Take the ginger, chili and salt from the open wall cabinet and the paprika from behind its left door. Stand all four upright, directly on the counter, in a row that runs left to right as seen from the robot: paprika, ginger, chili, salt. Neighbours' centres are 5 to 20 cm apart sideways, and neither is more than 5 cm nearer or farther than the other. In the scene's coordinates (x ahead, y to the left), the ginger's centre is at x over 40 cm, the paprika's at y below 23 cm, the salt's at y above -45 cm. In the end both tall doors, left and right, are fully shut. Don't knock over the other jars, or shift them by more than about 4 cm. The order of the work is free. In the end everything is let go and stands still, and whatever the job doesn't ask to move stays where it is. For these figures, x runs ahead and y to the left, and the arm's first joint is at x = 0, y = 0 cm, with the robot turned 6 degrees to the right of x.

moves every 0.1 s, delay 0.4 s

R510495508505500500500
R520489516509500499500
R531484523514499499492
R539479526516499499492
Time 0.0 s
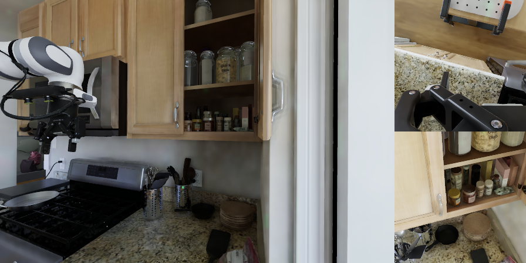C500 R390524370508597478402511513089e371463267

R541476525517498498494
R542474525517498497496
R541474526517498497500
R540474526517498497500
R541474526517498497495
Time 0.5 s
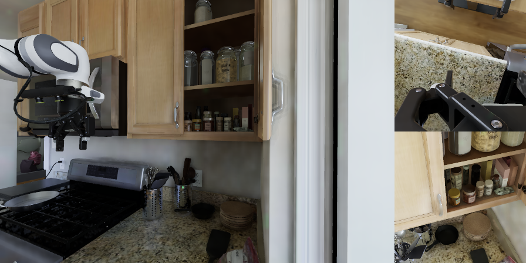C500 R398520378507599491402508516081e372463267

R542474526517498497494
R541475525517498497500
R541475525517498497495
R540475526517498497495
R538476526517498497500
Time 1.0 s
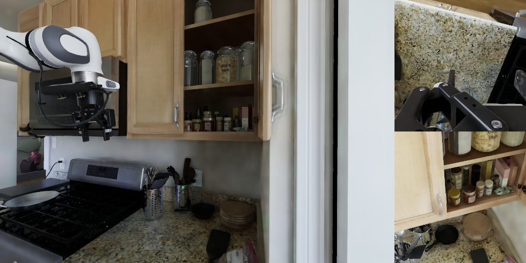C500 R412513389508599513402506517071e373463266

R537477527517498498495
R537478529517498499495
R537480529516498499500
R538481530516498499495
R538480531516497499495
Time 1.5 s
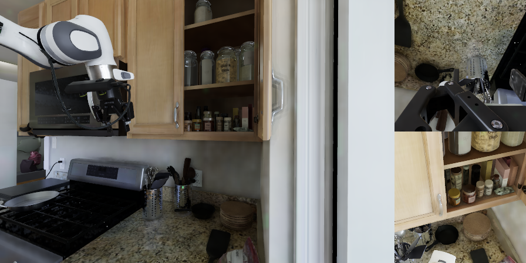C500 R428503399512593536402506517063e375463266

R537479531516497499500
R537478532517497499495
R536476533517497499495
R536476533517497499500
R536476533516497499495
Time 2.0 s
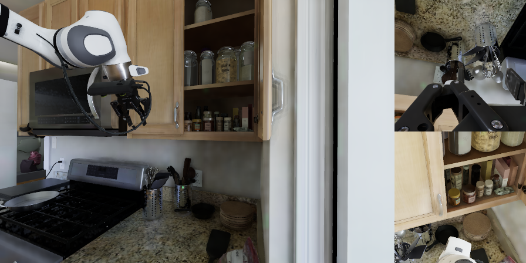C500 R442496408513583554402504518056e378462268

R534477532515498499495
R530479529513498498500
R526482526511498498500
R518486520508498498500
R515487517507498498500
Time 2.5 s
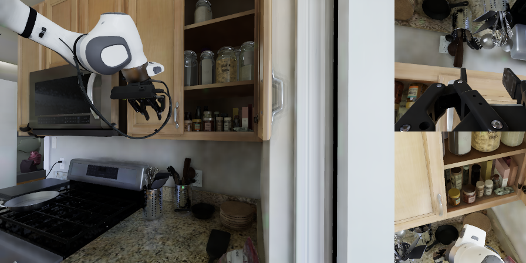C500 R453490417513571569401501517046e383461272

R514488515507498498500
R513488514506498499500
R512489513506498499500
R512490513505499498500
R511490512505499498500
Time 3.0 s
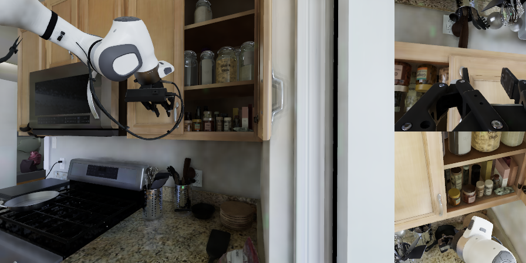C500 R460486423513563576401500517046e387460276

R511491512505499498500
R510491511504498498500
R508492509503499498500
R506493508
R504494507
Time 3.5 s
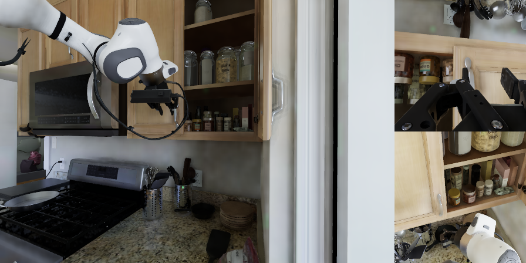C500 R463484425513560579401499516046e389460277

R503494506
R503495506
R503495506
R503496505
R503497503
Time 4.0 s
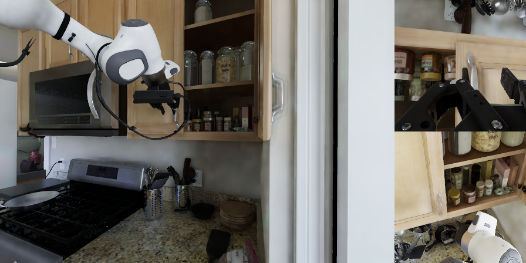C500 R464484426513559580401499516046e389459278

R502499502
hold
hold
hold
hold
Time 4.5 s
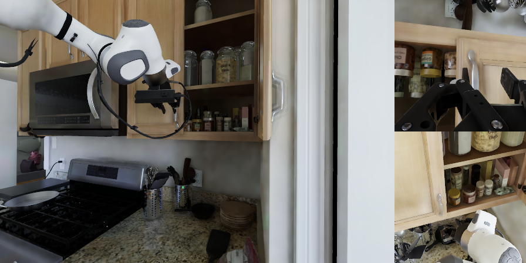C500 R465483427513557581401500516046e390459280

R501501507
R502502516
R504504527
R507505534
R507505528
R508504527
R507502523
R507501521
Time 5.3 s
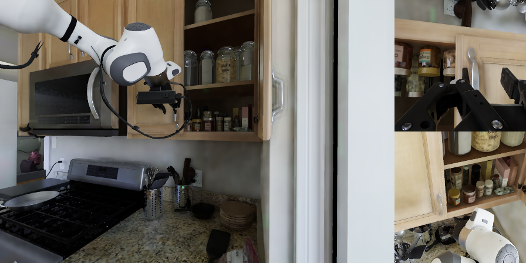C500 R465483432512557581401500515046e391459283

R506500518
R505501515
R505501513
R504501512
R504501511
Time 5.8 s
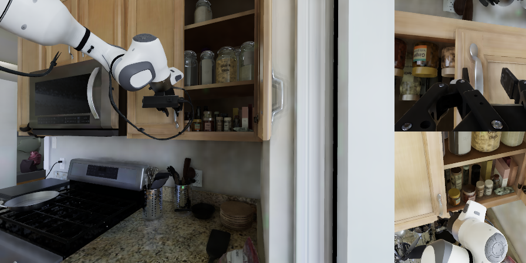C500 R467485441513557581401500515046e392459292

R504501511
R504501509
R503501506
R503500504
R502500502
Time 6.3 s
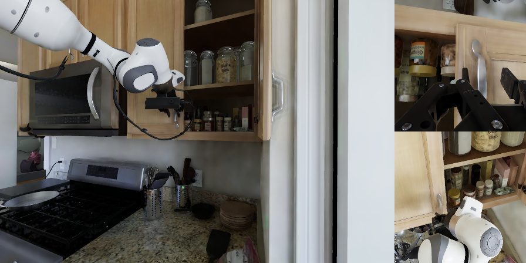C500 R468485445513557581401500515046e393459297

hold
hold
hold
hold
hold
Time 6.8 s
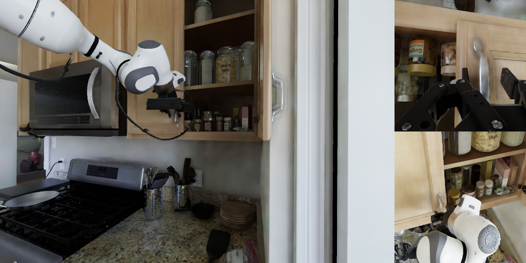C500 R468485447513557581401501516046e393459299

R500501499500499501460
R500500499500499501460
R500500499500499501460
R499500499499499500467
R498501500499499500476
R500501499499500500485
R501501499499500500487
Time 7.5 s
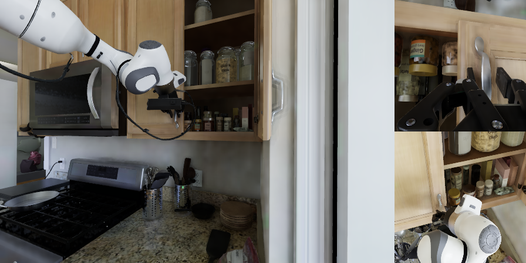C500 R469485447513557581401500516025e393459299

R501501499499500500487
R501501499499500500487
hold
hold
hold
hold
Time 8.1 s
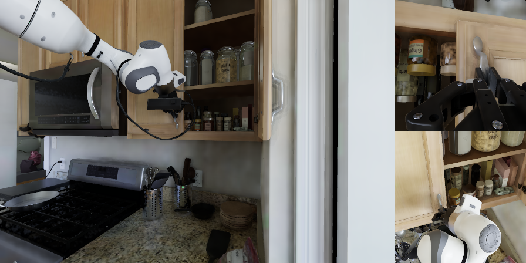C500 R468485447512557581401500515014e393459299

R495501489500505500490
R489501479500509500490
R480501466500514500490
R473501456502517500490
R469501452503517501490
R464501449504517501490
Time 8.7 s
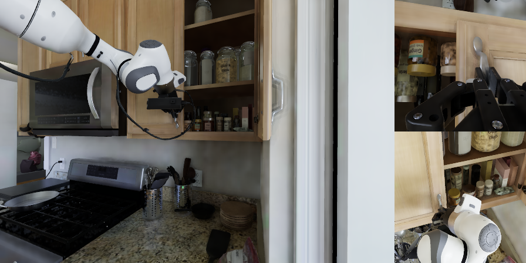C500 R468485447514558580401501517014e392459297

R461501449504518501490
R460501452504517500490
R457501453504518500490
R455501455504518500490
R455501458504517500490
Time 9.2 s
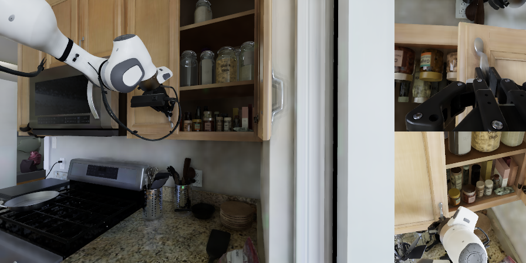C500 R460485434531560574408502538014e383459285

R453501460503517500490
R450500461503517500490
R451500464503517499490
R448500466503517499490
R446500468503518499490
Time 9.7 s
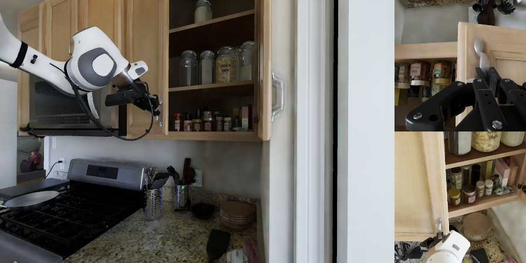C500 R448485421546559566417501556014e367462275

R448500471503517498490
R447500474503517498490
R447500477503517497490
R450500480503516497490
R450500483502517497490
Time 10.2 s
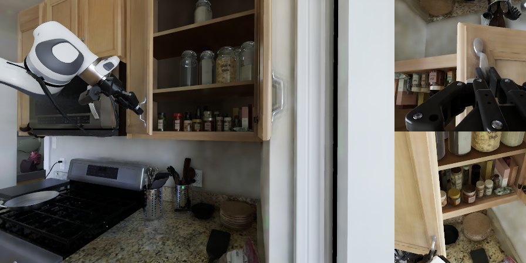C500 R432485411558560555431500573014e350470269

R450500486502517497490
R453500488502517498490
R453500491502517498490
R452500493501517498490
R455500495501517498490
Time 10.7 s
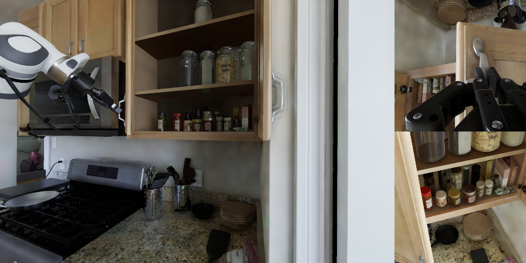C500 R416485405568559544446500584014e338478266

R453500497501517498490
R452500499501518498490
R454500500501517499490
R455500503501517499490
R458501504501516499490
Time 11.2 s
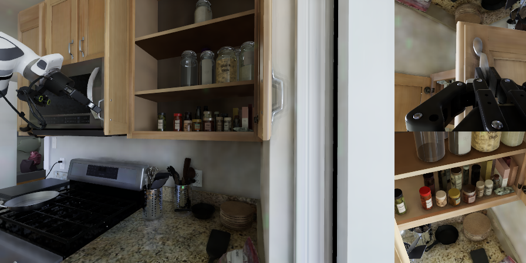C500 R399485402576558529464501593014e330483270

R463501505501515499490
R468501505501513499490
R476501504501510499490
R480501504501508499490
R483501503501507499490
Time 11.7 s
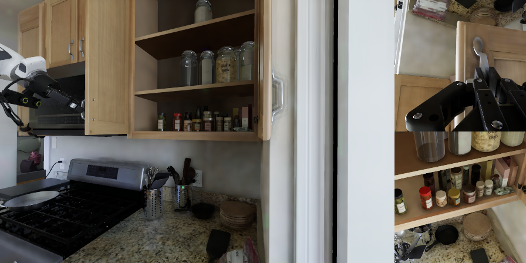C500 R383485403580558514482501598014e325486279

R485501503501507499490
R486501503501506499490
R486501503501506499490
R487501503501506499490
R487501502501506499490
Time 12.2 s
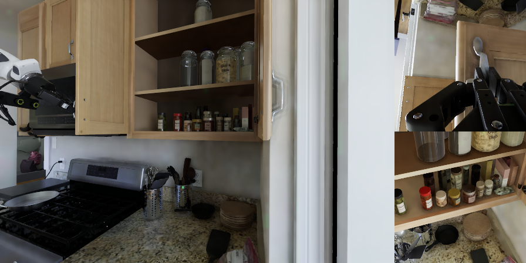C500 R376485405581558507490501600014e322487287

R489501502501505499490
R492501501501504499490
R494501500501503499490
R496501500
R496501500
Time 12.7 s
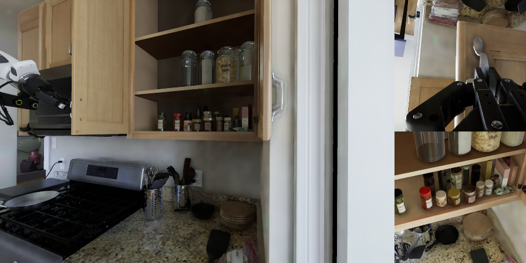C500 R373485406582558504495501600014e322488291

R497501500
R498501499
hold
hold
hold
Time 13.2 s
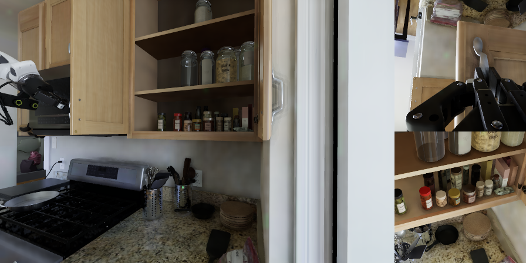C500 R372485406582558503496501600014e321488293

hold
hold
hold
hold
hold
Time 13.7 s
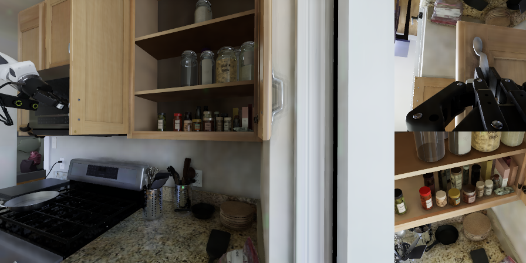C500 R371485406582557502497500600014e321489293

R500501499500500501527
R500501499500500501527
R500501499500500501526
R501501502499498501518
R501501504499498501509
R501501504
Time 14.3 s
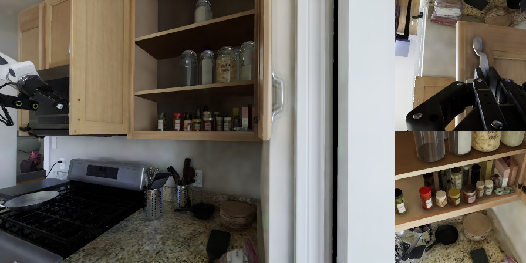C500 R371485405582557501499500600023e320490293

R501501504
R501501504
R501501504
R501501504
R501501504
R501501503
R489501501500495501500
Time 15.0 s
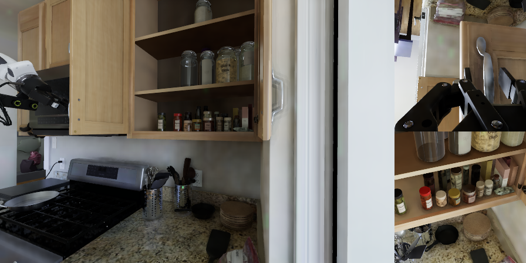C500 R371485405582557501499500600041e320490293

R476501500500491502500
R468500486500485503500
R464499471500480503500
R475500471500483503500
R490502462499482503500
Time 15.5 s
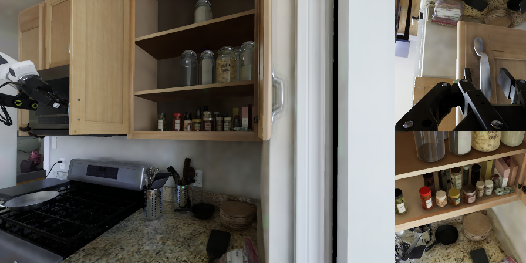C500 R370485406582558504495500600041e321489290

R504504458499481503500
R511505464499485501500
R520505462500483501500
R526505462500481501500
R537504466500478500500
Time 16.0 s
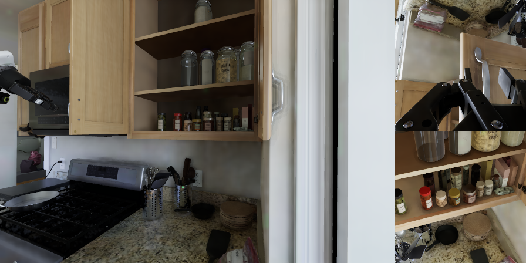C500 R360483398575562522472500596041e325488274

R545505468499477500500
R538506475500482500500
R541507482500484500500
R543507488500484499500
R544506491499484498500
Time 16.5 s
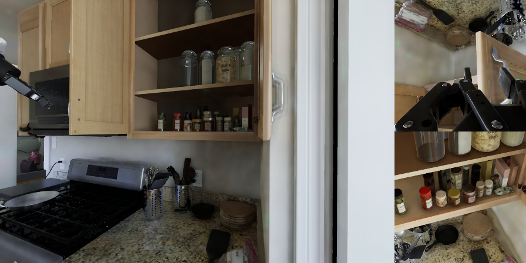C500 R370482387563566540446500584041e335488253

R546506495499484499500
R546506499499484499500
R544505502499485499500
R543506508498485499500
R542506515498486499500
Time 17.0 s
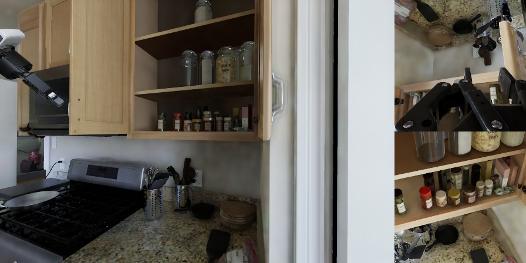C500 R384481385553568551431499573041e344488243

R539506519497487499500
R537506525497488499500
R535506530497489499500
R532505531497490499500
R531504534497491499500
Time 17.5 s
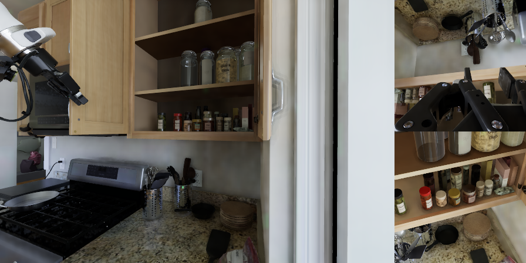C500 R403480389542568560419498559041e353483242

R530501536497492499500
R529499537497493499500
R528498539497493500500
R528498541497493500500
R527498540497493500500
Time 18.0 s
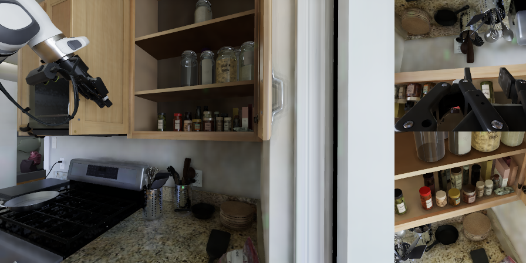C500 R415481398536569563414499551041e361475248

R526498542497494500504
R526498544497494500500
R523498543498495500500
R523498545498495500505
R522498546498496501505
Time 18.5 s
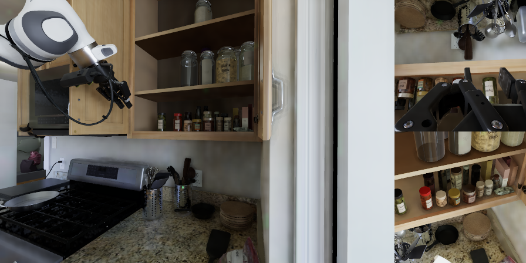C500 R429480411531571564411499545043e370466261

R520498546498496501500
R520497548499496501506
R520497549499497501506
R518497548499497501500
R518497549499498501506
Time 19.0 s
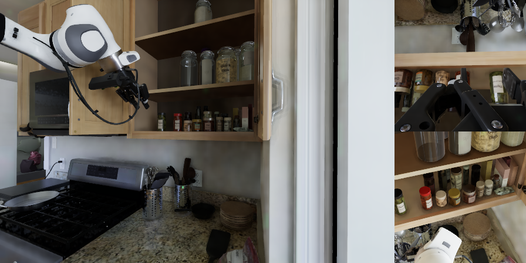C500 R440480422530572563409500542050e377461273

R518497551499498501506
R517497550499498501505
R517498550498499501506
R515498546498499501506
R512498542498499501505
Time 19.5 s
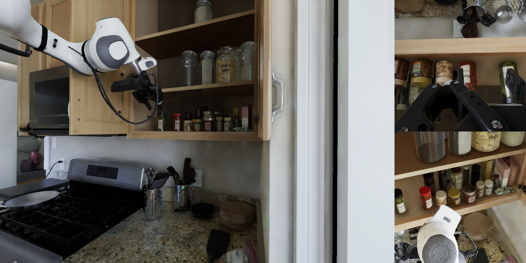C500 R451478438529572563409500542062e385459290

R508499535498498501500
R503499526498498501500
R500500521497498501500
R498500518497499501500
R497500516497499502500
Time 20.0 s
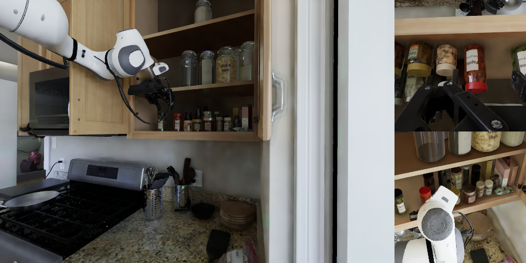C500 R459477452530571564409500542068e390459304

R497501515497499502500
R497502514498499502500
R497502514
R496502513
R495502511497499501500
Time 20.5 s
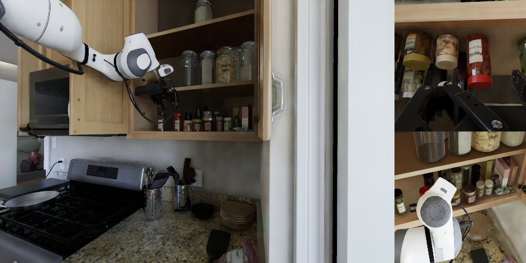C500 R462477456530572563409500542068e393461310

R493503508497498501500
R492503506497498501500
R492503504498498501500
R491503503
R491503503
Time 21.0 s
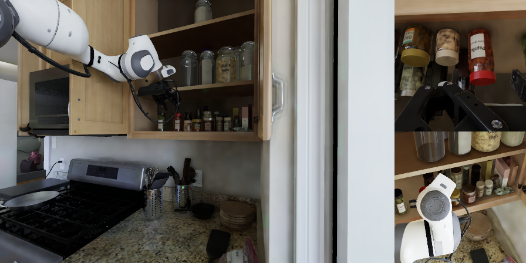C500 R464476459530572563409500542068e394462314

R491503503
R493502503
R495501502
R498501501
hold
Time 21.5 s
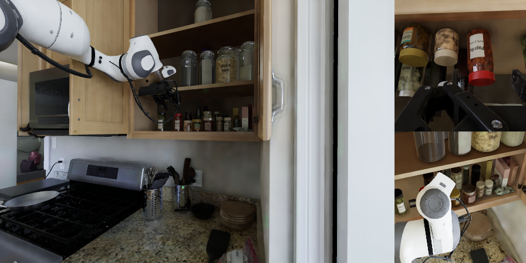C500 R463477460529573563409500542068e395462315

hold
hold
R506508509
R510515519
R509514519
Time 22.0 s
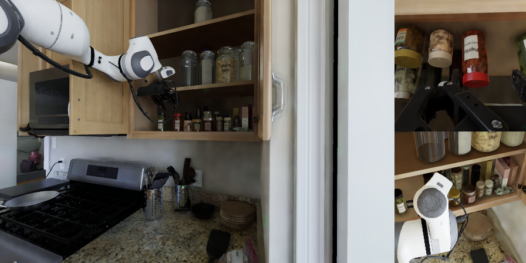C500 R462477460528573562409500541068e395463316

R512514525
R512510526
R513506526
R513504524
R511502520
R510500517
R509498515
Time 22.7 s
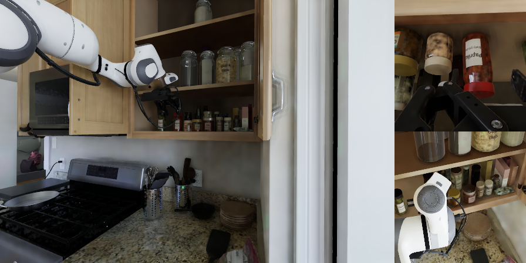C500 R464484467527575561409500541068e397465322

R509497513
R509497512
R509498512
R509499511
R507499508
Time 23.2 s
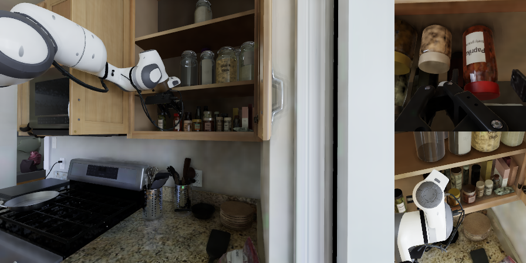C500 R467485473527574562409500541068e399468328

R506499505
R505499502
R504499500
R504499499
R504499499
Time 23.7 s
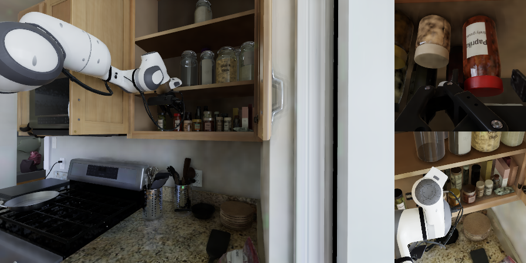C500 R468485476528573562409500541068e401470331

R504499499
R502500500
hold
hold
hold
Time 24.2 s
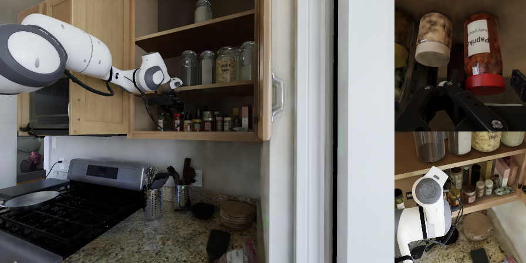C500 R469485476528573562409500541068e401470331

hold
hold
hold
hold
R500500499500501500460
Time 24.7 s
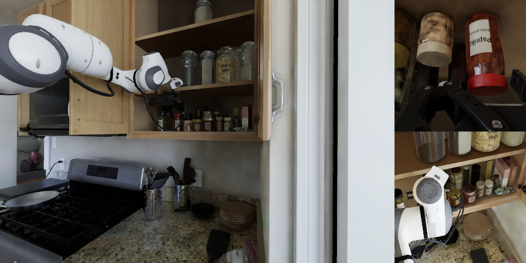C500 R469485476528573562409500541068e401470331

R500500499500501500460
R500500499500501500460
R500500499500501500460
R500500499500501500460
R500500499500501500460
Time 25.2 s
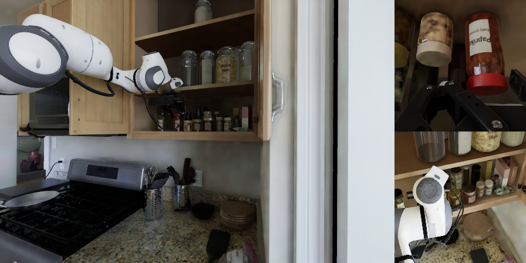C500 R469485476528573562409500541056e401470331

R500500499500501500460
hold
hold
hold
hold
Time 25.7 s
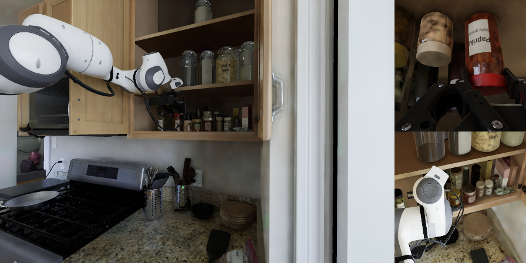C500 R469485476528573562409500541047e401470331

R497492491
R493483483
R487482470
R481483457
R477489450
R473497445
R472503443
R473507445
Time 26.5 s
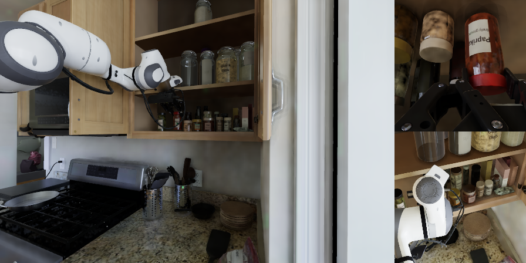C500 R468481473529572563409500542047e400468327

R473516448
R474525451
R475529456
R478537464501498499490
R480542471
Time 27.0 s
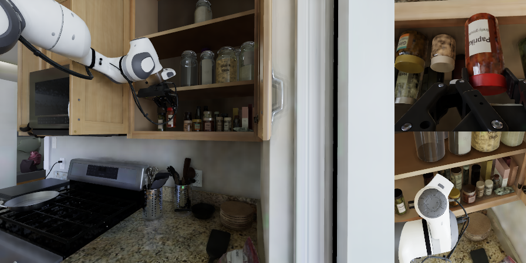C500 R461480457528574561409500542047e394462312

R483543477
R486546483502498498490
R488546486502498498490
R489543489502498498490
R490543490502498498490
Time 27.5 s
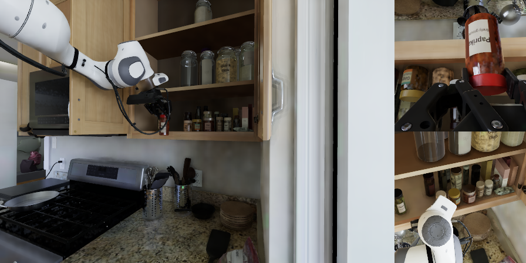C500 R454495447527575561409500541047e389459300

R490542491503498498490
R491540492503498498490
R491541492502498499490
R492542493502498499490
R493541495502498499490
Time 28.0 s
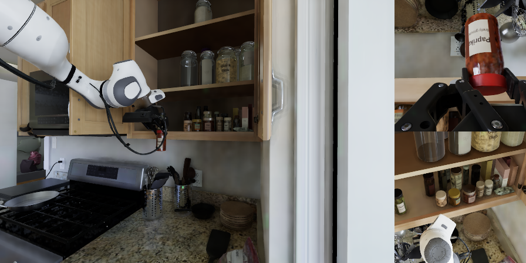C500 R452512445527575561409500541047e388459299

R494543498503498499490
R494544499503498499490
R494543500503498499490
R494543501502498498490
R495543502502498498490
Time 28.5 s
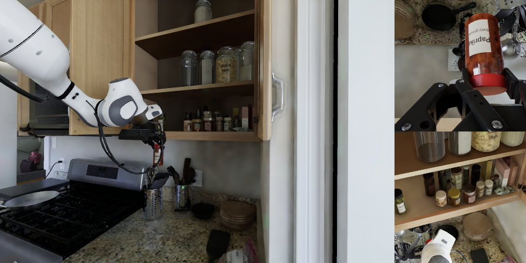C500 R449531443526575561408500540047e388459301

R495541502502498498490
R495542504503497499490
R494543505503497499490
R494541506502497498490
R495542507502497497490
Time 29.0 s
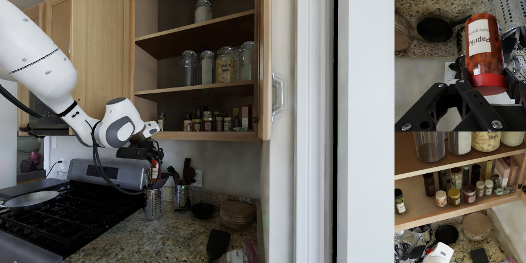C500 R447547443526575561408500539047e390460307

R496543508502498497490
R499541507502498497490
R501542508502498497490
R502542509502498497490
R500541510502498497490
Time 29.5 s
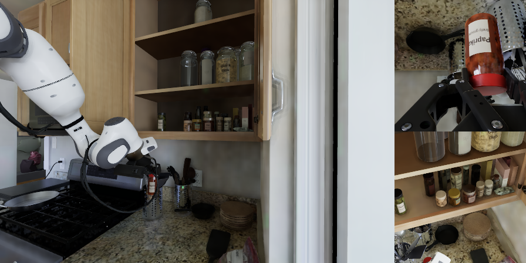C500 R442564446523575563407498536047e393463317

R498541514501497497490
R498540518502497497490
R499538520502496497490
R498538522502496497490
R497540523502496497490e513531538
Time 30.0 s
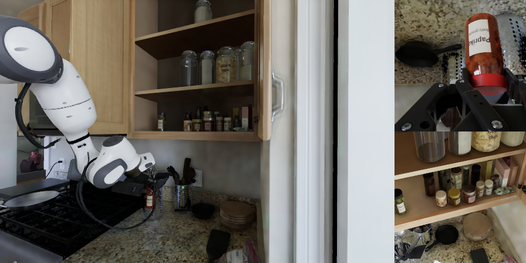C500 R439581448521575563406498534047e400469328

R498538523503497496490e510532537
R499536521503498497490
R501531518503499497490
R503525515503499498490
R505519513503500497490
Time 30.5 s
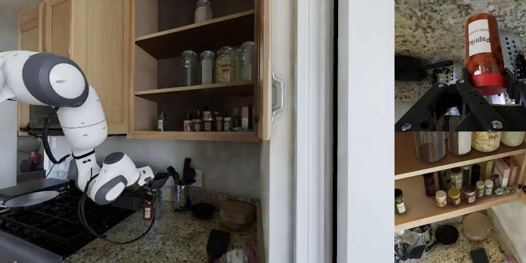C500 R435597453519575563405498530047e406477339

R507511510503500497490
R507507508503500497490
R507505507502500497490
R507505506502500497490
R507505505502500497490
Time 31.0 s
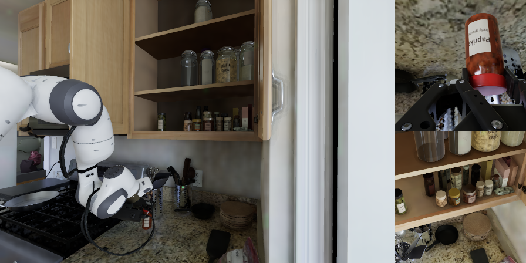C500 R433609456518575564404498529047e409486348

R507505505502500497490
R507506504502500497490
R507504504503500497490
R507501504503500497490
R507500503502500497490
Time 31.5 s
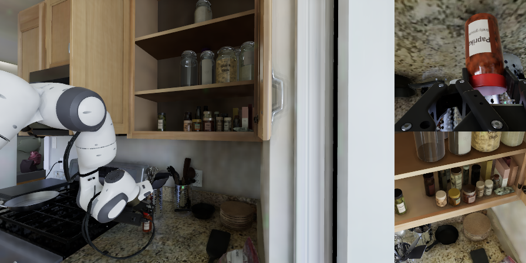C500 R433613457517575564404498529047e410489350

R507499502
R506499502
R506499502
R506499502
R504499501
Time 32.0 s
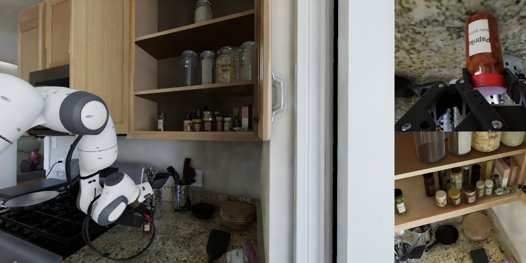C500 R433614457518574565404498529047e410490351

R502499501
hold
hold
hold
hold
R500499500500500500516
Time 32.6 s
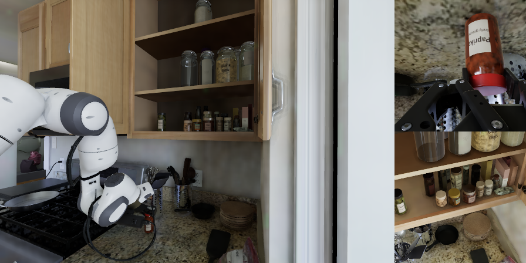C500 R435614458520573565404500529047e410491352

R500499500500500500516
R500499500500500500516
R500500499500500500510
R499501498
R499502498
R499502498
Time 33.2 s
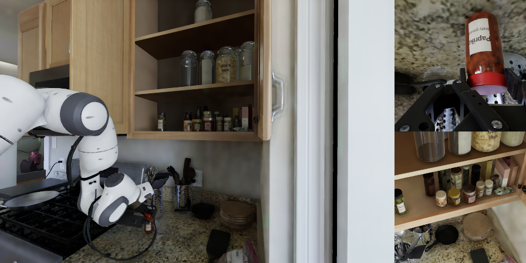C500 R435613458520573566404500529062e410491352

R499502498
R499502498
R499502498
R499501498
hold
R497489490
R495478482
R496459470
R497442460499501501500
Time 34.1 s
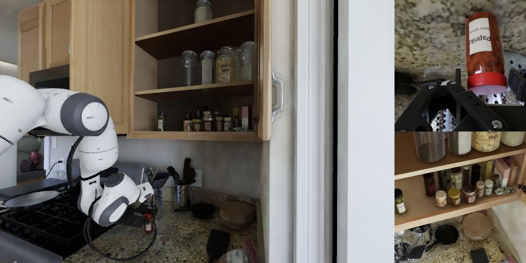C500 R435614458520573565404500529063e410489351

R510429455498504501500
R521425452497506502500
R517444460497506503500
R525447463496507503500
R531449465496509503500
R539445467496510504500
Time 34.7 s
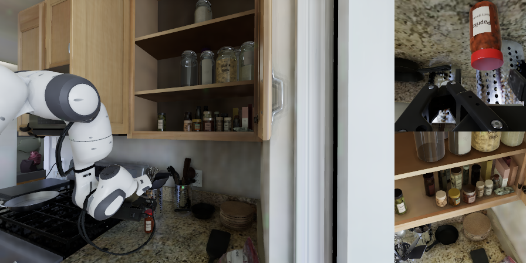C500 R437598451522571566405502530063e407480342

R546438466497512504500
R548435466497512504500
R547434466497512503500
R546434469497511503500
R546434473498510503500
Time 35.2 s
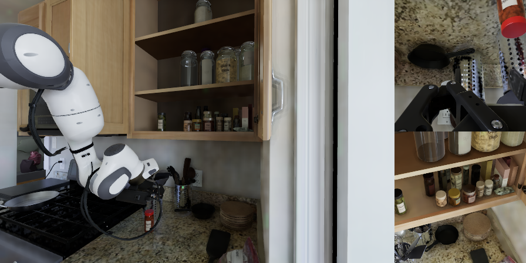C500 R451579441527573562408501539063e402468325

R548434477499509503500
R549434481499508503500
R549435484499506502494
R550435487499504502494
R551435489500503501493
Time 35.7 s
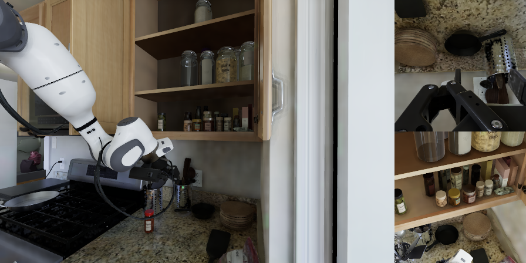C500 R472554431535575557414501551063e395461311

R551435492
R551435494501501501494
R551435496
R552435499501499502493
R553436502
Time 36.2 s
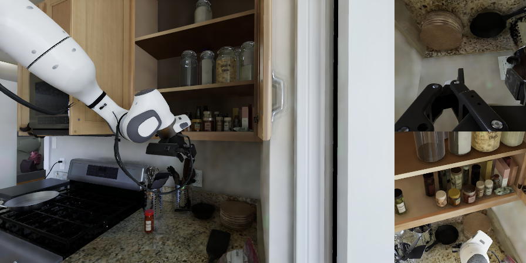C500 R492531425539574555417502556054e394460305

R554437509501496502495
R555438515502493502500
R554438525502489502500
R553438531501486501500
R547445534501485501500
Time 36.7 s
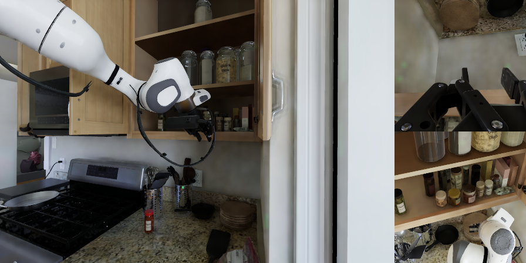C500 R508509422539574555417502556047e398461306

R541453535501485501500
R529470528501489502500
R519483521501493502500
R511491515501495501500
R505494510502497501500
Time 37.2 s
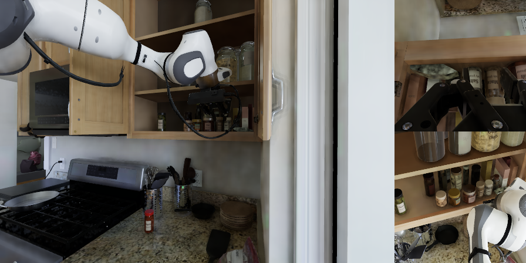C500 R523488428531574560410502544045e411466314

R501494507501497502500
R499494504501498502500
R500495503
R501496501
hold
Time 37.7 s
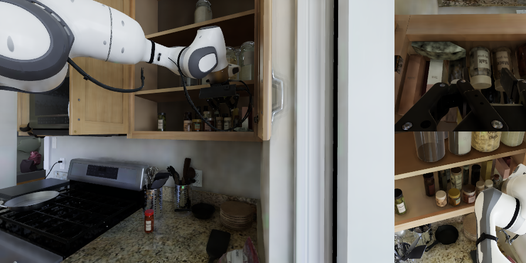C500 R528485433528573562408502540045e420472320

hold
hold
hold
hold
hold
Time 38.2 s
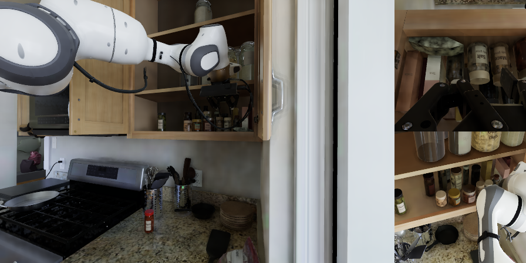C500 R529483433526573563408500539045e422473321

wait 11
R503509509
R506516518
R506516519
R510516525
R514511527
R516507528
R517505526
R516503521
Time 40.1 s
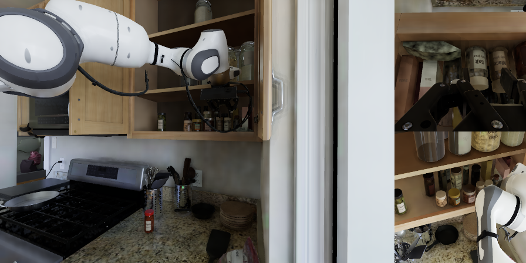C500 R528488436524574562407499538045e423475323

R515501519
R513499516
R512499515
R510499515
R510500515
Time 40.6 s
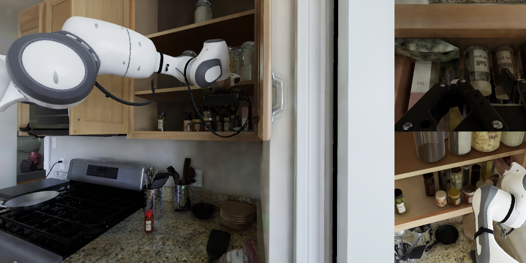C500 R531491443524573563407499537045e427480328

R510501515
R509501512
R508501509
R507501506
R505500504
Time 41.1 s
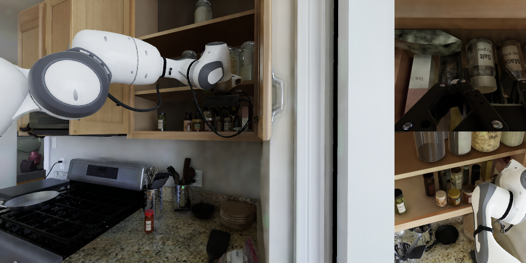C500 R533491447525573564407500537045e431485331

R504497504
R503493503
R502490501
R501491499
R500494498
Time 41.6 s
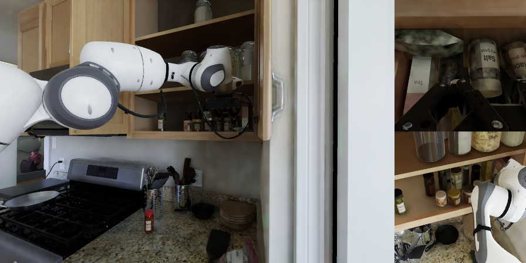C500 R534493449525574562408499538045e433489334

R500498498
hold
R499502499
R499502499
R499502499
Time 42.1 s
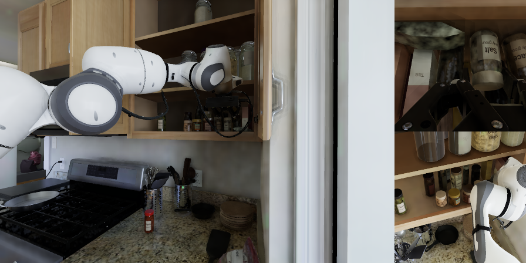C500 R535491449527573563408500539045e434491335

R499502499
R499501499
R499501499
hold
hold
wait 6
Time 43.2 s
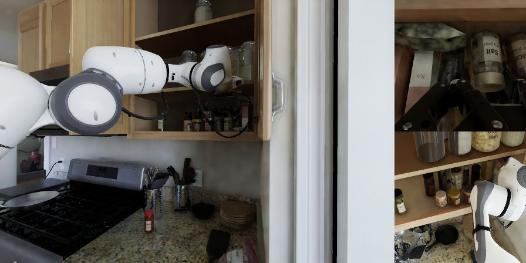C500 R535491449527573562408500539045e434491335

R499499500500499500460
R499499500500499500460
R499500500500499500460e499498499
R499500500500499500463
R499500500500499500463
R499500500500499500463
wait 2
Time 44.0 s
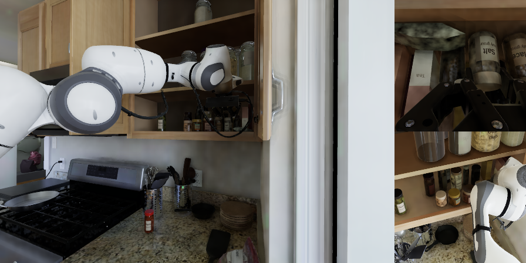C500 R535491449527573562408500539037e434491335

hold
hold
R497492492
R493484483
R487483471501502500490
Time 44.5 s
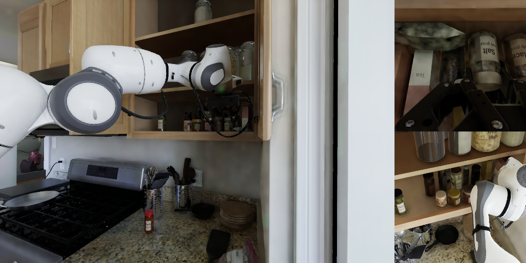C500 R534491449526574563408500538037e433489334

R480484461501505500490
R477489457500506500490
R468497456500512500490
R461504458500516500490
R463508466500517500490
R460520468499519501490
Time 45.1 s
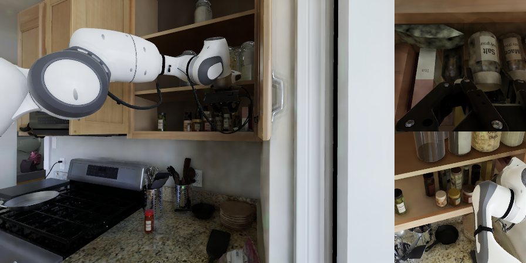C500 R531485441528573562408500540037e426481328

R461526471499519500490
R465525473500519499490
R469529478501515498490
R473532483501512497490
R477534487502510497490
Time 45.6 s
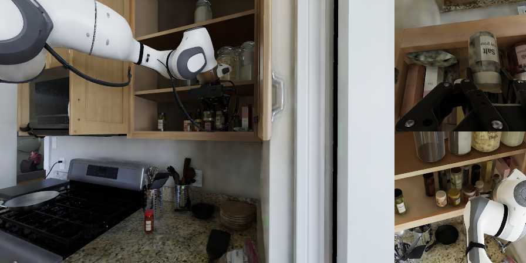C500 R519489429538575555418499557037e408465314

R482537493502507497490
R486537498502504497490
R489535502502503497490
R491535504502502496490
R492535507503501496490
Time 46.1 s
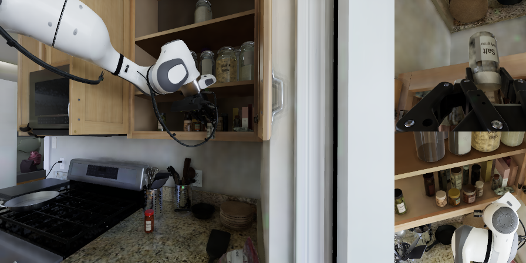C500 R510503422543575549425499567037e399461307

R492533508503500496490
R491533509503500497490
R492533511503500497490
R493532513503499497490
R494534515503499497490
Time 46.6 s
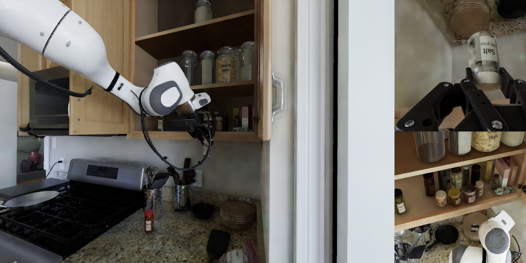C500 R507521420544576548426500568037e397460306

R495536516503499497490
R496536517504499497490
R497537519504499497490
R497537520504499497490
R498536521504499497490
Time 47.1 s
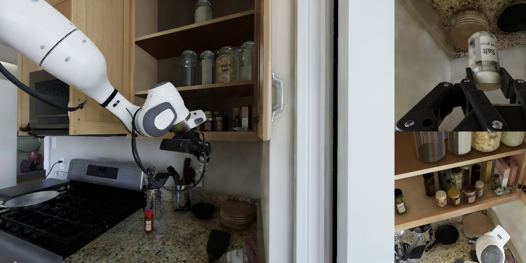C500 R502539418544576548426500567037e399461307

R498536522504498498490
R498537523504498498490
R499536523504498498490
R502537523503498497490
R503538523503498497490
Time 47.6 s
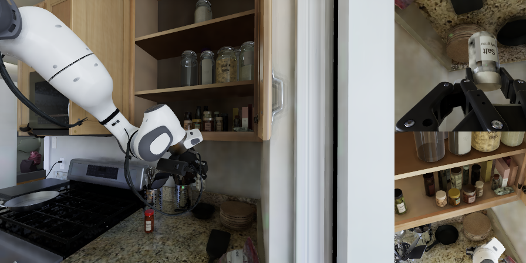C500 R500555418544576548426501567037e402463312

R503537524504498497490
R503539526504498497490
R502540528504497497490
R503539528504497497490
R504540529504497497490
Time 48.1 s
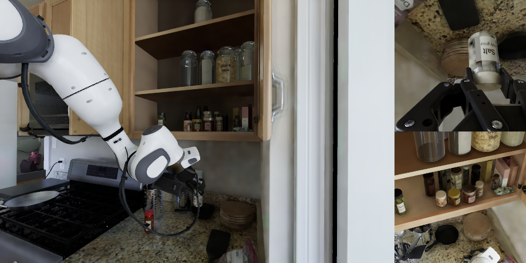C500 R498572419543576549425500566037e409467319

R505540531504497497490
R507539532504497497490
R508540535504497497490
R508541537505497497490
R508540538505498497490
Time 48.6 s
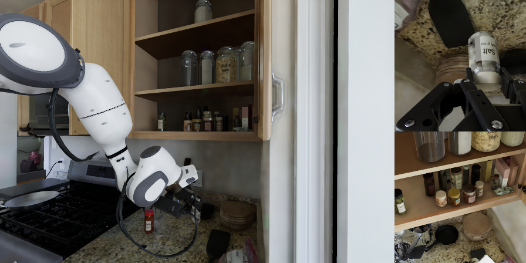C500 R495590420543576549424501565037e416474327

R507537537505498498490
R508532535505498498490
R508526532505498497490
R508520531505498497490
R507512529505498497490
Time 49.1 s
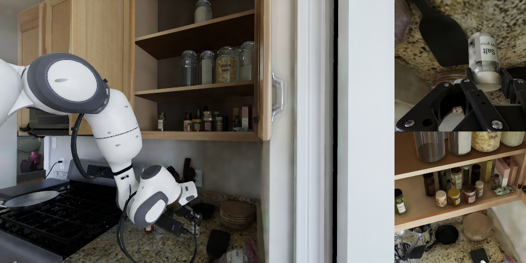C500 R495606423542576549423501564037e423483335

R507509528505498497490
R506507527505498497490
R506507526505498497490
R505507525505498498490
R505507525505498498490
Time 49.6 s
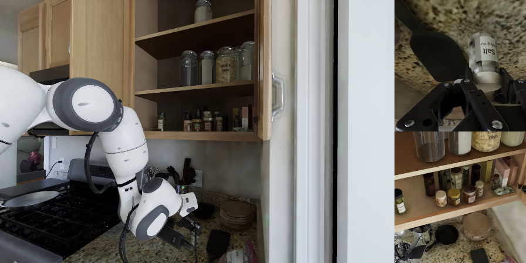C500 R495615425542576549423501563037e428490340

R505507525505498498490e506519512
R505505525505498497490e505518512
R505502524505499498490
R505500524505499498490
R504500523505499499490
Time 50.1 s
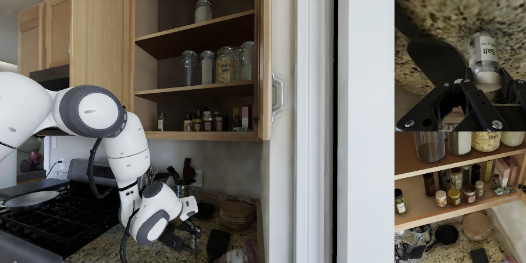C500 R495619426542576550422501563037e429493342

R504500522505499499490
R504500522505500499490
R504500520504500499490
R504500516503500499490
R503500510
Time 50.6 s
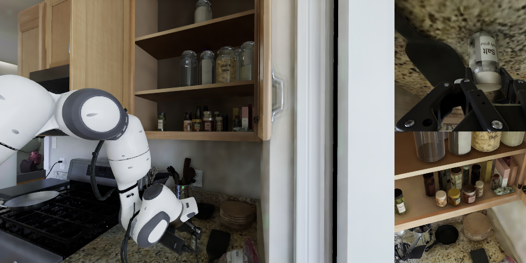C500 R496620427542576550422502562037e429495343

R503499505
R502499501
hold
hold
hold
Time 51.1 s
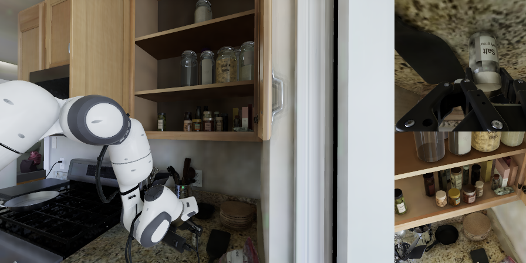C500 R496620432542573553422500562037e430497344

hold
R499499499500500500516
R499499499500500500516
R499499499500500500516
R499499499500500500510
hold
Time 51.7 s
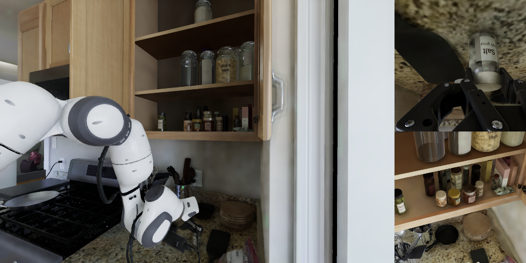C500 R497620432543573553422500562040e430497345

hold
hold
hold
hold
hold
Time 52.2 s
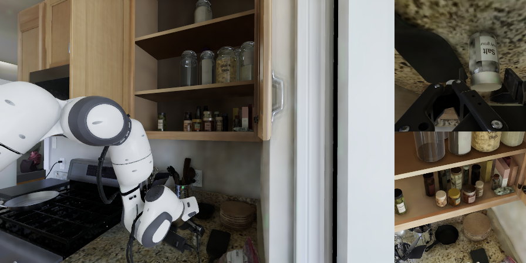C500 R497620432543573553422500562053e430496344

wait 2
R494489493
R489479486
R482460478
R476444471
R475430472
R476421473498499502500
R478418479496499504500
R481416483495499504500
R484415488495499504500
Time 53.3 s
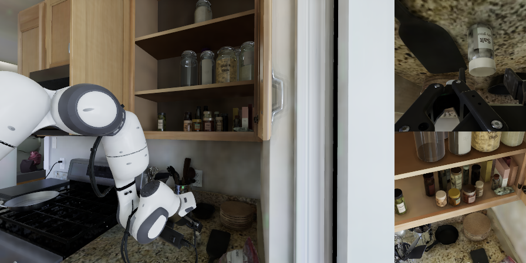C500 R494608428544571555422501562053e425488339

R485416490496499504500
R485418493496499504500
R485420495496498503500
R486421498497498503500
R487420502497498503500
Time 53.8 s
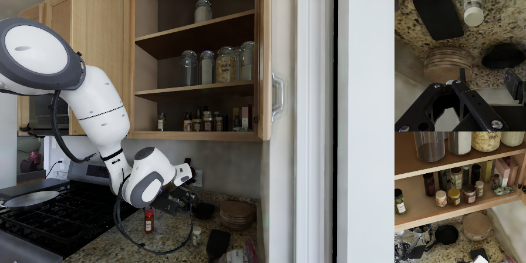C500 R489575426542573553421500561053e409469322

R489420506498497502500
R490419510498497502500
R490420513498496502500
R489420516499496502500
R490421519499495502505
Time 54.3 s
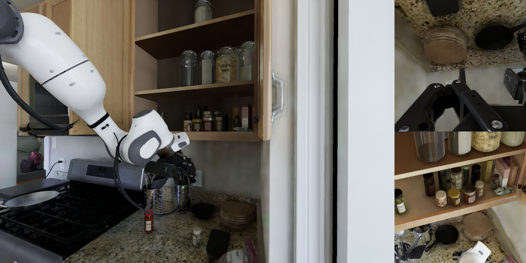C500 R486549426540575553420501560053e397461309

R490421522499495502505
R494423527499494502505
R498424531499494502500
R505427538499494502500
R511430544499493502500
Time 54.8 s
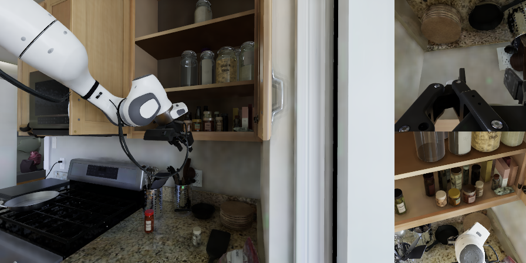C500 R483517430538575553418501557058e391459303

R516443546499493502500
R519455546499493502500
R516474537498494501500
R511488528498495501500
R505496520498496501500
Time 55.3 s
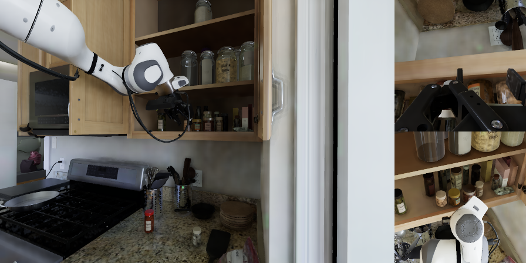C500 R484490439536575555416500554058e393460306

R502498514498496500500
R499498510498496500500
R498497508498496500500
R499497507499497500500
R500498505
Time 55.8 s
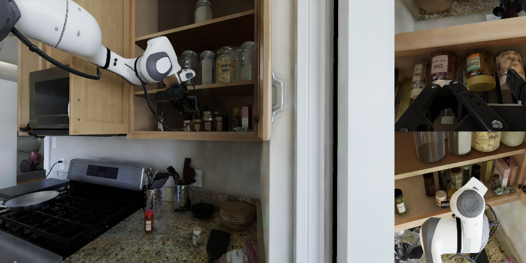C500 R488486445534576556415499553058e399462313

R501499503
hold
hold
hold
hold
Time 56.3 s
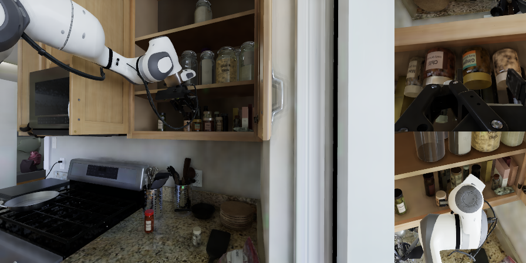C500 R487486447532577555414500550058e400463314

hold
hold
hold
hold
hold
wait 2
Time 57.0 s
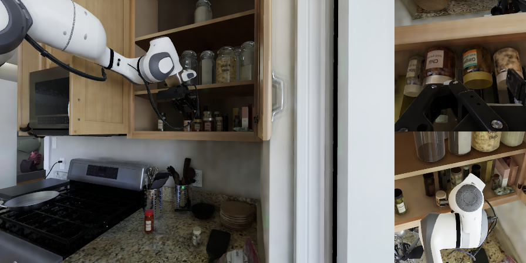C500 R488486447532577556414500550058e401463315

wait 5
R505508507
R509516516
R510516517
R514517524
R517513528
R518509530
R518507530
R516504527501500497500
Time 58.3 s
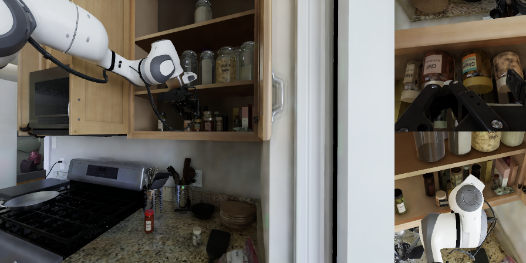C500 R488490449531578555413499550058e402464316

R515501525501500497500
R513499523501501497500
R513499522501501497500
R512500521500501497500
R512501520
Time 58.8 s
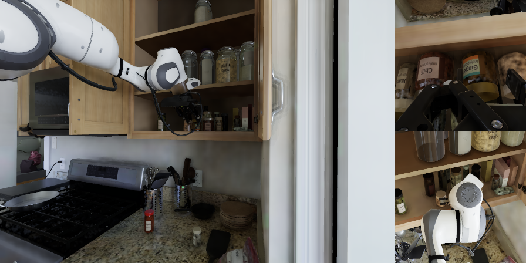C500 R492493455530578555413498550058e406467321

R512501520
R510501517
R509501513
R507501511
R506501509
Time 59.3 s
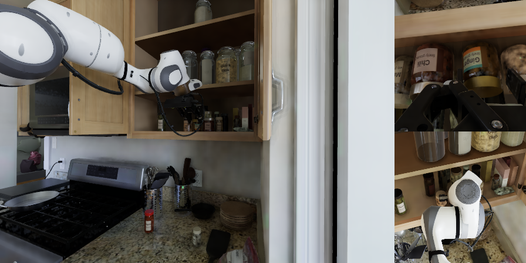C500 R494493458530577556413498549058e409469324

R505501509
R505502508
R504502508
R504502506
R503501503
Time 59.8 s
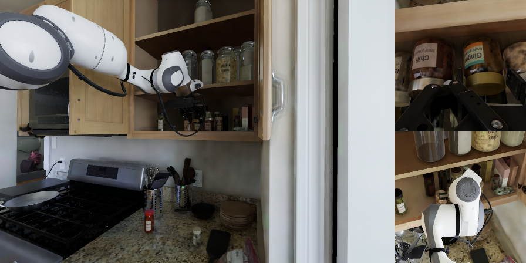C500 R495493460531577556413499549058e410470326

R502500500
R501499498
R500498498
R499499498
R499499498
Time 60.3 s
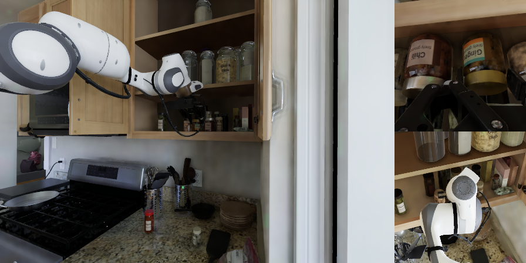C500 R496493462532577555413500550058e411472328

R499500498
R499500498
R499500498
R499500498
R499500498
R499500498
R499500498
R499500498
R499500498
R499500498
R499501498
R499501498500500500460
R499501499500500500460
R499501499500500500460
R499502499500500500460
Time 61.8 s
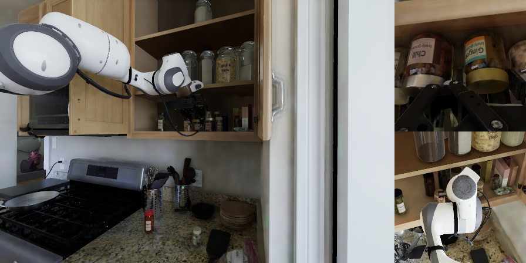C500 R496493462532577555414500550058e411472328

R499502499500500500460
R499502500500500500460
hold
hold
R500502501
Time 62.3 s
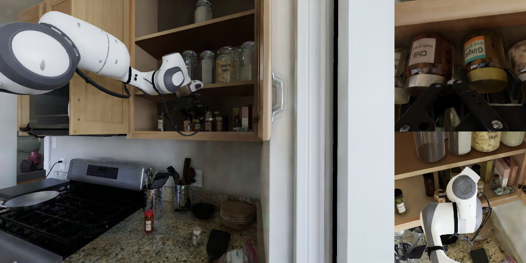C500 R496493462532577555414500550052e411472328

R501502501
R496493493
R491485484
R483484472
R477483462
R473484455
R470491453502501500490
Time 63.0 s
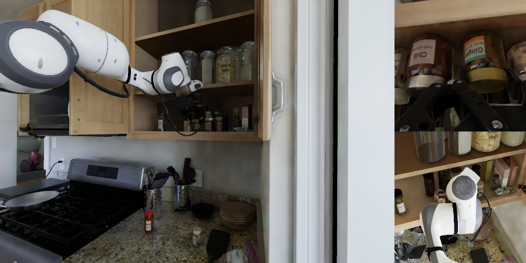C500 R495493461532577555414500550052e409470326

R468497454502502500490
R467503456502502500490
R469514463503502500490
R471523470503501500490
R474529476503501500490
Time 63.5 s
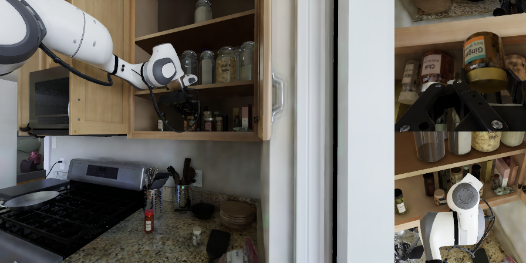C500 R486490446533578553415501552052e400463314

R477534485503500500490
R480535492504499500490
R481535498504499500490
R483534502504498500490
R484533505504498500490
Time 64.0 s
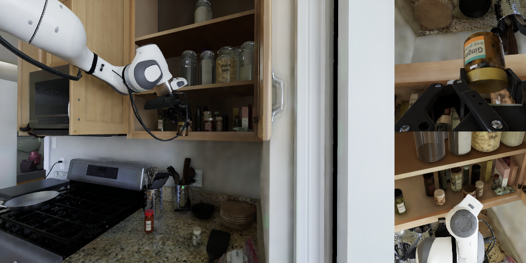C500 R478501436534578552415502553052e391459304

R485532506504498499490
R486532507504497499490
R487532508504497499490
R488532509503497499490
R489532511503497499490
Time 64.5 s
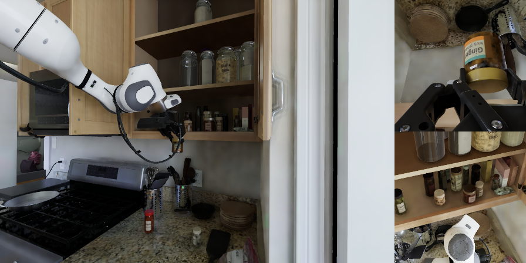C500 R472522434533578552415501552052e388459302

R490534514503497499490
R491534515503497499490
R492535517504497499490
R493535517504497499490
R494535518503497499490
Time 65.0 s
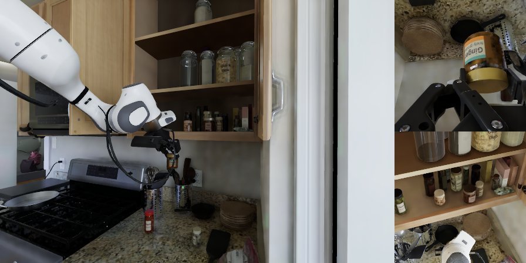C500 R467539432532579553414501551052e389459303

R494536519503497499490
R495536521503497499490
R496536522503497499490
R497537523503497499490
R498538525503497499490
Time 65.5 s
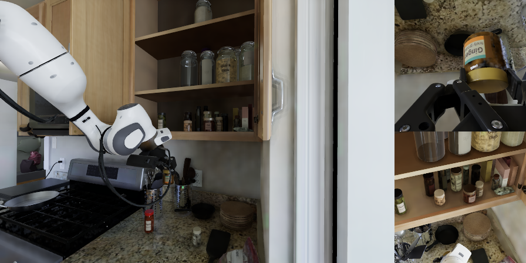C500 R463555432531579554413500549052e393460308

R499538525504498499490
R500539526504498499490
R501539527503498499490
R501539528503498499490
R502539530503498498490
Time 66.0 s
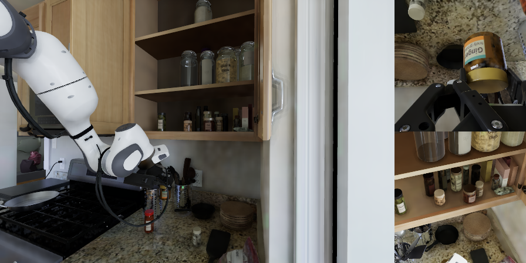C500 R459574434529579555411500546052e399464319

R504539533503498498490
R506540535503498498490
R507541537504499498490
R508541538504499498490
R509542538504499498490
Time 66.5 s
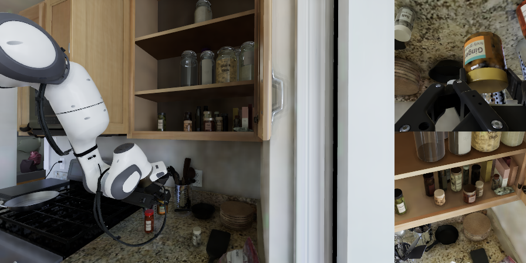C500 R456592436527579555410500544052e405471330

R510529535503499498490
R511526533503499498490
R511522531504499498490
R510520529504499498490
R509520527504499498490
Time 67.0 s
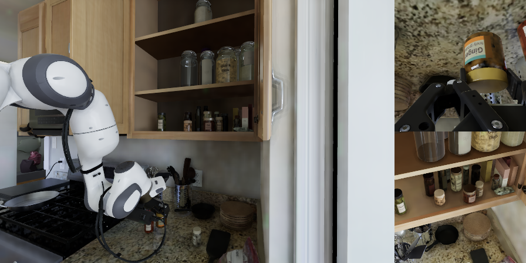C500 R454607440526579556409500542052e409479341

R508514526503499498490
R508511525503499498490
R508508525503499498490
R509507524503499497490
R509507523503499497490
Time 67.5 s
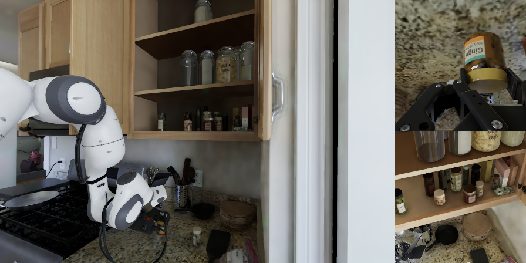C500 R455616443526579556409499542052e412486347

R509507522503499497490
R509507521503500497490
R509506520503500497490
R509503520503500498490
R510501520503500498490
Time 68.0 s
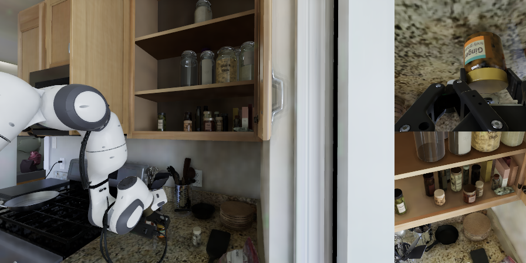C500 R454620444525579556409499542052e413490350

R509500519503500498490
R509500518503500498490
R509500518503500498490
R509500518502500498490
R508500517
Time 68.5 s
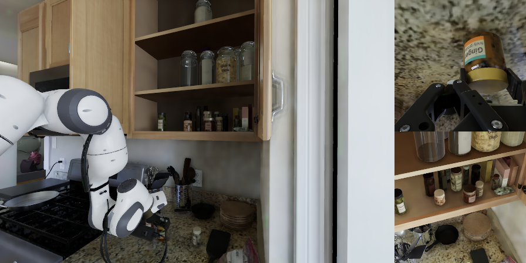C500 R455622444526578557409500542052e413492351

R507500513
R504500509
R501500504
hold
R499500498
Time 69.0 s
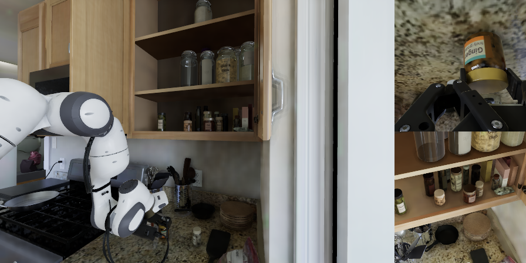C500 R457622448527577558409500542052e414493352

R499500497
R499500497
R499500497
R499500497
R499500497
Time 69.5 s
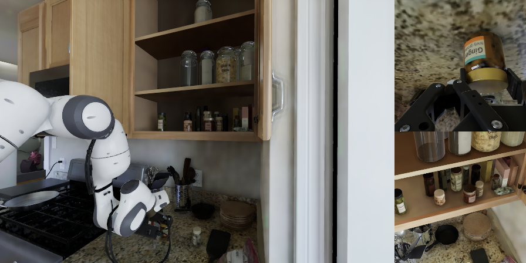C500 R457622450527576559409500542052e414495353

R499500497
R499500497
R499500497
R499500497499500501515
R499500497500500500515
R499500498500500500515
R499499499501500500509
R500497500
R501496501
R501496501
R501496501
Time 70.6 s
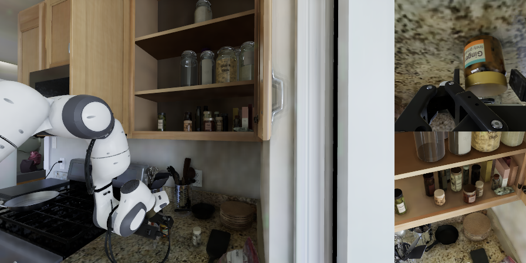C500 R457623449527577558409500542066e414495353

R501496501
R500497501
R500498501
R496488493
R492478486
R490461476
R489447468
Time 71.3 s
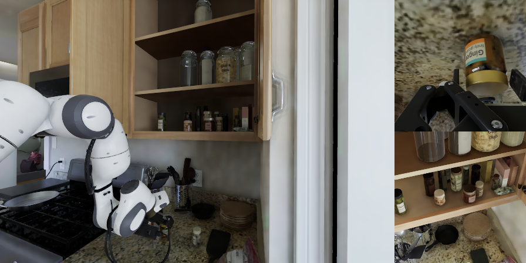C500 R457622449527576558409500542066e413493352

R494435466499501501500
R500429464498502501500
R509427467497504501500
R515426471497505502500
R519426475497505502500
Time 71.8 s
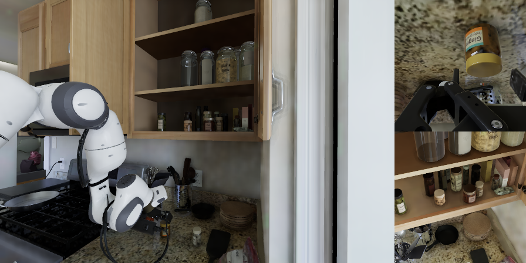C500 R456607443528575560410500543066e410483343

R522427477498506502500
R522428480498506502500
R522429482498507502500
R522429486498507502500
R522428490499507502500
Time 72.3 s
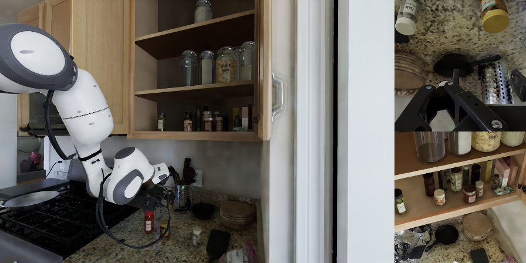C500 R463582436531575558412501547066e404469326

R523426496499507502505
R524425500500507503505
R525425504500507503507
R526425506500508503500
R527425508500508503506
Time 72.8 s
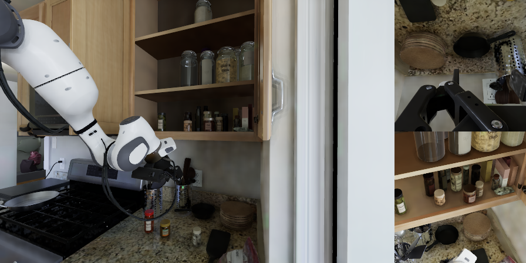C500 R472555429536576554415502553067e396461310

R528425509500508503500
R530426511500509502506
R532426513500509502500
R533428518500509502500
R535430523500510502500
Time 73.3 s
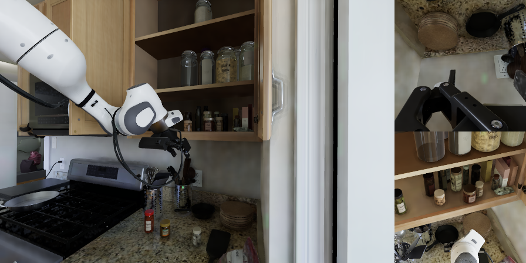C500 R481525429540576552420501559078e390459303

R538433532500510502500
R542437539500511502500
R540449542500510502500
R537460544500509502500
R528478537500506502500
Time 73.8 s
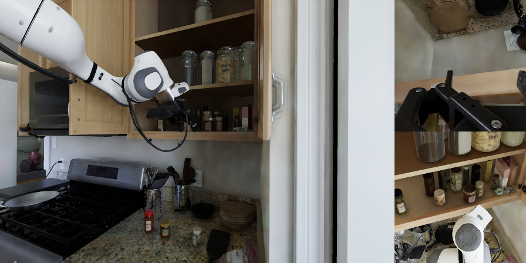C500 R489499431544576549425501566081e392460304

R520491529500504502500
R513499521500503502500
R509501515500503502500
R506501513500503502500
R505501511499503502500
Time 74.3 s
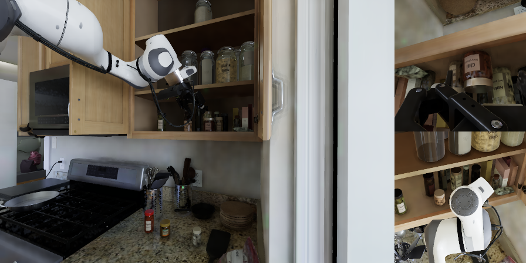C500 R498484439547576545430501571081e400462313

R505500511
R505497508
R504495504
R502495500
R501496498
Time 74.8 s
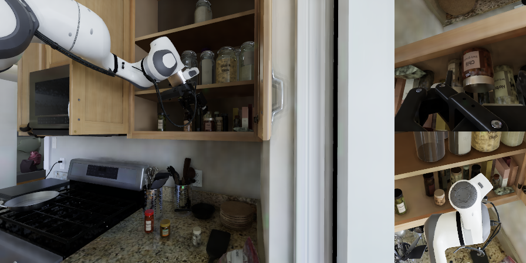C500 R499486442546577543431500573081e403464316

R499498497
R499500498
R498501498
R498502498
R498502498
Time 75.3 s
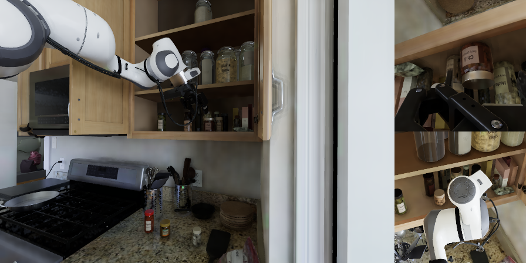C500 R500484444547577544432500573081e405466319

R499502498
R499501498
R499502498
R499502498
R499501498
R499501498
R499500498
R499499498
R499499498
R499499499
hold
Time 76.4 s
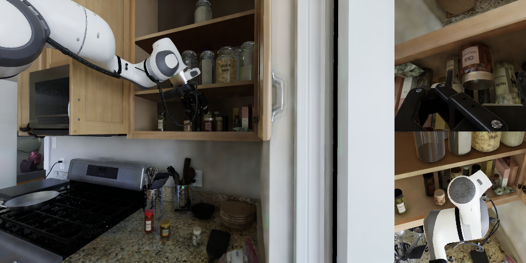C500 R500485443547577543432500573081e405465319

hold
hold
hold
hold
R508507508
R514514514
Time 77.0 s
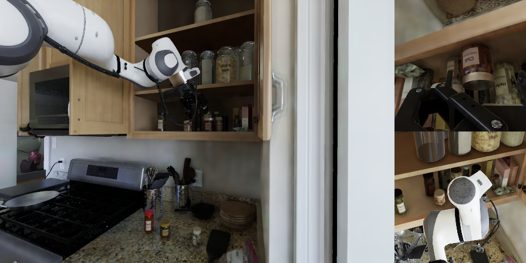C500 R500485443547577543432500573081e405466319

R514514515
R519515520
R521512523
R522508524
R522504524
R519501522
R517499520
R516498519
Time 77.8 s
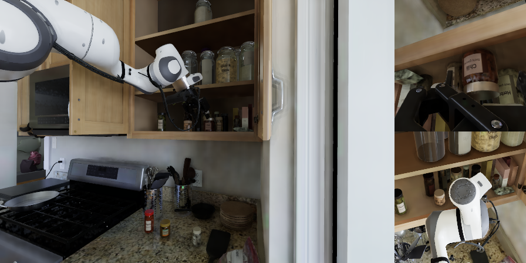C500 R503491446546578542432500573081e407467321

R515498518
R515499518
R515500517
R514500516
R511500513
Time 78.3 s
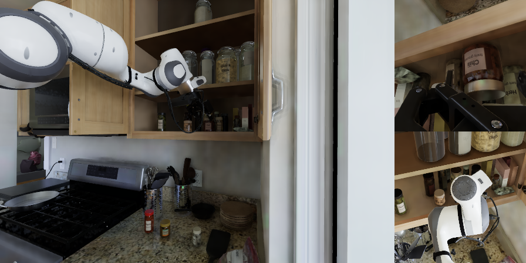C500 R507491450547577543432500573081e411470325

R509499510
R507499508
R506499506
R506500506
R506500506
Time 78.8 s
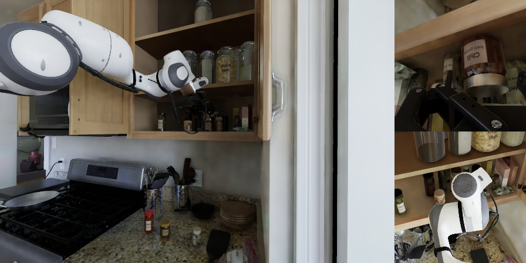C500 R510492453547577544432499574081e413472328

R506499506
R505495505
R503492503
R501491501
R500493500
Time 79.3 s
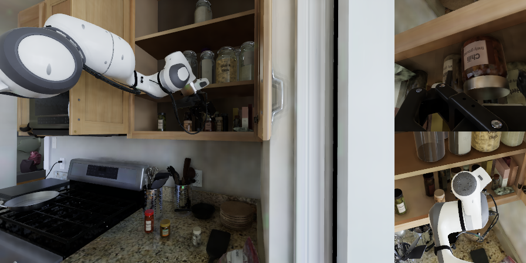C500 R511493453546578543432500573081e414474329

R499497499
hold
R499502499
R499502499
R499502499
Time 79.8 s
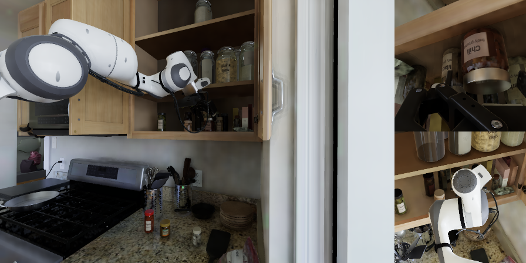C500 R512491454547577543432500573081e416475331

R499502499
R499502499
R499501499
R499501499
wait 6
R499499499501500499460
R499499499501500499460
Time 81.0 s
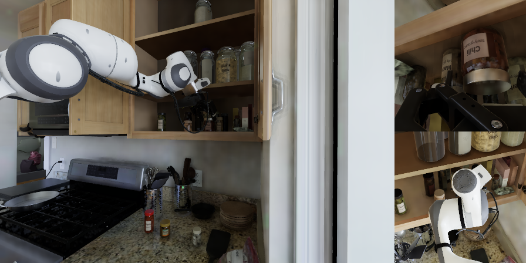C500 R512492454547577543432500573081e416475331

R499499499501500499460
R500499498500500500460
R500499498500500500460
R500499499500500500460
R500499499500500500460
R500499500500500500460
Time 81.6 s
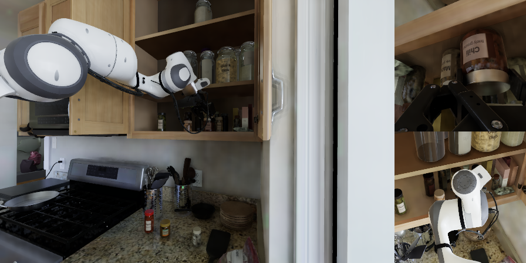C500 R511492454547577544432500573057e415475331

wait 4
R494491494
R487482487
R477482476500499500490
R469485467500498500490
R464491461500497501490
R463501458500493501490
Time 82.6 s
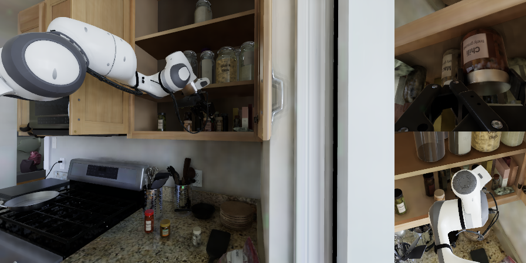C500 R510489453547576544432501573057e413472327

R463509456500490502490
R465515456500489502490
R468525462501490501490
R470534468501491501490
R472539475501492500490
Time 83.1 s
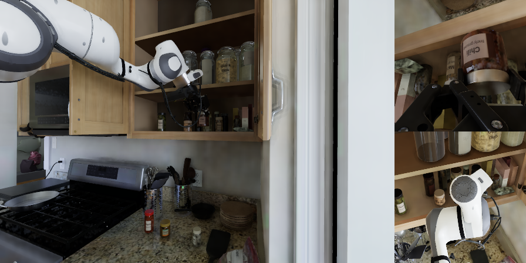C500 R501486443546577545429501570057e405466318

R477544483501493500490
R481545489502495500490
R485545493502496500490
R487544497502497500490
R487543499502497500490
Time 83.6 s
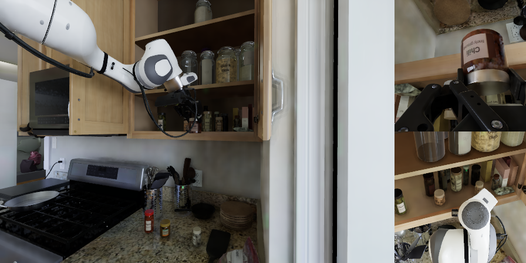C500 R492498431540577549422501563057e395460306

R487541502502497500490
R487541503502497500490
R488540504502497500490
R489540505503498500490
R490541507503498500490
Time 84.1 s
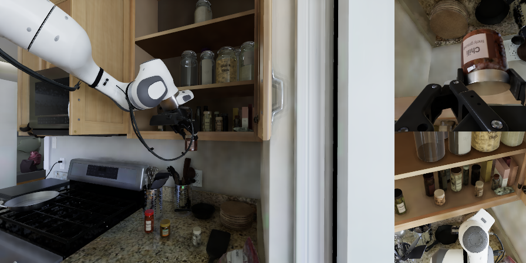C500 R489517429539578549420502561057e392459304

R491542508503498501490
R492543510502498501490
R493543511502498501490
R494543513502498500490
R495543513502498500490
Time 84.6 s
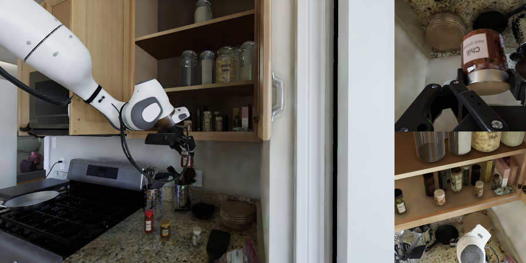C500 R484534427539577550419502559057e393460305

R496544514502498500490
R497544515502498500490
R498544516502498499490
R498544517502498499490
R499545518
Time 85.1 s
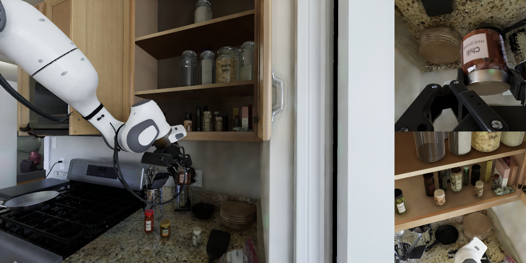C500 R481552427537578551419501558057e397461309

R500545518
R501545519502499500490
R502546520
R502545521
R503546522
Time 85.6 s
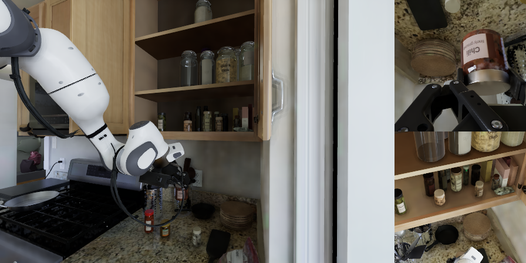C500 R479570428536578552417501556057e403465317

R504546524502500500490
R506546526
R508546528503500500490
R509547530503500500490
R509547530
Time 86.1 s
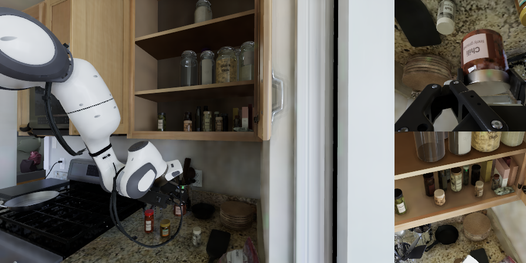C500 R476588430535578552416501554057e409471328

R509545529
R509540527
R509534525
R510527523
R510518520503501499490
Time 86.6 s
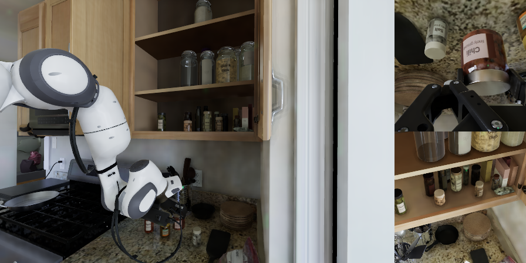C500 R475605434534578553415501553057e415480338

R509514518503501499490
R509512516
R508512515
R508512515
R508512515
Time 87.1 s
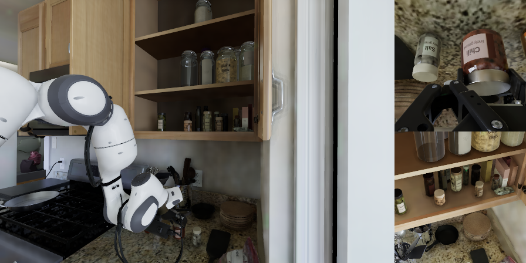C500 R476614436533578553415501552057e418488345

R508513515
R507512515
R507509514
R507506514
R507503514
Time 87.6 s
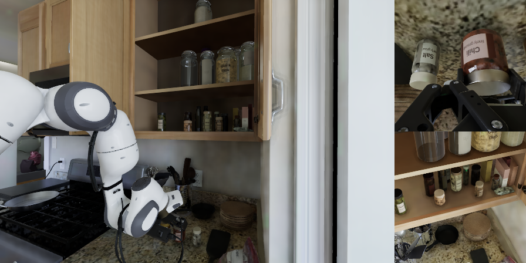C500 R476618437533578553415501552057e420490346

R507502514
R507502513
R506502511
R505503508
R503502504
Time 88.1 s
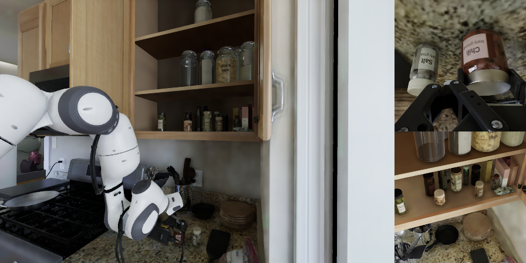C500 R476620437533577554415501552057e420492348

R501501502
hold
R500499498
R499498498
R499498498
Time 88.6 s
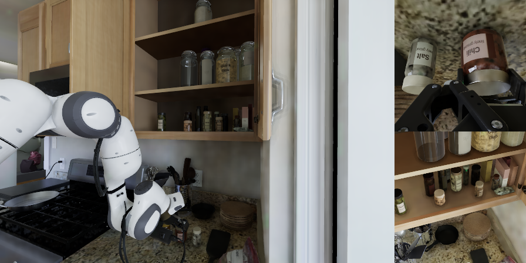C500 R478621441534576555415501553057e421494349

R499498498
R499499498
R499499498
R499499498
R499499498
R499499498
R499499498
R499499498
R499499498
R499499498
R499499498
R499498498
R499498498
R499498499
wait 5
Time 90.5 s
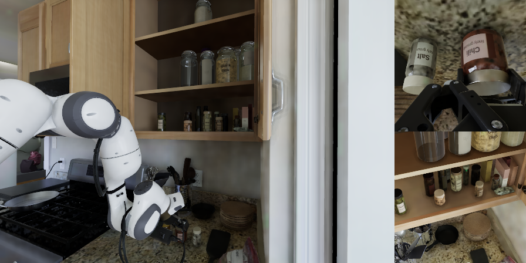C500 R478620440534576555415500553057e421494349

R500501500500500501515
R500501500500500501515
R500501500500500501515
R500501501500500501509
R499502501
R498503500
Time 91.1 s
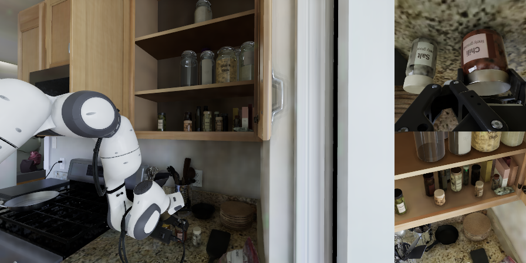C500 R478620440535576555415500553063e421494349

R498503500
R499503500
R500503500
R500503500
hold
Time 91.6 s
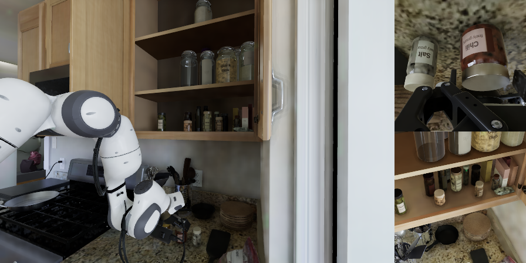C500 R478619440534576555415500553072e421494349

R496490494
R492479487
R488460476
R486444466500501499500
R491432456500503499494
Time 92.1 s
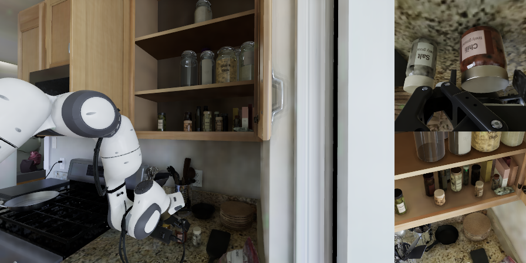C500 R478620440534577555415500553072e420492347

R496427449499505500493
R505428443498507500486
R512429441498509501491
R516430441499510500486
R518431443499510500493
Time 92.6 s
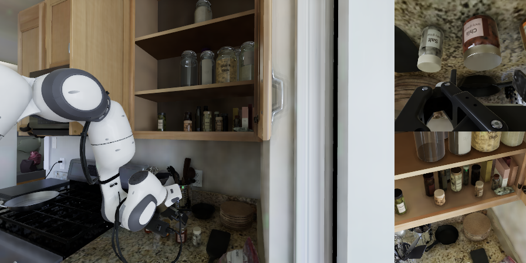C500 R476602430536576555417500555066e414479336

R517432444500510500486
R517432446500510501492
R517432447501510501487
R518431448501510501493
R518431449501510500487
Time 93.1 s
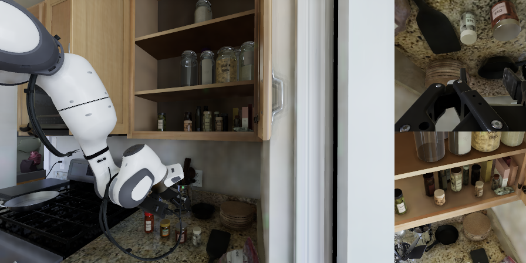C500 R484580413541577549423501563050e405466318

R518432450501509500493
R518432451501508500488
R518433452502507500494
R520433453502505499488
R523433454502503498493
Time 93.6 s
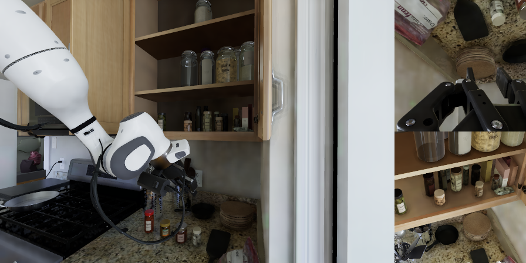C500 R493557395547577543431501573029e391459298

R526433456502501498491
R528433457
R529433459502498498493
R530433460503496498500
R530434462503494498494
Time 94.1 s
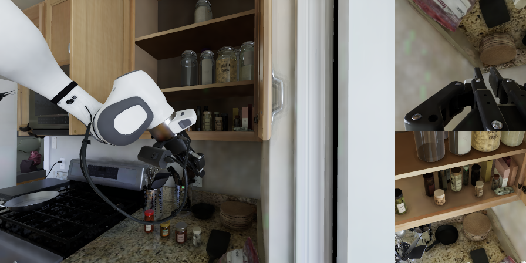C500 R500534376551576540438500579017e380459282

R531434463504492498500
R532435465504490498500
R533435467505489497500
R535435468505488497500
R536435468505487497500
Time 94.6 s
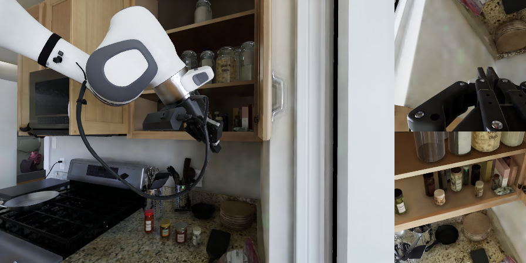C500 R511512356552575540438501578008e375461273

R537434469504486496495
R539433469504487496495
R542432470504487495495
R545432472503487495500
R551436493502486495500
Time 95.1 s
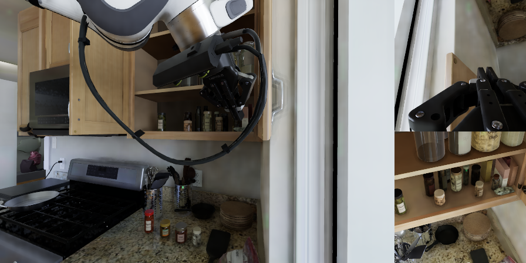C500 R521491338549572549430499571006e379462267

R556439514501484494500
R547454525499488494499e559492565
R539465533495492492499e545494563
R527473536493495492499
R518477533495495493499
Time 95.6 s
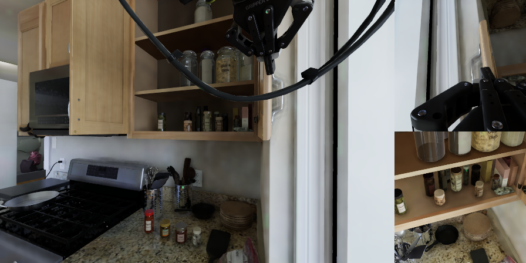C500 R533471323539566564419491558002e391462271

R514480526497496493499
R512481521498496493499
R511482521498496493499
R510482522498496494499
R510483522498496494499
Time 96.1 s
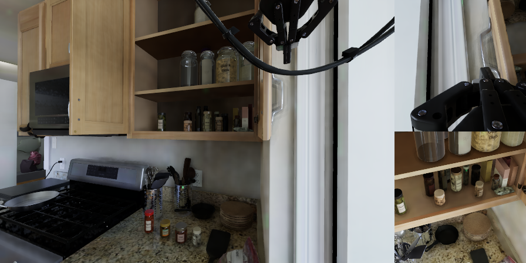C500 R541467331537568563416495554002e402460284

R509484520498497494499
R509486517497498493499
R507486515497498493499
R506485514498498494499
R505484513499498494499
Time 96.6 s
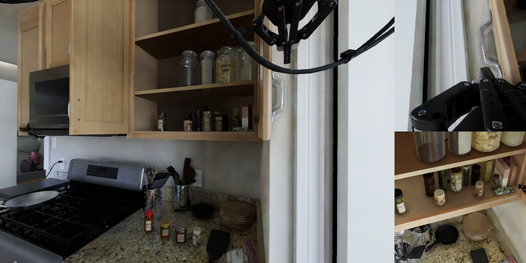C500 R542466333535567565415494552002e404460291

R505485513499498494499
R504488512499498495499
R503492509499499496499
R502496505
R501499502
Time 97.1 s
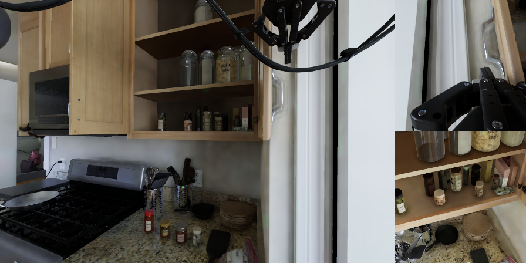C500 R543464335537567564415497552002e405461294

hold
R501500498
hold
hold
R499502500
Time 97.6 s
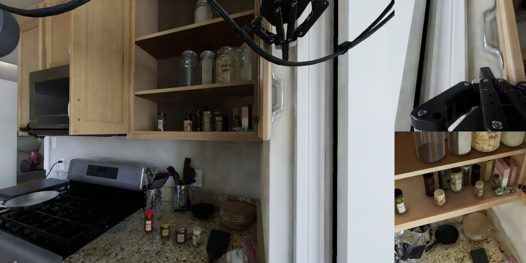C500 R543463337538567563414500551002e406461296

R498502500
R498502500
R498502499
hold
hold
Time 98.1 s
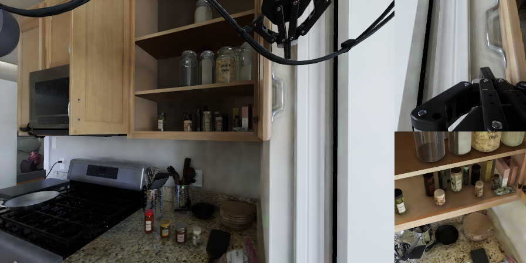C500 R544462337539567563414501552002e406461295

hold
hold
hold
hold
hold
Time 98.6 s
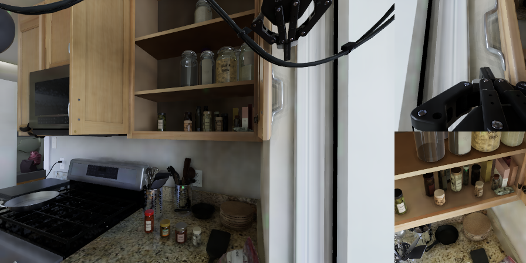C500 R544463336538567564414500551002e405461295

hold
R490500503
R488500504
R473498512
R462496517505498502499
R453497519505498502499
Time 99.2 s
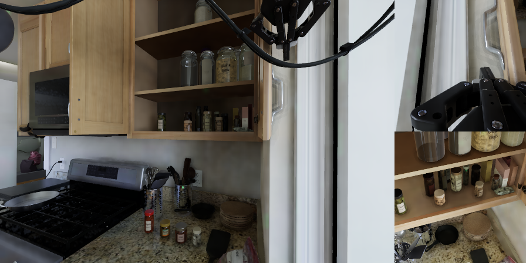C500 R544463336539568562415502552002e404461291

R449497521505498502499
R448500523504498502499
R451505523503499502499
R454509522502500503499
R458512523501501503499
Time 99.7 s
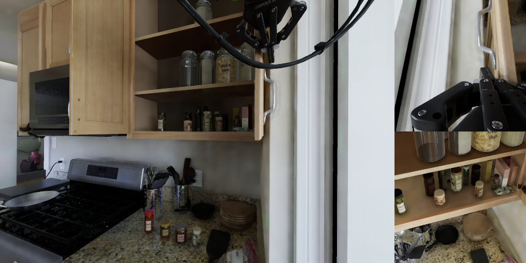C500 R533462342540568562414503552002e398461278

R461513525501502503499
R464514525501503504499
R466515526501503504499
R469515527500503504499
R471516527500503504499
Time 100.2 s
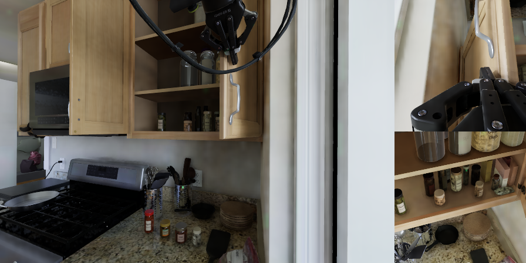C500 R516459354539566565413503549002e388462267

R473516528499503504499
R475516529499503504499
R477516529499504504499
R480516531499504505499
R483517532499504505499
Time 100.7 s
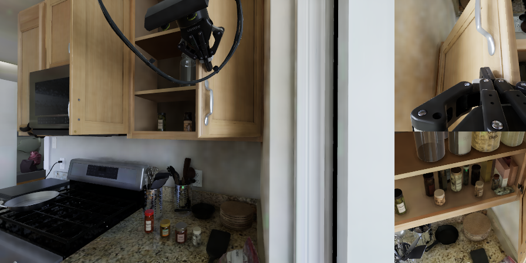C500 R501459367538565566412503548002e383463265

R486517532499504505499
R490517535499505504499
R494517537499505504499
R497518540498505504499
R501518542498505505499
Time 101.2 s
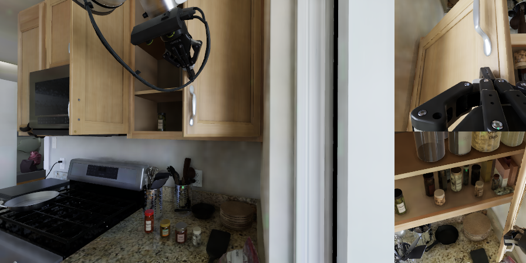C500 R489458382538565566412503547002e380462266

R505517544498505505499
R507515545498505505499
R511513547498505504499
R513512550498505504499
R515512551498504504499
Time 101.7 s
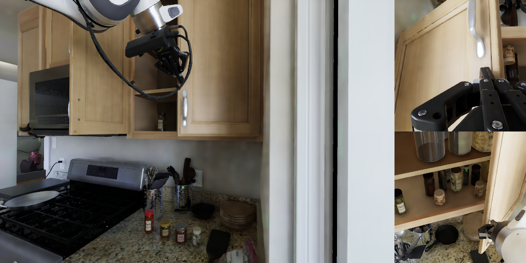C500 R480460397538564567412503548002e380461271

R519512552498504505499
R522512553498505505499
R524511553498505505499
R527511554498505504499
R529512551498505504499
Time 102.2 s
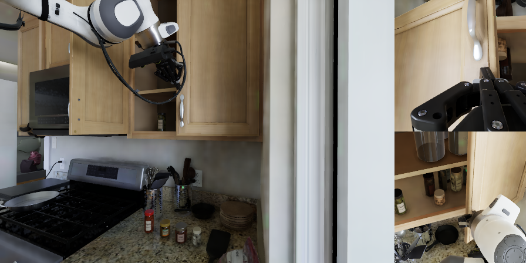C500 R476460414538564567412503547002e384459281

R530512546498505504499
R530512539498505504499
R528512529498505504499
R526513523498505504499
R525514519498504504499
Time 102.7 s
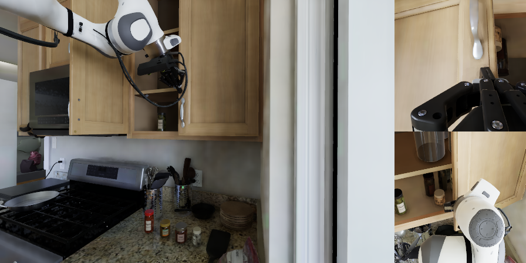C500 R478460432538564567412502548002e389458295

R523514517497504504499
R523515515497504505499
R522516514497504505499
R522518513497504505499
R521518513497504506499
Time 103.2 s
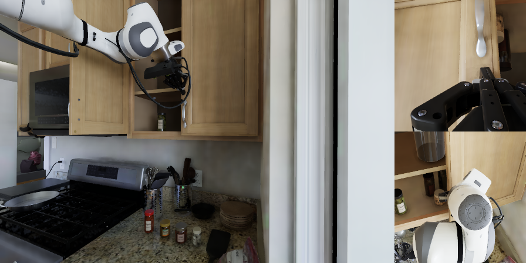C500 R480459439539564567412503548002e393459303

R521519512497504506499
R520519509497504506499
R519519506497504506499
R518519503497504506499
R518519502497504506499
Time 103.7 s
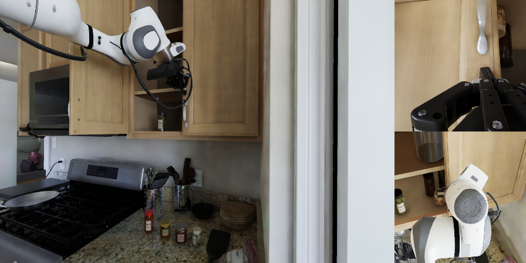C500 R481458443539563567413503548002e394460306

R517519501496503506499
R517519501496503506499
R516516502497503505499
R513511502499502503499
R508505502
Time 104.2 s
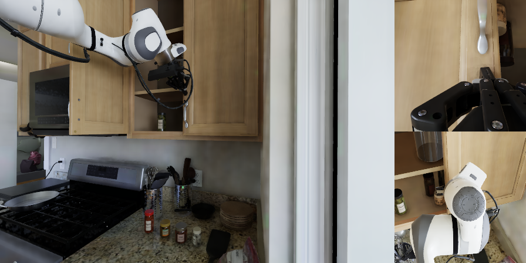C500 R482459444539564566413503549002e395460308

R504502503
R503501504
R503501504
R503501504
R492501496500499500499
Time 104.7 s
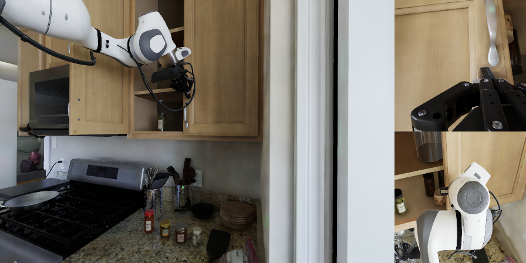C500 R485463444538567564414500551002e396461310

R481501487500498500499
R469501478500496500499
R457502469500495500499
R450502461500494500499
R447503455499494499499
R446505452499494499499
R448508452498494498499
R447510452498494498499
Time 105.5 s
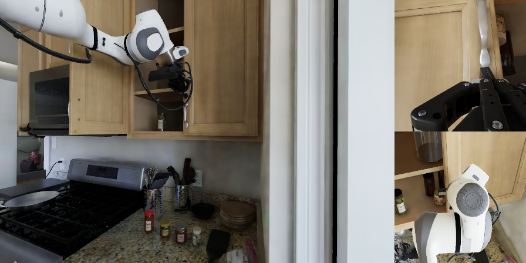C500 R478461440535568565412498548002e393460304

R448512452498494498499
R448512453498494498499
R448512453498494498499
R448512452498494498499
R449512453498495498499
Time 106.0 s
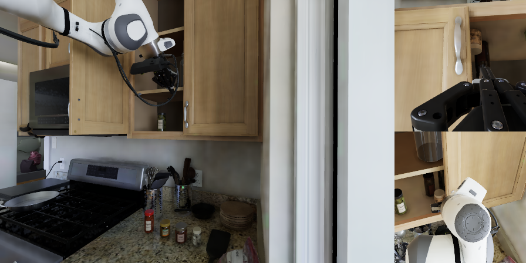C500 R464460430531568567410498543002e387458290

R450512453498495498499
R450513453498495498499
R451513454498495498499
R451513454498495498499
R451513454498495498499
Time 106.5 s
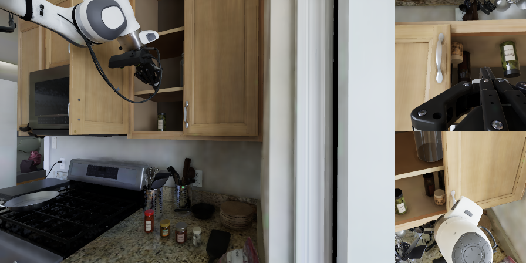C500 R449460419526568568407498537002e381460276

R453513455498495498499
R453513456499495498499
R453514457499495498499
R453514458499495498499
R452515459499495498499
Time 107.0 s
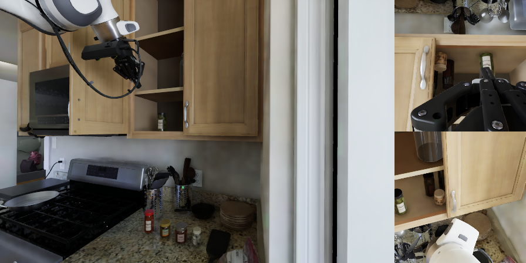C500 R434459408521569569405498532002e376464262

R451514461500496498499
R451515463500496498499
R450515466500496499499
R449515469500496499499
R450515471500496499499
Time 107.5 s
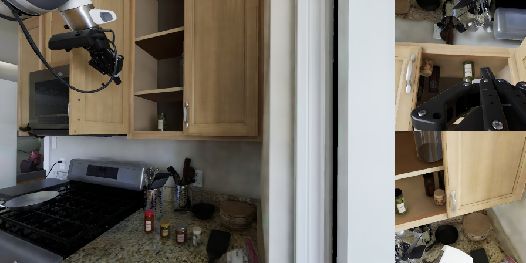C500 R419459397518570569403499526002e372470251

R449515475501496499499
R448515478501496499499
R449515480501496499499
R449515484501497499499
R450515487
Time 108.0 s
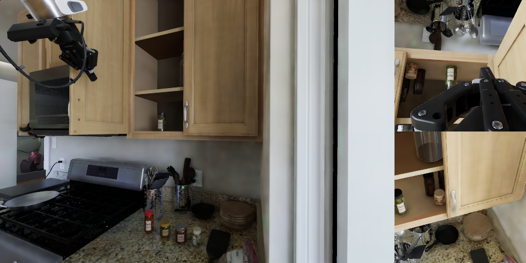C500 R399459388514570570402499521002e369477242

R451515490501498499499
R452515495502498498499
R453515500
R456514503
R469512516503500499499
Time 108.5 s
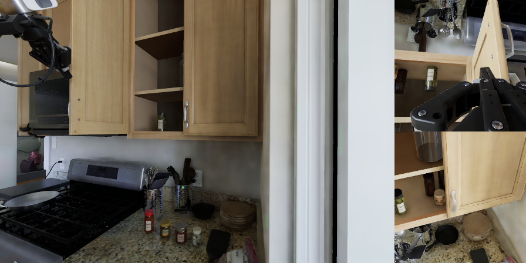C500 R380459386511569572401499517002e367480239

R482509525503500499499
R493507531
R499508532
R500506525
R501504521
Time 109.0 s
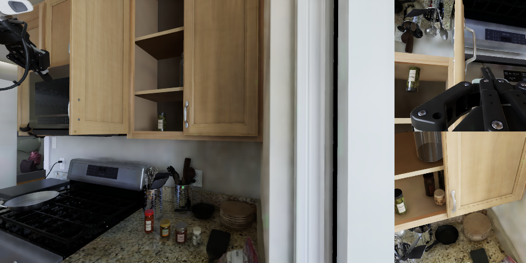C500 R366461389510568573401499515002e365480239

R502502516
R503502514502501498499
R504502512502501498499
R504503511502501498499
R503503510502501497499
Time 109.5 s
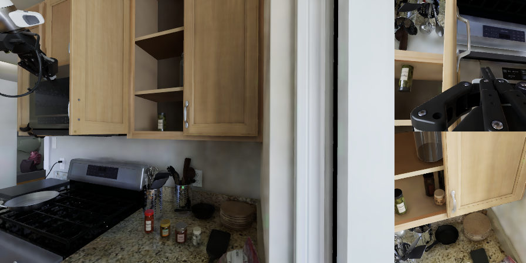C500 R366462398509568572401498514002e365476245

R503503510502501497499
R503503509502501497499
R503503506501501497499
R503503504501501497499
R502503502501501497499
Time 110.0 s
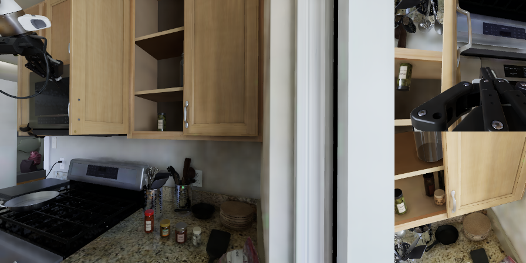C500 R367462402509568573401498514002e365474248

R502503500501501497499
R502504499501501497499
R502504499501501497499
R502504499502501497499
R503503498502501497499
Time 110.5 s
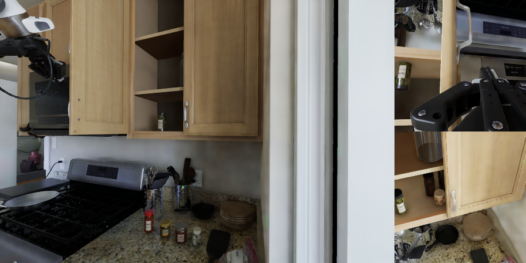C500 R367462404509568573401498514002e365473249

R503504497
R503504496
R503503496
R502502497
R502501498
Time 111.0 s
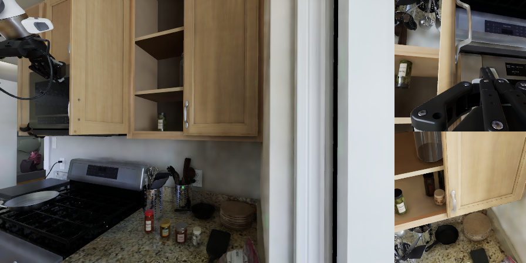C500 R367462405511567573401499515002e364473249

hold
hold
hold
hold
hold
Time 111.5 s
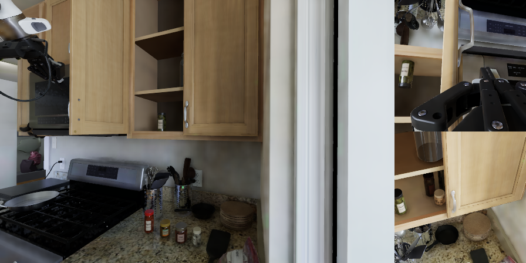C500 R367463403512566574401500516002e363474248

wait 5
R499499501
R499499501
R512499499
R525499497
R538500495
R545502494499501501499
R546503493
R546504495499503500499
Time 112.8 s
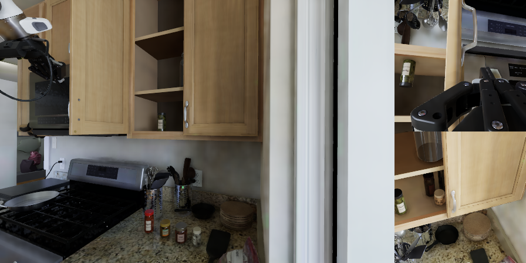C500 R370462403512566574401501516002e364474248

R546504496500503500499
R544504498500503500499
R546503502500503500499
R548503504500504500499
R548503506500504500499
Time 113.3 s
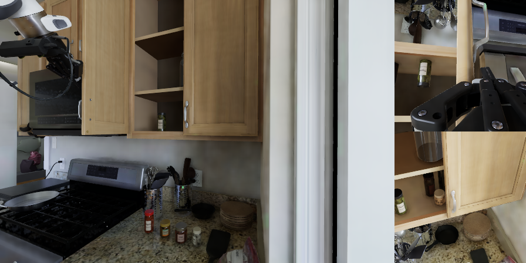C500 R389462401514567573402500518001e366473248

R548502509500504499499
R548501512500504499499
R546500513499503500499
R546498516499503500499
R546496519500503500499
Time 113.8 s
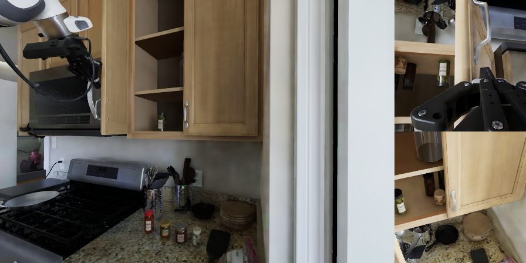C500 R405463402516567573402500522001e368472250

R545495520500504500499
R545495523500504500499
R545495526499504500499
R544495527499503499499
R543495530500503499499
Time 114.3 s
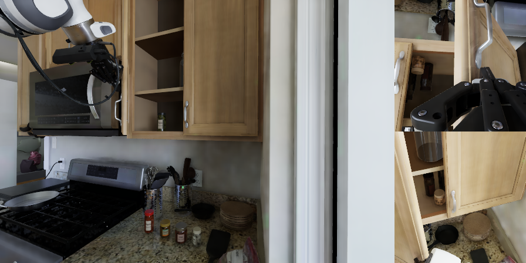C500 R422464407519567572403500526001e371468256

R543495532500503500499
R541495533500503500499
R540494536500504500499
R539494538500504500499
R537494539500503500499
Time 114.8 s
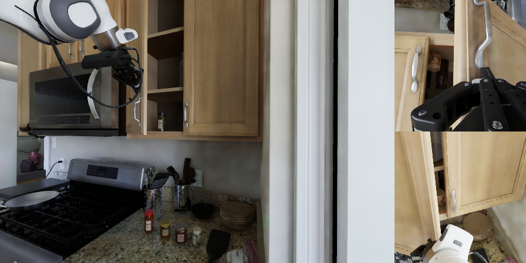C500 R438464415522567571405500530001e376463267

R535494542500503500499
R534493544500503500499
R532493544500503500499
R530493546500503501499
R527493544501503501499
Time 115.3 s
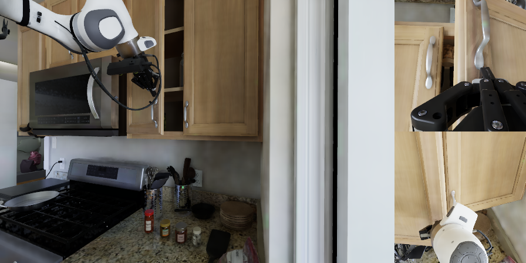C500 R453465427526567570406501534001e382459282

R523493541501503501499
R518493536501503501499
R512493528501503502499
R509492523501503502499
R507492519501503503499
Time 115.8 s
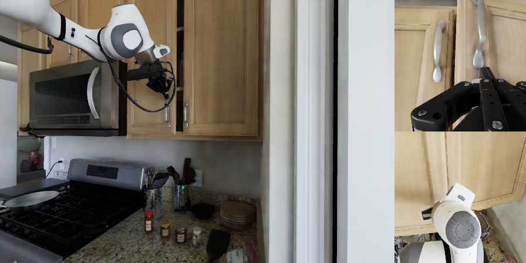C500 R462465440528567568407502537001e388458295

R506493516501503503499
R505494514501503503499
R505496513501503503499
R504496512500503503499
R504496512500503503499
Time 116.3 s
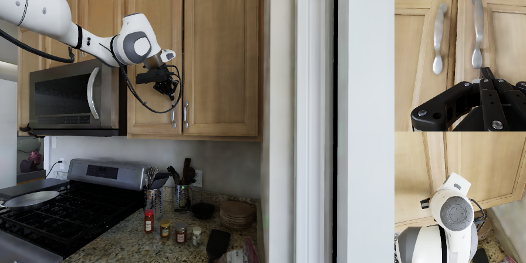C500 R466464447530567569407503538002e391459303

R503496510500502503499
R502497507500502503499
R500497505500502503499
R500497505500502503499
R500497505500502503499
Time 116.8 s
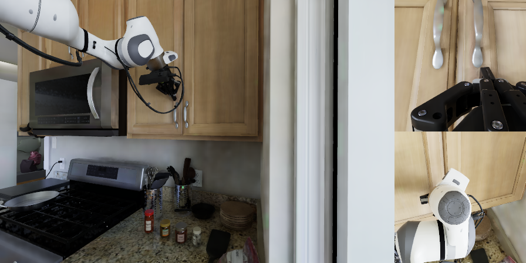C500 R468464451530566569408502539002e393460307

R500497505500502503499
R500497505
R500497505
R501497505
R501497505
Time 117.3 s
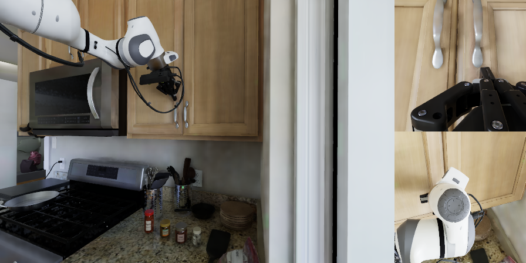C500 R468464451530567568408501539002e393460308

R497497495
R493497485
R489497474502501500540
R485497466502501500540
R483500461501501500540
R482503461501500501540
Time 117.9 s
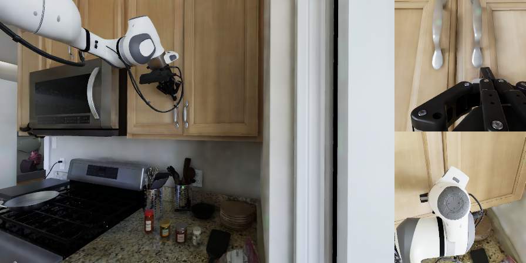C500 R468464451530568567408501540002e393460307

R483505467500500501533
R485507471500500501540
R486508475500500500540
R487508477500500500540
R488507478501500500533
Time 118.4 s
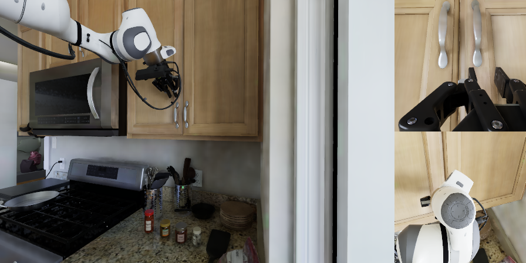C500 R466461443530567568408500540039e391459301

R487506479501500500524
R488505479501500500516
R488505480501500500507
R489505484
R490506486
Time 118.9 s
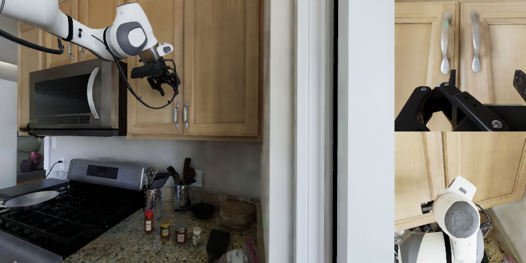C500 R464462438530567568408501540083e389458296

R491506489
R492506490
R492505491
R492505491
R492505491
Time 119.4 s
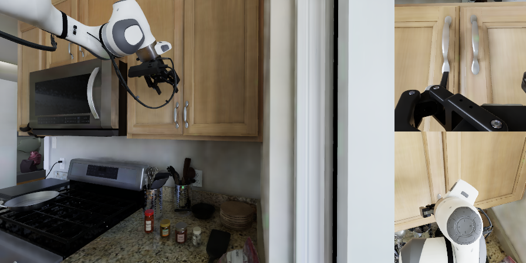C500 R463462436530567568408500540090e387458293

R493505493
R495505496
R497504499
R500502502
R501501503
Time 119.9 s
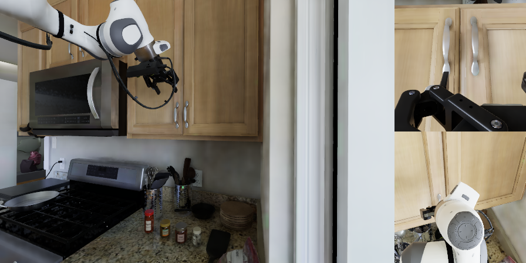C500 R462462433530566568409500540090e387458291

R502499503
R502499503
R502499503
R502499503
R502499503
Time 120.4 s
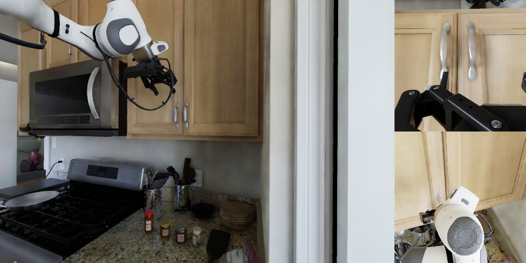C500 R460463433530567568408500540090e386458289

R502499503
R502499503
R502498502
R502498502
R501497501
R501498501
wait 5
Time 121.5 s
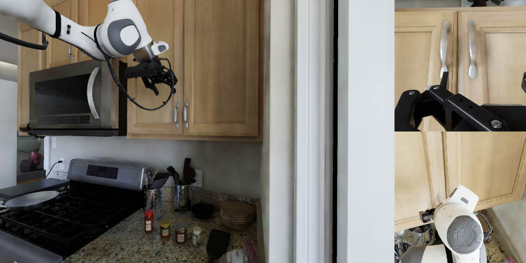C500 R461463433530566569408500540090e386458290

hold
hold
hold
hold
hold
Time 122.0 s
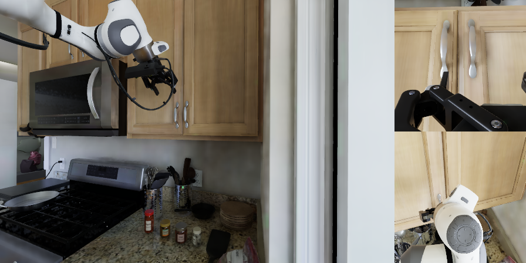C500 R461463434530566569408500540090e386458290

hold
hold
hold
hold
hold
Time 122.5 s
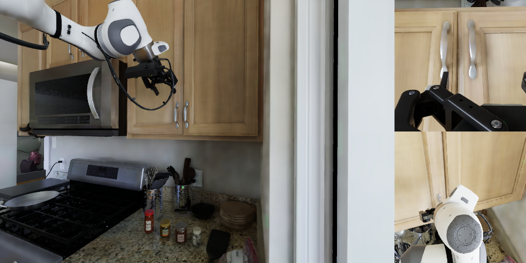C500 R461463434530567568408500540090e386458290

done
